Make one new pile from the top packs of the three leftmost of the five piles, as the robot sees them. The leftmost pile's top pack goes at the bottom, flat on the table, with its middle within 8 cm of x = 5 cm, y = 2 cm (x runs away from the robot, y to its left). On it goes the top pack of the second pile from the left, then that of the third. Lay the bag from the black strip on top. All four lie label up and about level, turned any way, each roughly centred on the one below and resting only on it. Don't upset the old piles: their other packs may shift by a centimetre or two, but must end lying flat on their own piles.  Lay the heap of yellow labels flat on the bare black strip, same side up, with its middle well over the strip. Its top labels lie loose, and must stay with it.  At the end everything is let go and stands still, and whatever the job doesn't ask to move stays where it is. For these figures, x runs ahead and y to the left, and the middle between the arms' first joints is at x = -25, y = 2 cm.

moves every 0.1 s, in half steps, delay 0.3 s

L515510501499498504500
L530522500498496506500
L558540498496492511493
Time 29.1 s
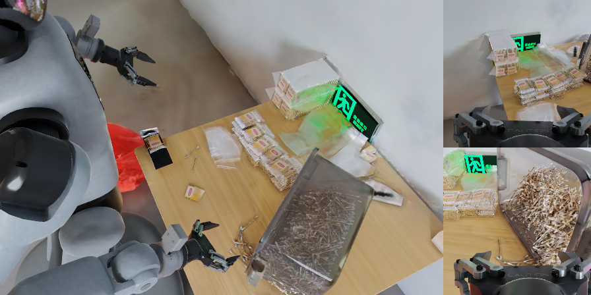C552 R507739355568558544554501416101e385664274 L453700474582557512513501401102e309630439

L577556501494488517493
L593562496493488519489
L599572498490488520493e631576640
L601576497490488522490e648576619
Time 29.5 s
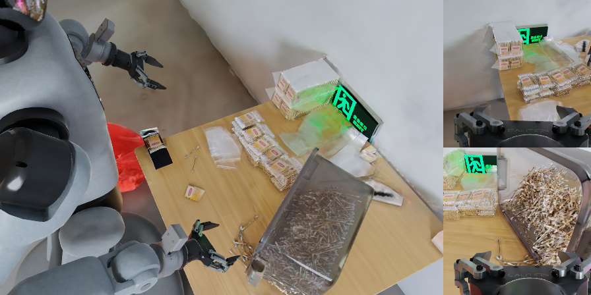C552 R507739355568558544554501416101e385664274 L461707475577562515519500402098e316639449

L596580506495486526493
L598582500492486523490
L601580497490486522493e662552552
L595580508494484523490e663532543
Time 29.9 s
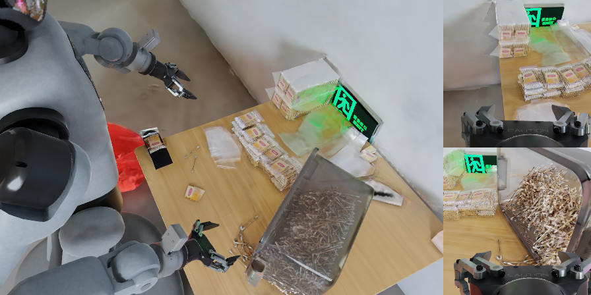C552 R507739355568558544554501416101e385664274 L482721476564574519530499405086e343657472

L596582506494484523493
L590578505494486523491
L581570505492486521494e635512499
L556552510497490514494
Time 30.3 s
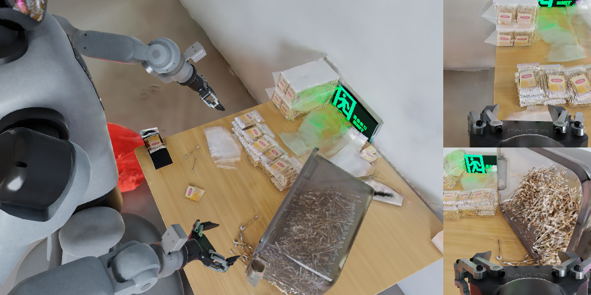C552 R507739355568558544554501416101e385664274 L502736476550584520541498409075e375670479

L536538507498494510500
L513520505500496506500e533492504
L506504500e513486511
L496502505
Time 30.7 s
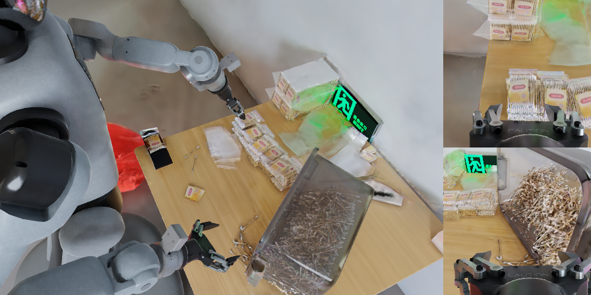C552 R507739355568558544554501416101e385664274 L517747477538590520548500412067e398674479

hold
hold
hold
hold
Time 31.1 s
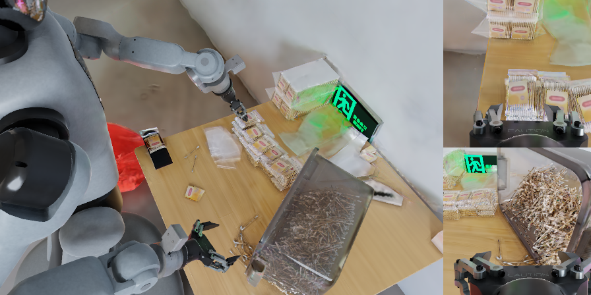C552 R507739355568558544554501416101e385664274 L518749477537591521549500413066e402673479

L507510505500502500500
L512520509
L517530511499504502500e522478515
L523536508e529472519
L513530518500502500500
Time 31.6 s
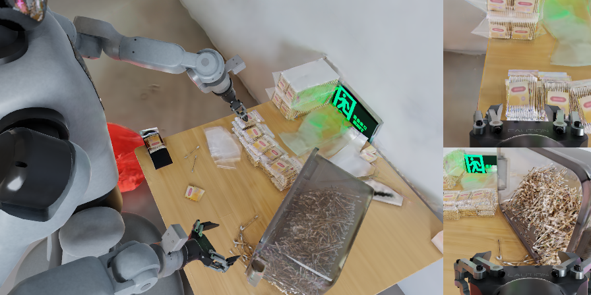C552 R507739355568558544554501416101e385664274 L519750478537591521548500412066e403672480

L504524512
L504516506
L504512501e518472520
L504512495e521466523
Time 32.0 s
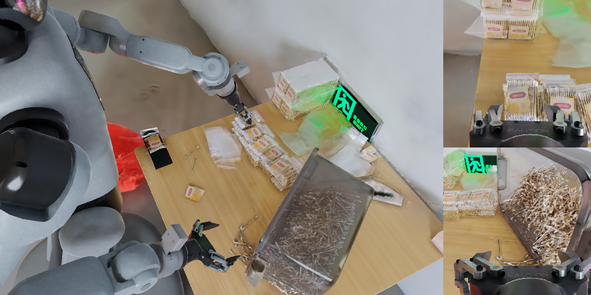C552 R507739355568558544554501416101e385664274 L522756479537591519546499411066e407669482

L498510506
L497510501
hold
hold
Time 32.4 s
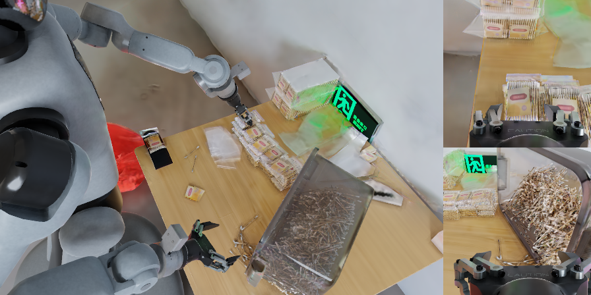C552 R507739355568558544554501416101e385664274 L523758480537591519546499411066e409665484

hold
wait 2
L501498498500502500476
L501498498500502500476
L501500498500500500483
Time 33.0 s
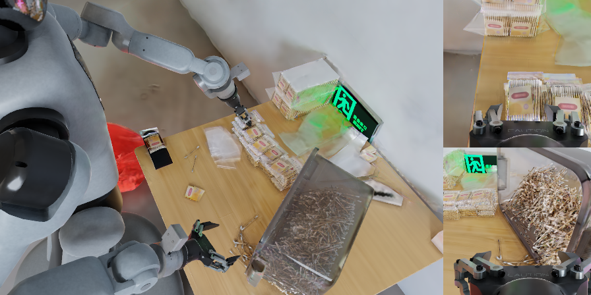C552 R507739355568558544554501416101e385664274 L523759480537591519546499411066e409665484

L500500500500500500491
L500500500500500500491
L500500500500500500492
L498490499
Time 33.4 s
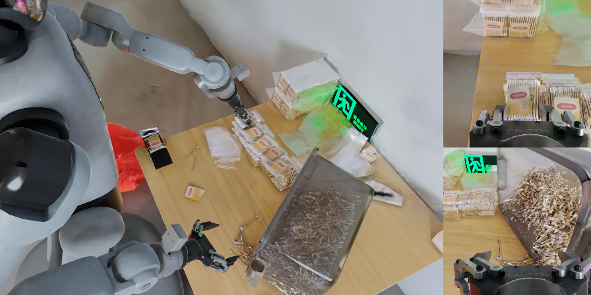C552 R507739355568558544554501416101e385664274 L523759480537591519546499411051e409665484

L498478499
L496466499
L496458500e501462526
L494464498e504458529
L491472501
L491490497
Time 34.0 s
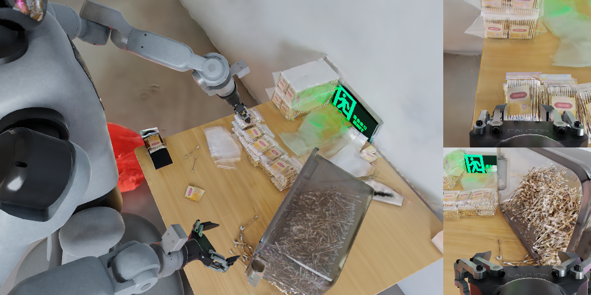C552 R507739355568558544554501416101e385664274 L522755479537591518546499411051e409663486

L497494501
L499498504
L499498504
hold
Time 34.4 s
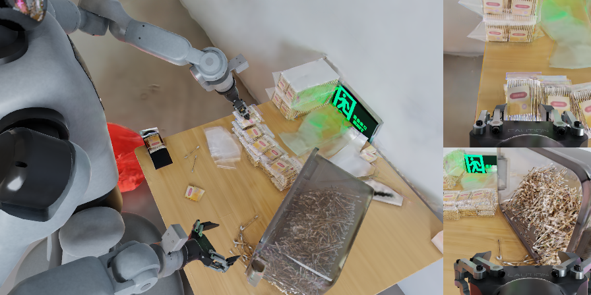C552 R507739355568558544554501416101e385664274 L521750478537591519546499411051e409659489

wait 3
L491500479500506500490
L481502459500510500490
L462508420499518502490
L450508394500524500490e485492507
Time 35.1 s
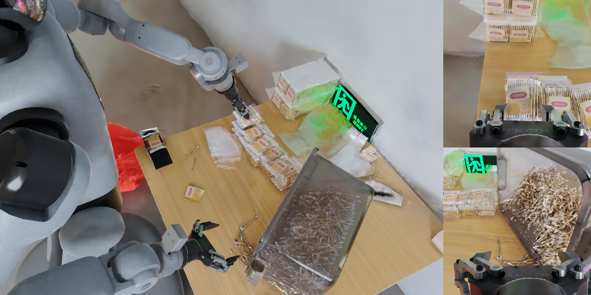C552 R507739355568558544554501416101e385664274 L521750478538591519546499411051e408658489

L441508372500530500490e487494506
L439508366500532500490
L438506362500530500490
L436508363499530502490
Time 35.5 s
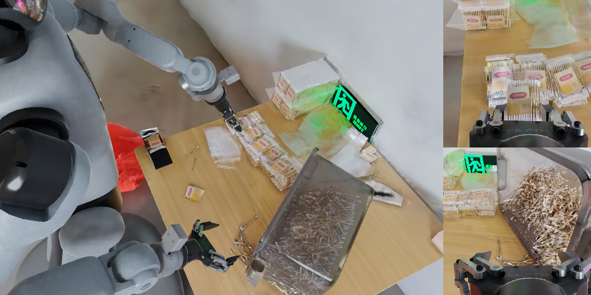C552 R507739355568558544554501416101e385664274 L513751462539591514533500406051e405658490

L439506358497532501490
L437506359498532499490
L436506361498532499490
L436506361497530501490e528524476
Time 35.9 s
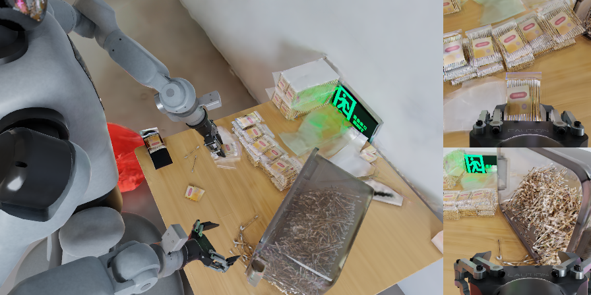C552 R507739355568558544554501416101e385664274 L501752436541591506513501401051e404661489

L437506364497530501490e538526473
L439504364498530499490
L450518392500526500490
L458530412499522502490
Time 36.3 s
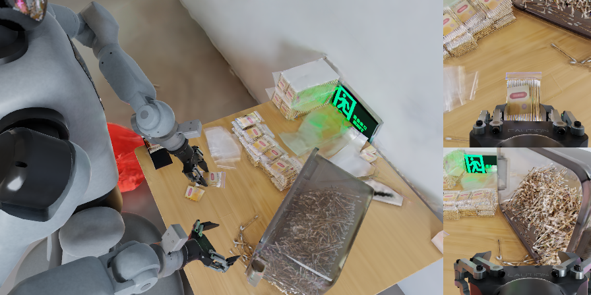C552 R507739355568558544554501416101e385664274 L489754409541591497491500400051e407666484

L478554456500510500490e525514477
L487574476e520512482
L496572499
L496562499
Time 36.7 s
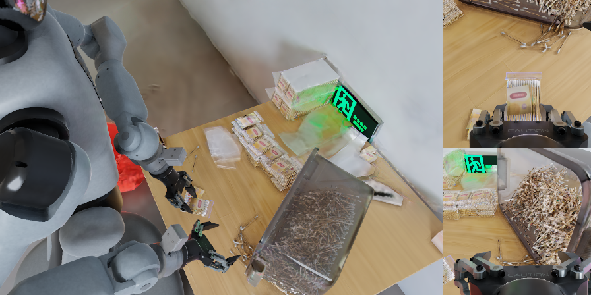C552 R507739355568558544554501416101e385664274 L480758389541591489475500403051e412672478

L498542499
L496528499
L500512496500502500514
L498506493499502502510
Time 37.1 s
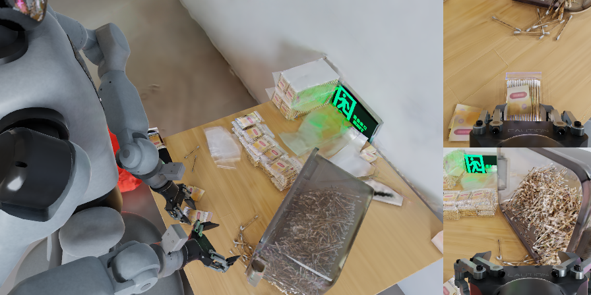C552 R507739355568558544554501416101e385664274 L479771388541591490475500403051e414674475

L500502494500500500507
L501500496
L501500496
L500500496
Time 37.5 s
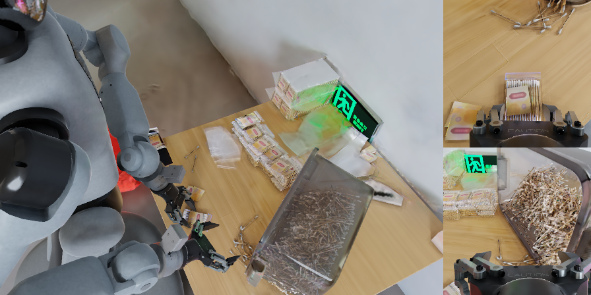C552 R507739355568558544554501416101e385664274 L479773388540591490474500403060e414674474

L500500496
hold
hold
hold
hold
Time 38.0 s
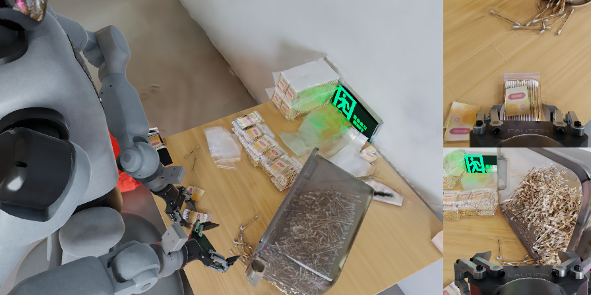C552 R507739355568558544554501416101e385664274 L479773387540591490474500403060e414675474

L500480500
L500458500
L508424512
L517402523
L536412547498490499500
L544434565498480499500e501458537
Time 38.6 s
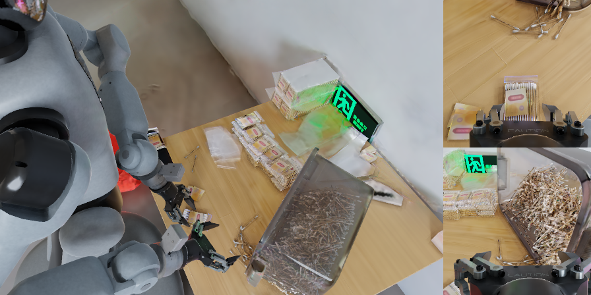C552 R507739355568558544554501416101e385664274 L479768387540591490475501403060e414673475

L560468597501470498500e496462535
L570486609501464498500
L572502623500464500500
L577502627500466500500
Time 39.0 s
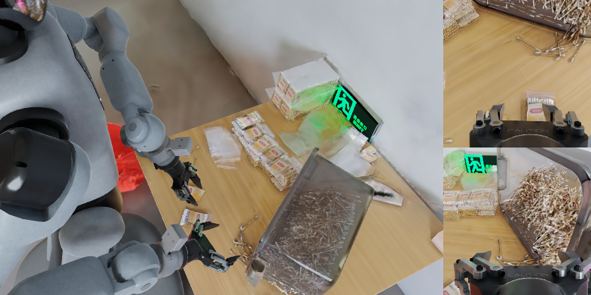C552 R507739355568558544554501416101e385664274 L486753398541591493484500401060e414666482

L575502630502464501500
L577500627502464501500
L575502626502464501500
L576502628503464499500e508502496
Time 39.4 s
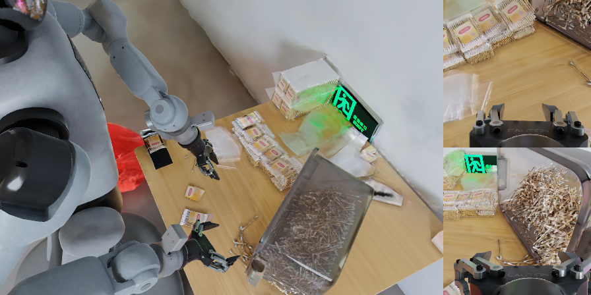C552 R507739355568558544554501416101e385664274 L500752422541591503509499400060e412661486

L572502616501468498500e512506492
L566504605500470500500
L549502580500478500500
L535500556500484500500
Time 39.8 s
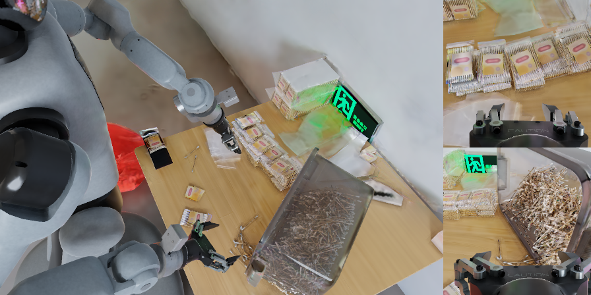C552 R507739355568558544554501416101e385664274 L516752447539591514534500406060e414660487

L514502526499492502500
L505498508
hold
hold
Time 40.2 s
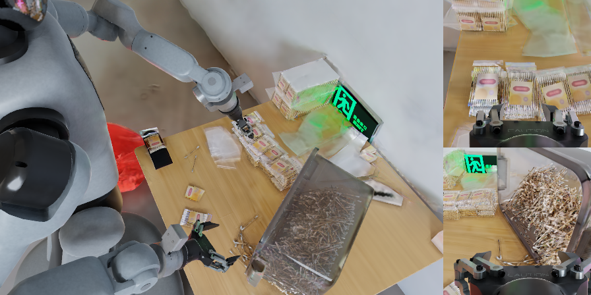C552 R507739355568558544554501416101e385664274 L524753461537591520547500412060e418660485

hold
L506508502
L511518506
L508520507
L504520506501500498500
L501518503
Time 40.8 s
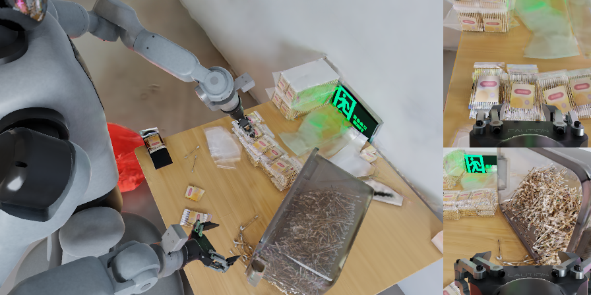C552 R507739355568558544554501416101e385664274 L525754462536591520547500412060e419660485

L498518499
L498514499
L498514499
L498510499e506494502
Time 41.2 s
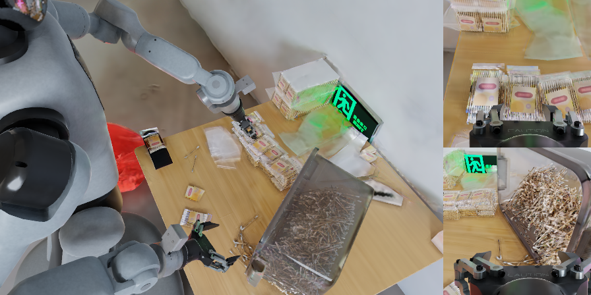C552 R507739355568558544554501416101e385664274 L526757463537591520547500412060e419661484

L499504497e508492503
hold
hold
L498502499500500500482
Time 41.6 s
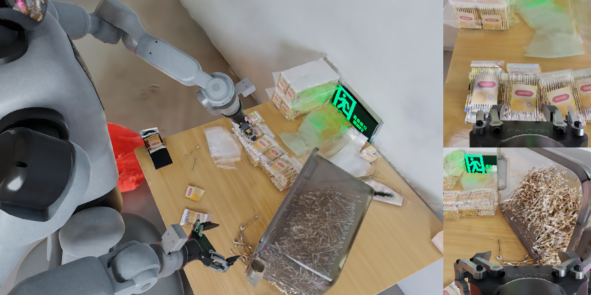C552 R507739355568558544554501416101e385664274 L526759463537591520548500412060e420661484

L498502499500500500482
L500500500500502500487
L500500500500502500492
L499500502500500500492
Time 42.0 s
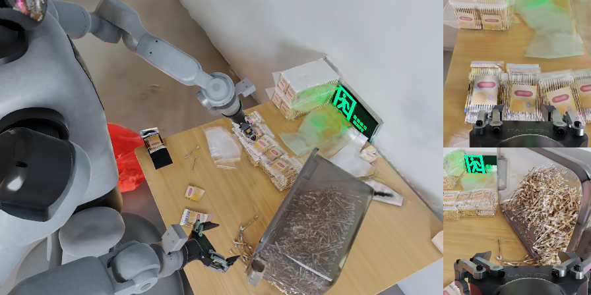C552 R507739355568558544554501416101e385664274 L526759463537591520548500412053e420661484

L499500504500500500492
L499490502
L499480502
L497466497
L495460496
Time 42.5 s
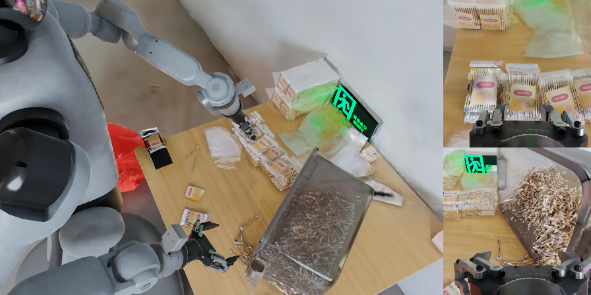C552 R507739355568558544554501416101e385664274 L526759463537591520547500412050e420660484

L496464494
L496470494
L497484497
L501492498
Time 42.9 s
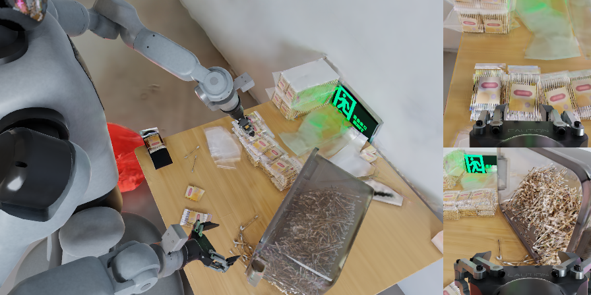C552 R507739355568558544554501416101e385664274 L525753462537591520547500412050e419659486

hold
hold
hold
hold
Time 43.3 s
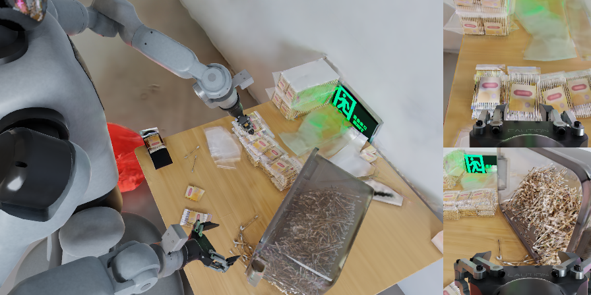C552 R507739355568558544554501416101e385664274 L524750462537591519547500412050e418658487

L490498481500504500490
L478500462500510500490
L451504424500522500490
L432506400499530502490
L422506377499534502490
L421502375500536500490
L416504371497536501490
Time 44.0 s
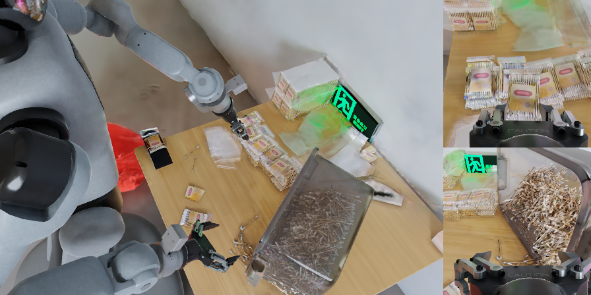C552 R507739355568558544554501416101e385664274 L518750452539591516538500407050e415658488

L417502373499536502490e481524489
L418502371500536500490e487530482
L418502365497536501490
L416502369497536501490
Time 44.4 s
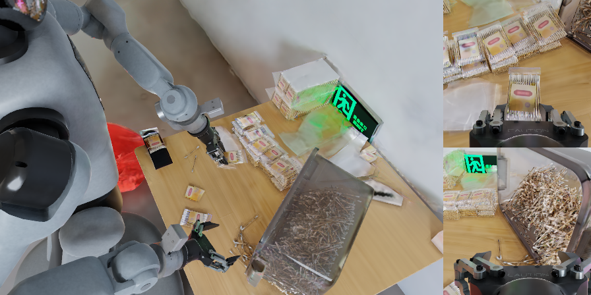C552 R507739355568558544554501416101e385664274 L502751428542591506514501401050e411660487

L419500372498536499490
L429514393497532501490
L445526413497526501490
L469552452499514502490
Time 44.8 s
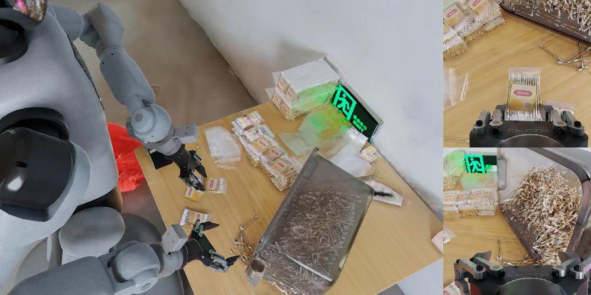C552 R507739355568558544554501416101e385664274 L487751403542591496489501401050e411666483

L482572474e517516478
L495572496e514512484
L496562499
L498544499
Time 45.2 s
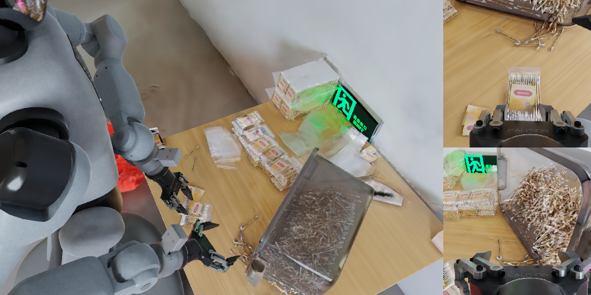C552 R507739355568558544554501416101e385664274 L477758388540591489474499403050e412671479

L497530497
L500514496500500500514
L498506495500500500511
L498502495500500500507
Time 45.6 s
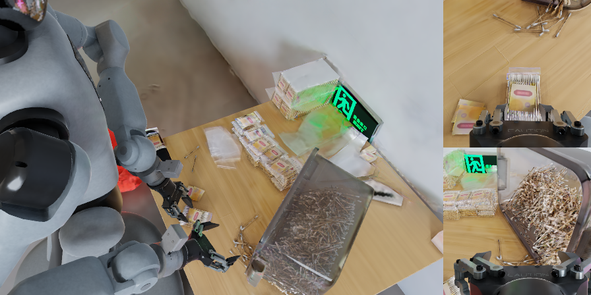C552 R507739355568558544554501416101e385664274 L477769388540591489474500403050e414672477

L500500496
L498502495
L498502495
hold
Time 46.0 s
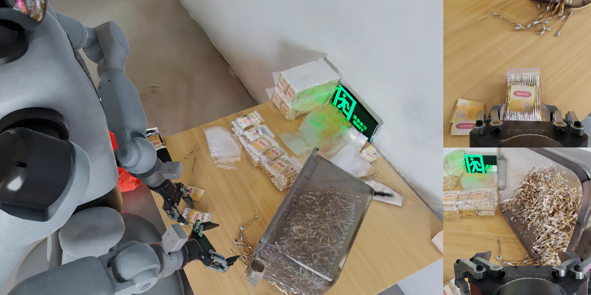C552 R507739355568558544554501416101e385664274 L477770388540591490475500403060e414673476

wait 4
L500480500
L502460501
L518430515
L529412530
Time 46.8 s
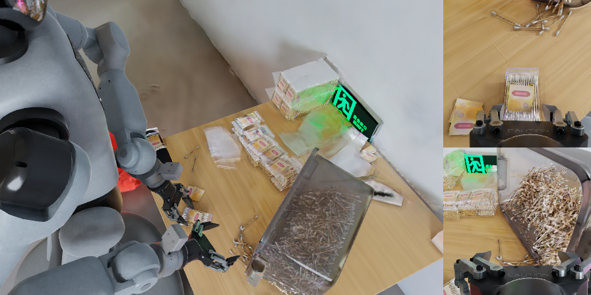C552 R507739355568558544554501416101e385664274 L477770388540591490474500403060e414673476

L545424545499486497500
L550448550499472497500
L565474571501462498500e506488507
L581488586501458498500e509492503
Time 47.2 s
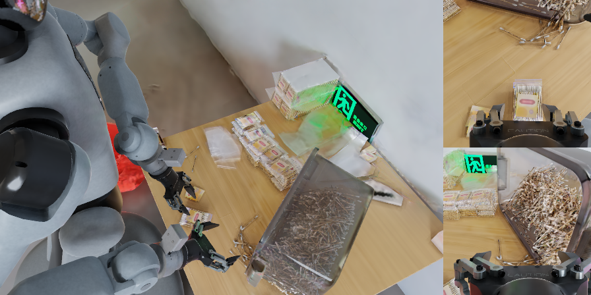C552 R507739355568558544554501416101e385664274 L480757391540591490476500403060e415669480

L593496600503456499500
L593498600500456500500
L596498604501456498500
L595498606503456499500
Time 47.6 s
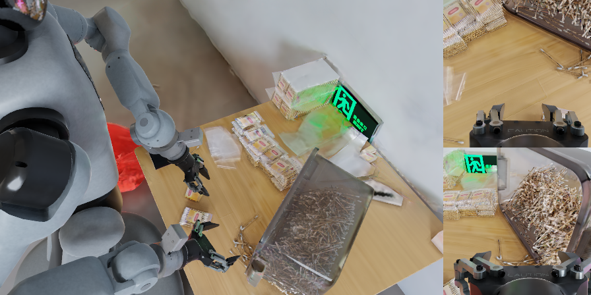C552 R507739355568558544554501416101e385664274 L493752406541591501503500400060e416667481

L594498603500456500500e522516476
L596498604500456500500e526518471
L585502600500460500500
L577502590500462500500
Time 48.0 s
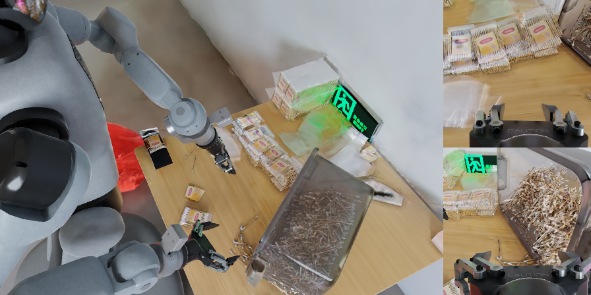C552 R507739355568558544554501416101e385664274 L512752426539591514533500406060e420667479

L557500570502472501500
L540498547502482501500
L518500521500490500500
L507498509
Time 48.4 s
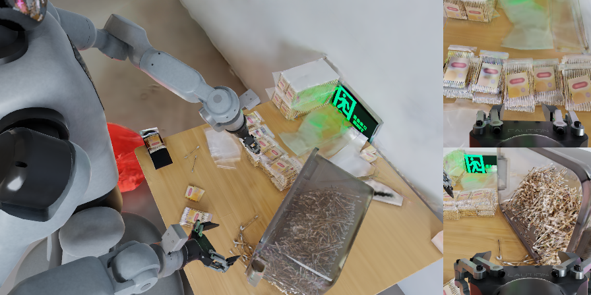C552 R507739355568558544554501416101e385664274 L528752444534591524557500418060e426669474

hold
hold
hold
L505508504
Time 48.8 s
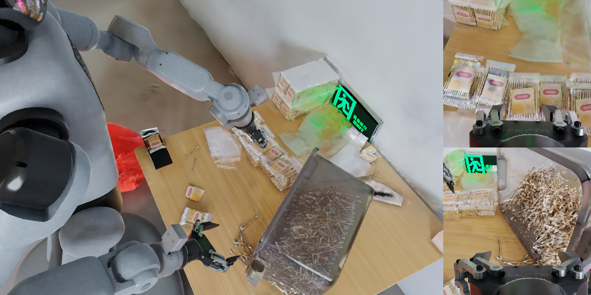C552 R507739355568558544554501416101e385664274 L532752449533591526562500422060e429669473

L508518507
L508522507
L504522506
L501518503
L499514502
L500512500
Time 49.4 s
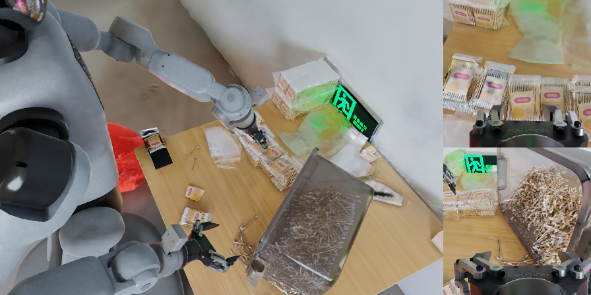C552 R507739355568558544554501416101e385664274 L533755450533591526563499422060e430669472

L500512500
L500508500
L498506499
hold
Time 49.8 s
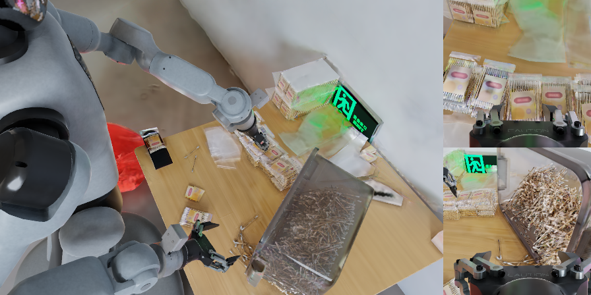C552 R507739355568558544554501416101e385664274 L534757450533591526563500422060e430669471

hold
hold
L500500500500502500482
L500500500500502500482
L499500502500502500487
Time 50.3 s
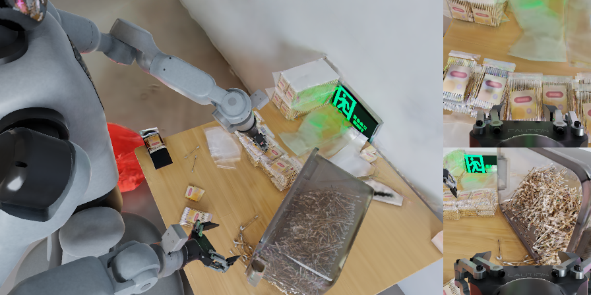C552 R507739355568558544554501416101e385664274 L533758450533591526562500422060e430670471

L499500502500500500492
L499500502500500500492
L499500502500500500492
L499490502
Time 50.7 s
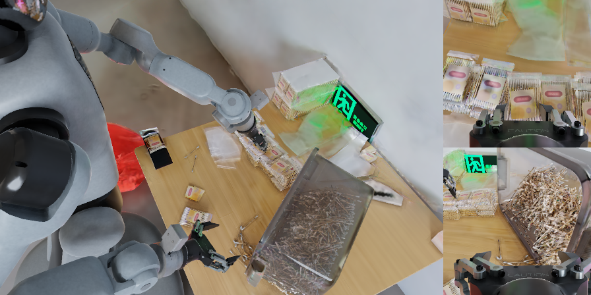C552 R507739355568558544554501416101e385664274 L534758450533591526562500421050e430670471

L499478502
L497466497
L496458492
L496464492
L498470493
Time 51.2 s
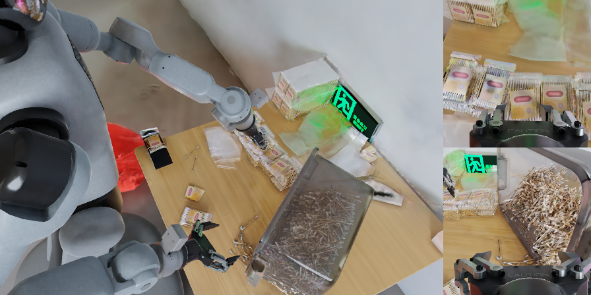C552 R507739355568558544554501416101e385664274 L533756450533591526562500421050e430669472

L499484497
L503492499
L502496501
L502496501
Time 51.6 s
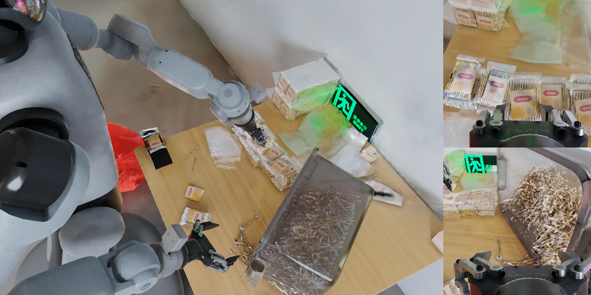C552 R507739355568558544554501416101e385664274 L532750449533591526562500421050e429668473

hold
hold
hold
L487500484500506500490
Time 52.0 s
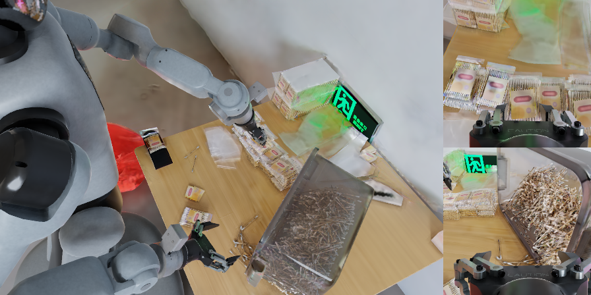C552 R507739355568558544554501416101e385664274 L532749449533591526562500421050e429668474

L473500469500514500490
L446506439502526501490
L431506417500534500490
L417506397497542501490
L413504395500544500490
L408504391500544500490
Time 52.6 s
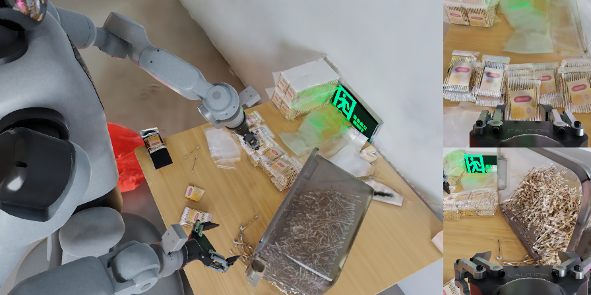C552 R507739355568558544554501416101e385664274 L525749441536591522552500414049e424668476

L407506389497546501490
L408504391497546501490
L407504393499544502490e477510500
L408504391500544500490e485512494
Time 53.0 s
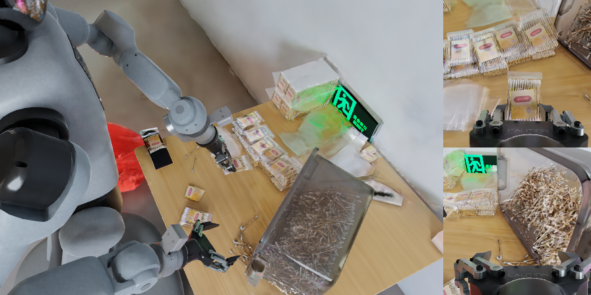C552 R507739355568558544554501416101e385664274 L508750421541591510523501403049e417669479

L409504394498542499490
L422512411497538501490
L435518427497532501490
L461542456499518502490
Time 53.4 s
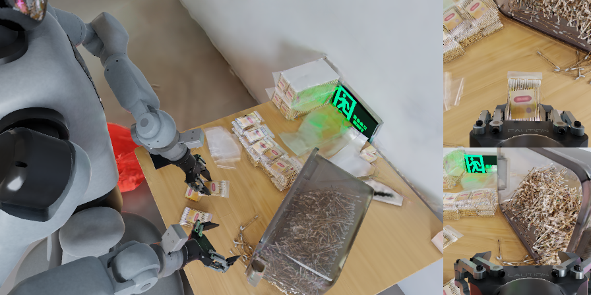C552 R507739355568558544554501416101e385664274 L490751400542591498492501400049e413670479

L476564472499506502490e520506486
L492564493e523502489
L496552499
L500536500
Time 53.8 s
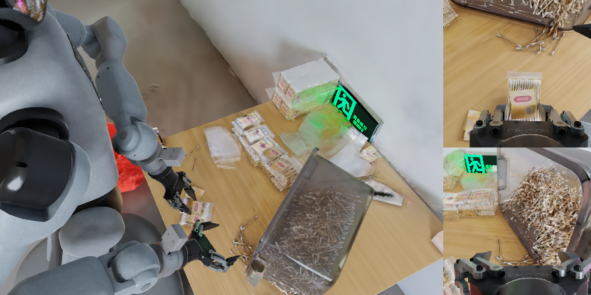C552 R507739355568558544554501416101e385664274 L480757387541591489475500403049e413671478

L499526497
L498514495500502500514
L498506495500502500511
L496502492500500500508
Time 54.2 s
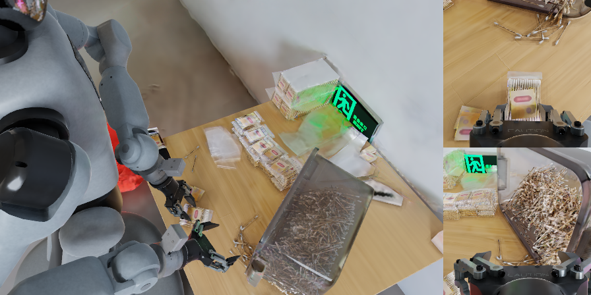C552 R507739355568558544554501416101e385664274 L479766388541591490475500403049e416672476

L498502493
L498502495e506496500
hold
hold
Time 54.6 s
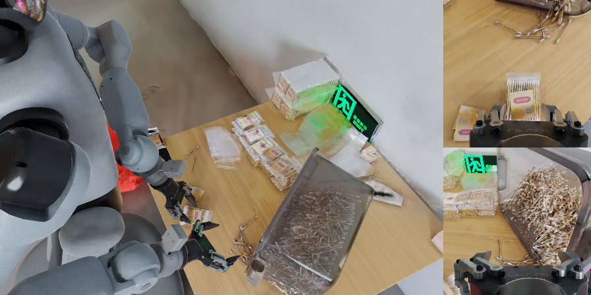C552 R507739355568558544554501416101e385664274 L479767387541591490475501403059e416672476

hold
hold
hold
hold
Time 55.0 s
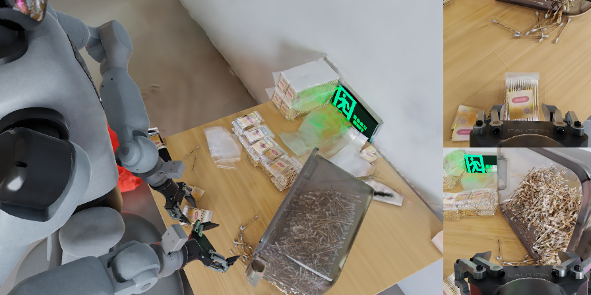C552 R507739355568558544554501416101e385664274 L479767387541591490475501403059e416672476

hold
L499480504
L498460506
L487454529498510499500
L478458554498520499500
L460482590502528501500
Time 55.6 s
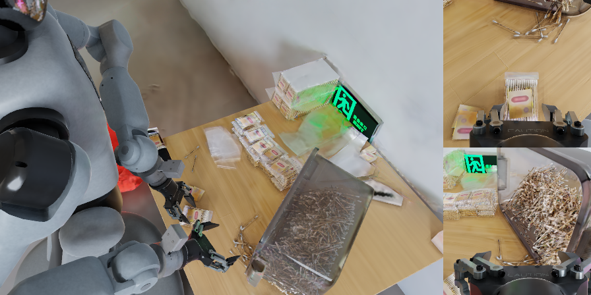C552 R507739355568558544554501416101e385664274 L479765387540591490475501403059e416670477

L449498598500534500500e444392582
L438510620502536501507e430384574
L438510622502538501507
L436512626501538503508
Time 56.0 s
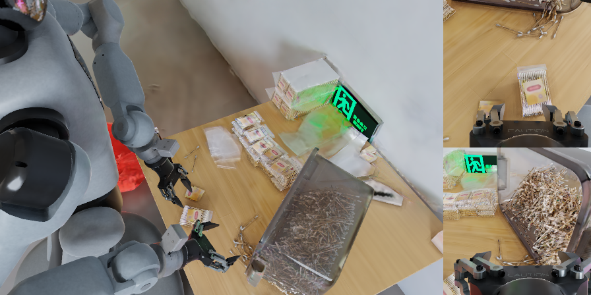C552 R507739355568558544554501416101e385664274 L473759399539590482459500409059e409657489

L439512629501536503500
L440512633504536501505
L438514633504536501500
L440514633504536501505e426464498
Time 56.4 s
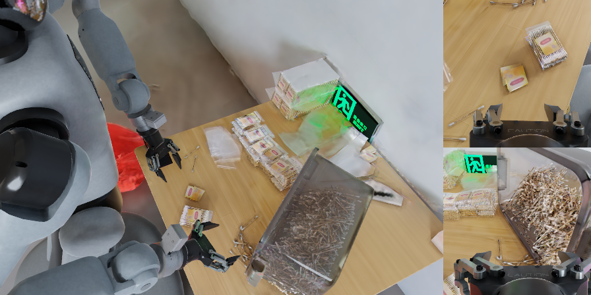C552 R507739355568558544554501416101e385664274 L461760422532590471433499425067e394635501

L440514633504536501500e434478495
L449510626503532499505
L455510616503530499500
L469520578504518501500
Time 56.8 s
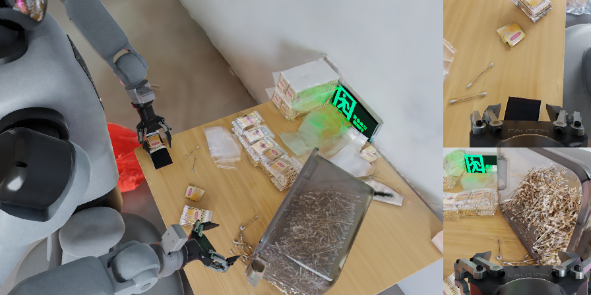C552 R507739355568558544554501416101e385664274 L448762446521590463415499448073e381624502

L483530547504506501500
L491520514
L495508507
hold
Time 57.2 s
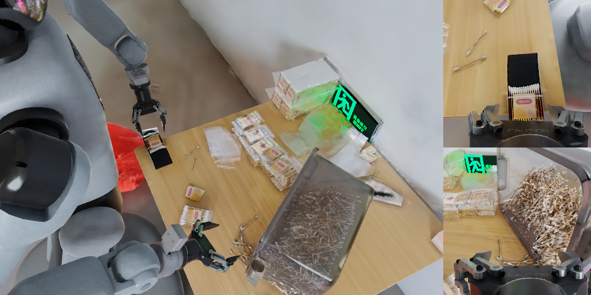C552 R507739355568558544554501416101e385664274 L441765465515591461407500464076e376622502

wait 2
L498512493500496500500
L500522487500492500500
L499522487499490502500
L500520489499492502500
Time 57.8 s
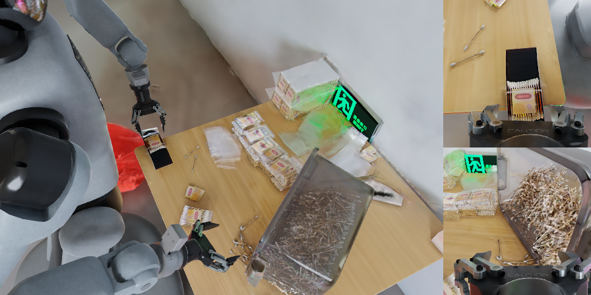C552 R507739355568558544554501416101e385664274 L440767466515591461407500464076e378623502

L498518493
L497514497
L497512501
L500510500
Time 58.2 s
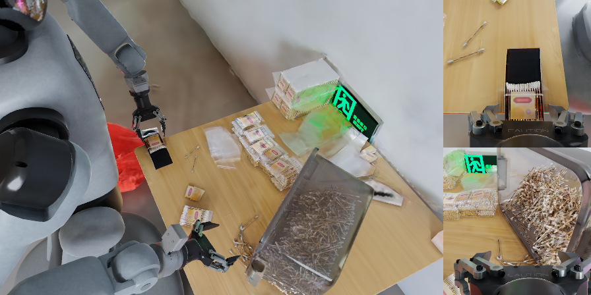C552 R507739355568558544554501416101e385664274 L440771463517591462409500459076e380625502

L500506500
hold
hold
hold
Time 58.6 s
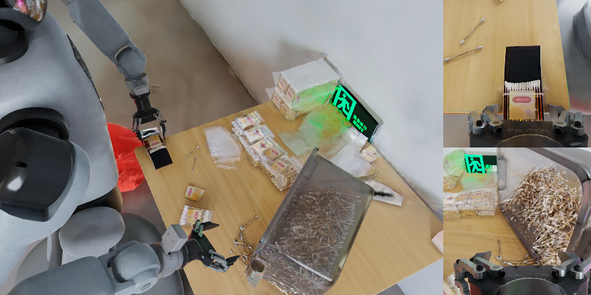C552 R507739355568558544554501416101e385664274 L440773463517591462409500459076e381626502

L500500500500498500479
L500500500500498500479
L498500499500500500485
L498500499500500500491
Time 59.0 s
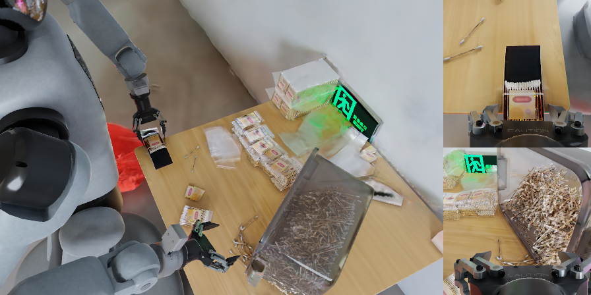C552 R507739355568558544554501416101e385664274 L440774463517591462409500459074e381626502

L498500499500500500491
L498500499500500500492
L499490502
L499480502
L503468499
L507460492
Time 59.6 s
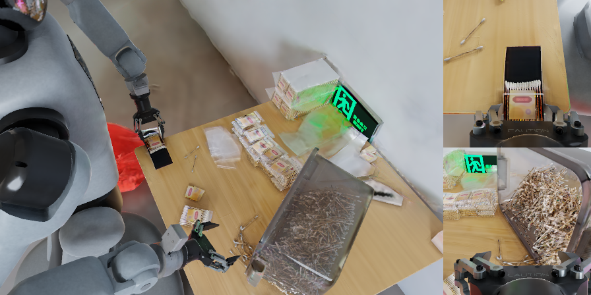C552 R507739355568558544554501416101e385664274 L440773463517591462409500458064e381626502

L509464493
L511470493
L507484498
L506492500
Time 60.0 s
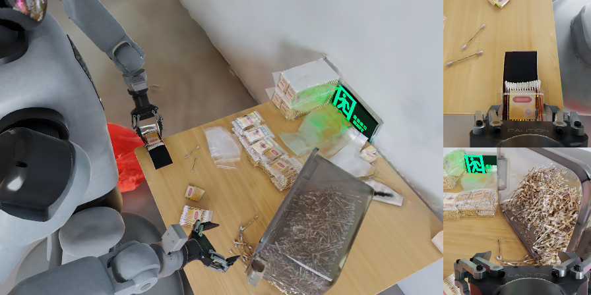C552 R507739355568558544554501416101e385664274 L440768462517591462409499458064e377623502

L504496501
L504496501
L506498502
L506498502
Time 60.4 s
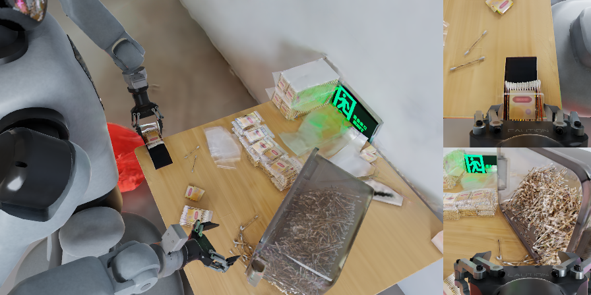C552 R507739355568558544554501416101e385664274 L440765461517591462409499458064e375622502

L504498501
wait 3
L511498481500494500490
L521496461500486500490
L539490416498476499490
L552488389498470499490
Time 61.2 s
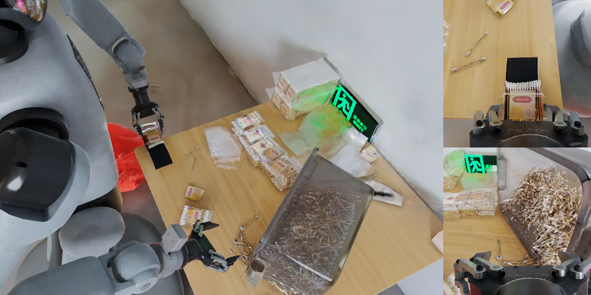C552 R507739355568558544554501416101e385664274 L441765461517591462410500457064e376622502

L559482364496468499490
L562482361496464499490e536562494
L562482356496464499490e543580486
L565480360496464499490
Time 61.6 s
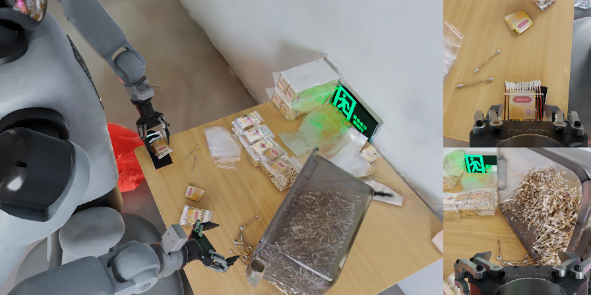C552 R507739355568558544554501416101e385664274 L450763447525591468420501440064e380626502

L565480360496464499490
L562482361496462499490
L561482363498462499490
L563482365498464499490
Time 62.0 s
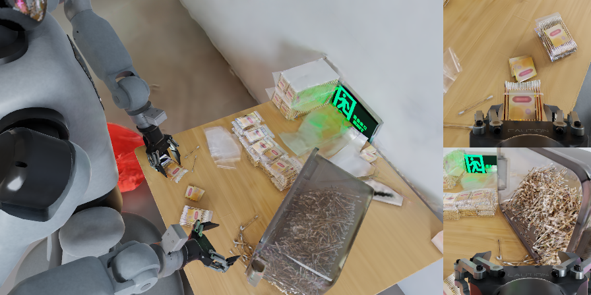C552 R507739355568558544554501416101e385664274 L464761421533591476441501419064e390642498

L555492386498470499490
L543506412498474499490
L523530455500484500490e548532456
L506548483e538502484
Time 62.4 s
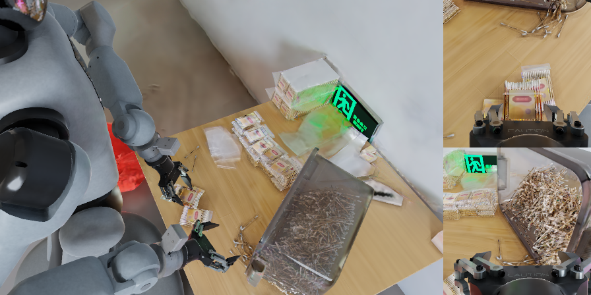C552 R507739355568558544554501416101e385664274 L476757395539591486465500406064e405665485

L498546506
L496530500
L499514497500500500514
L495506496500500500514e510496502
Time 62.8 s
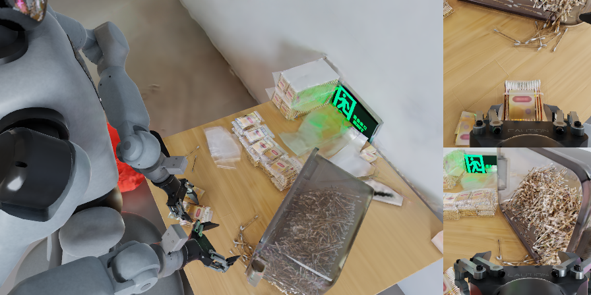C552 R507739355568558544554501416101e385664274 L481763387541591489475500403064e414674475

L496502494500500500511e510494502
L497502497
L497502497
hold
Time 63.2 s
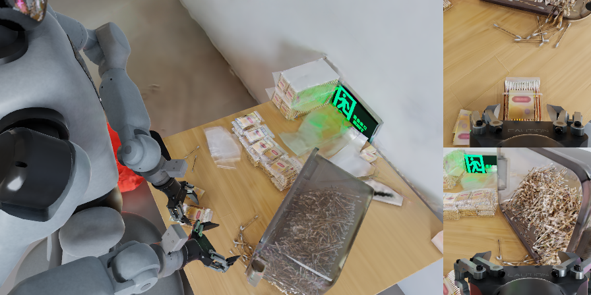C552 R507739355568558544554501416101e385664274 L481766387541591490475500403075e414674475

hold
hold
hold
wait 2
L499482502
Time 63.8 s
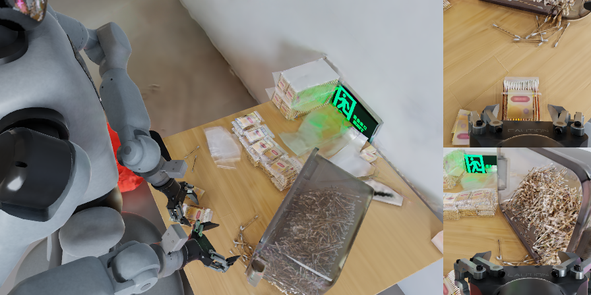C552 R507739355568558544554501416101e385664274 L481766387541591490475500403076e415673475

L499466504
L498452535498508499495
L492450567498514499495e483420575
L486470606500518500489e465398587
L475490612500524500491
L478526607502518501490
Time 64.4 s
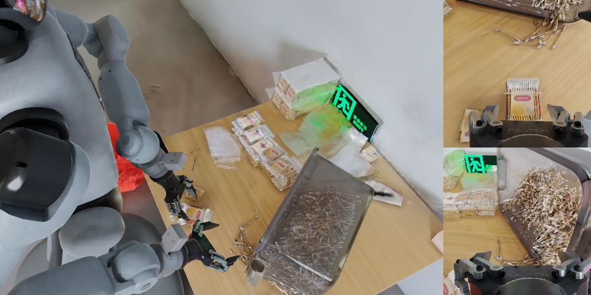C552 R507739355568558544554501416101e385664274 L480759391540591487471500404074e413668480

L481546580502514501494
L490550545502508501500
L497544525
L501524503e518502496
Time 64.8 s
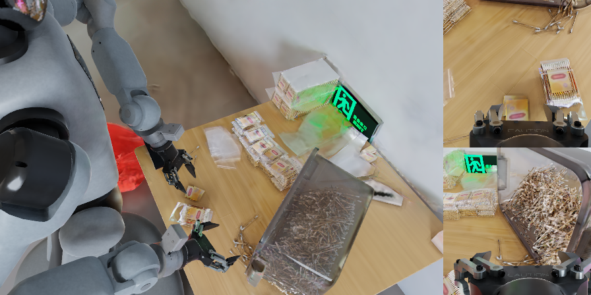C552 R507739355568558544554501416101e385664274 L476759410538590481457499410062e405651494

L497510501e513496499
hold
hold
hold
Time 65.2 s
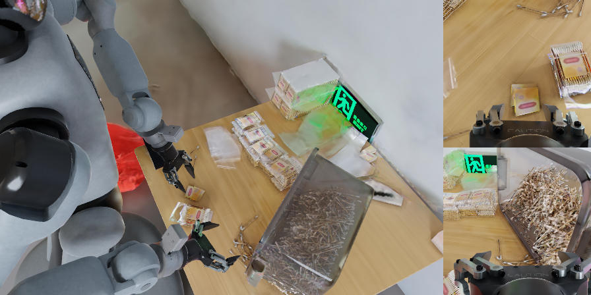C552 R507739355568558544554501416101e385664274 L475766414537591481455499410061e405650494

L505502498
L508506496500498500500
L508508495
L508508495
L509508493500498500500e525502495
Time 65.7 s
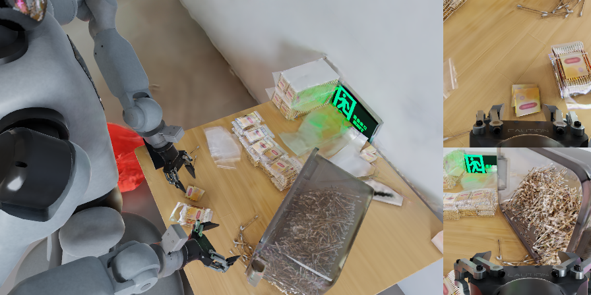C552 R507739355568558544554501416101e385664274 L476767414537591481455500410061e406650494

L509508493e528500493
L507510494
L508512496502498501500
L508510495
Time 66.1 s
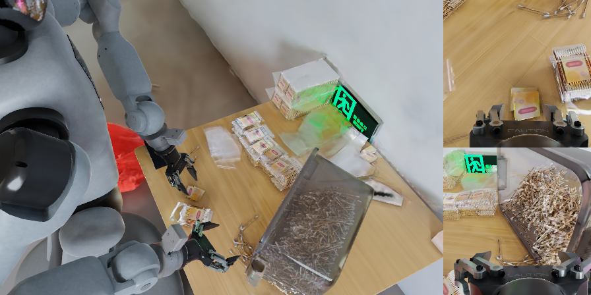C552 R507739355568558544554501416101e385664274 L478768413538591481457499410061e409651493

L507510494
L505512498
L503508497
L501508496
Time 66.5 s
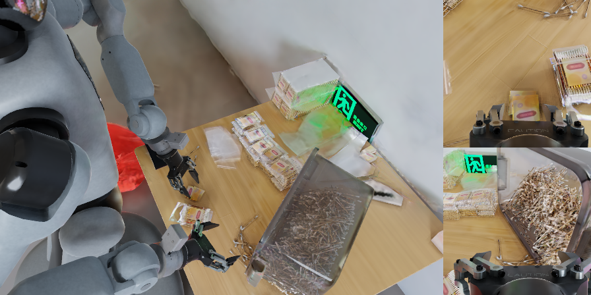C552 R507739355568558544554501416101e385664274 L479771412538591482457500410061e412652492

L501512496e514500497
L501510498e514498497
L500504500
L500502500
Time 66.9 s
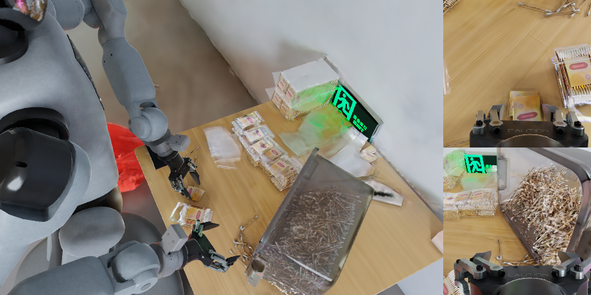C552 R507739355568558544554501416101e385664274 L480773412538591483458500409061e413653491

L501502498
L501504498
L499504497
L498504499
L499504497
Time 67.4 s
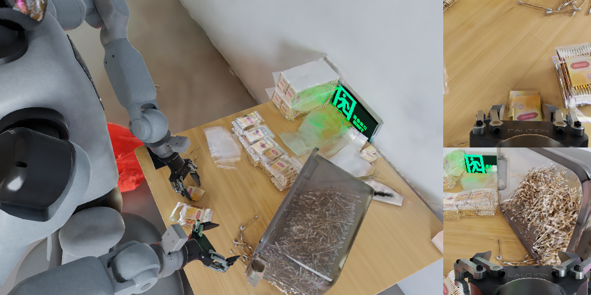C552 R507739355568558544554501416101e385664274 L480774412538591483458500409061e415653491

L499506497
L500500500
L500500500
hold
hold
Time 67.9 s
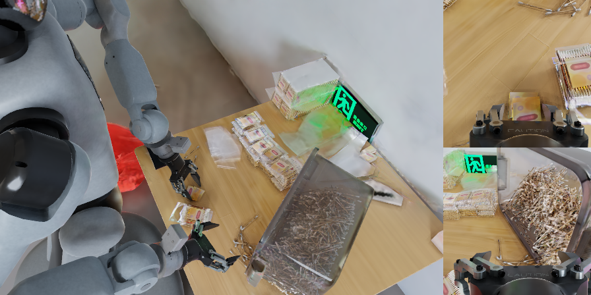C552 R507739355568558544554501416101e385664274 L480774411538591482458500409061e415653490

L500500500500500500479
L500500500500500500479
L501502503500500500485
L500502504500500500493
L500502504500500500492
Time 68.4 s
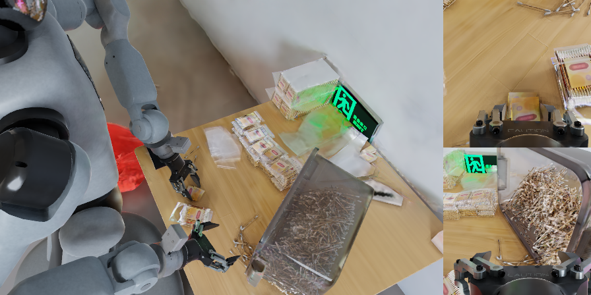C552 R507739355568558544554501416101e385664274 L480774411538591482457500410052e415653490

L500502504502500501492
L500498504
L500492504
L500478504
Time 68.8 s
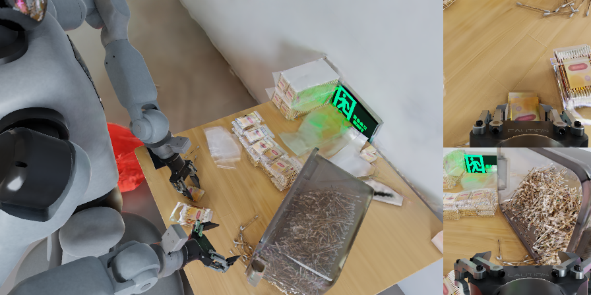C552 R507739355568558544554501416101e385664274 L480774410538591482457499410048e415653490

L500466500
L503462499
L501464496
L503476499
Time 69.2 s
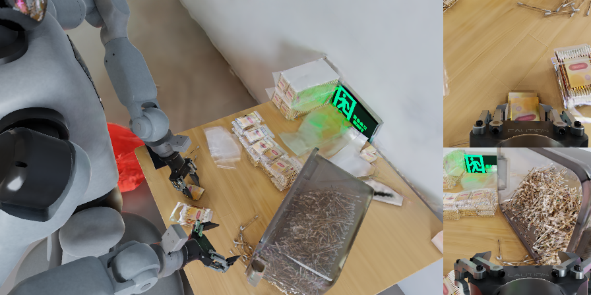C552 R507739355568558544554501416101e385664274 L480772411537591483457500410048e415652491

L501490496
hold
hold
hold
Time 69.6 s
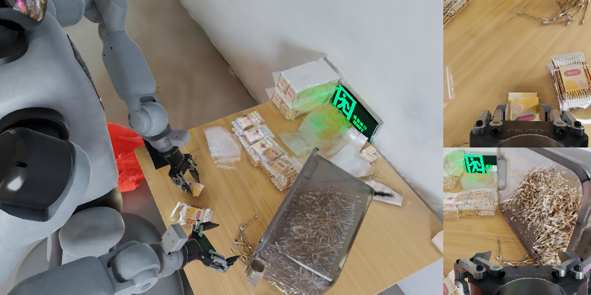C552 R507739355568558544554501416101e385664274 L480766411537591482457500410048e414649493

hold
L489498513499506497490
L477498528499514497490
L455502554502524501490
L444498565502532501490
L433500578501534503490
L434502576499534502490
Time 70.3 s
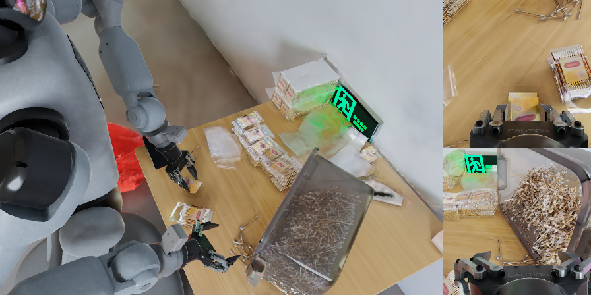C552 R507739355568558544554501416101e385664274 L477766415537590479450500413048e410645495

L435502578500534500490
L435504578502534501490
L434504580502534501490e435466508
L437502579502534501490e435472504
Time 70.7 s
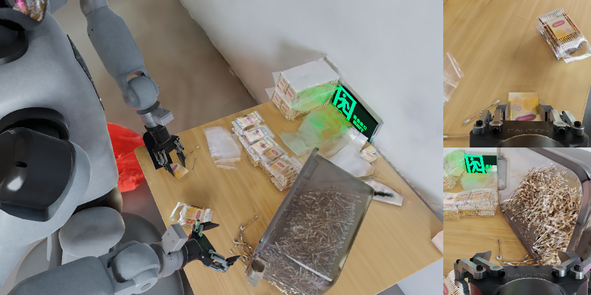C552 R507739355568558544554501416101e385664274 L464765428530590470429500429048e400633501

L445510574502528501490
L456516561500526500490
L472530536502514501490
L490540520
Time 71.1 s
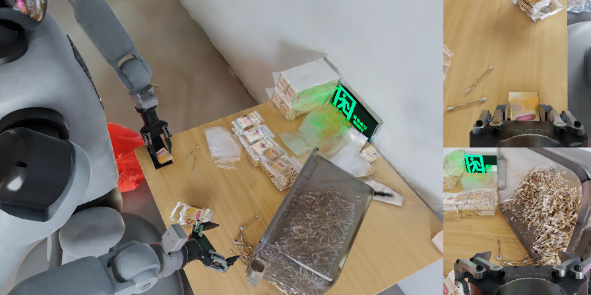C552 R507739355568558544554501416101e385664274 L451765443522590463414500450048e389625503

L496532499
L497524501
L497512501500500500514e499512497
L498504499500500500513e494508500
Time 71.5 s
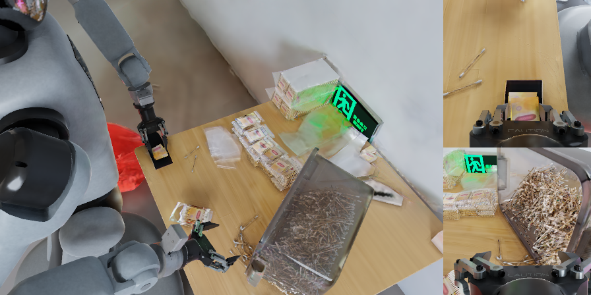C552 R507739355568558544554501416101e385664274 L447771449519591462410501457048e389626503

L497500501500500500510
hold
hold
hold
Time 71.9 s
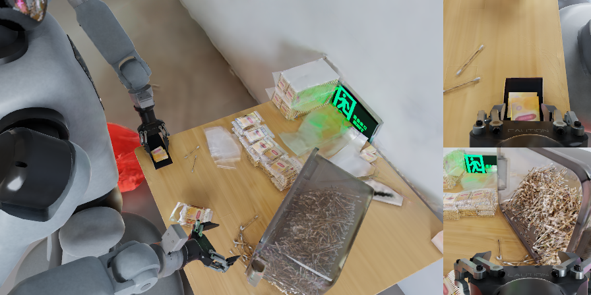C552 R507739355568558544554501416101e385664274 L447773449519591462410501457059e389628503

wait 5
L500484500
L500468500
L498446510
L493430519
L485428535
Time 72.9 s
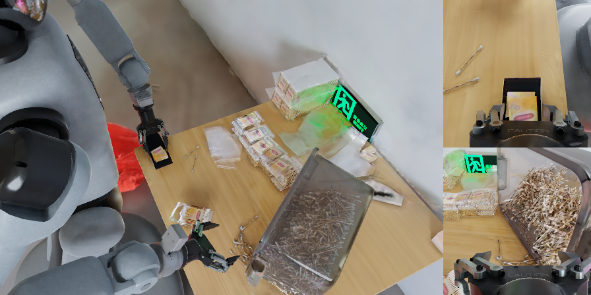C552 R507739355568558544554501416101e385664274 L446771449519591462410501457060e387626503

L478434543
L482452538
L490468526
L498482510
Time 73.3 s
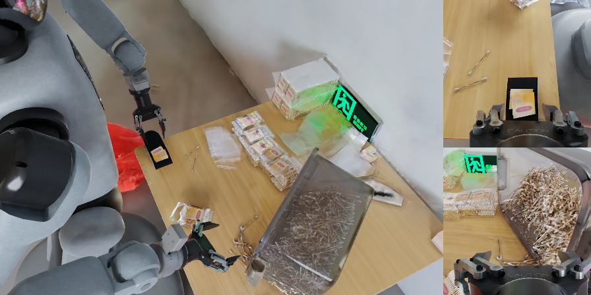C552 R507739355568558544554501416101e385664274 L444758455518591462409501457060e376619502

L503494503
hold
hold
hold
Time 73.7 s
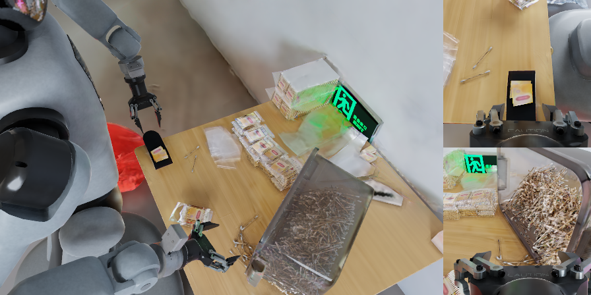C552 R507739355568558544554501416101e385664274 L441752459519591462410501457060e367615500

hold
hold
hold
hold
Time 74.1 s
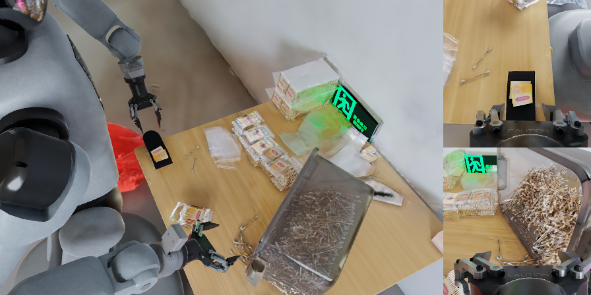C552 R507739355568558544554501416101e385664274 L441752459519591462410501457060e367615500

hold
hold
hold
hold
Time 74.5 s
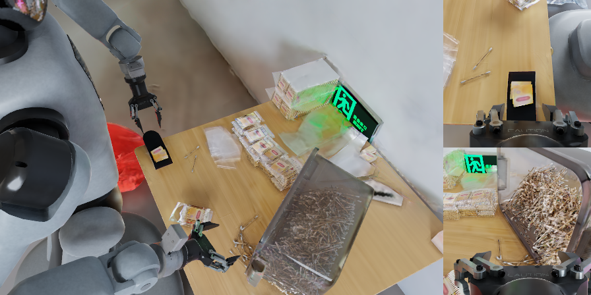C552 R507739355568558544554501416101e385664274 L442752459519591462410501457060e367615500

hold
hold
hold
hold
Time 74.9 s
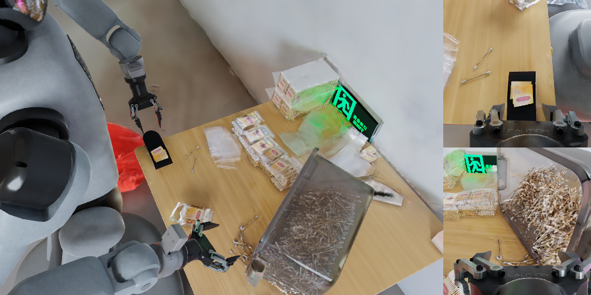C552 R507739355568558544554501416101e385664274 L442752459519591462410501457060e367615500

done
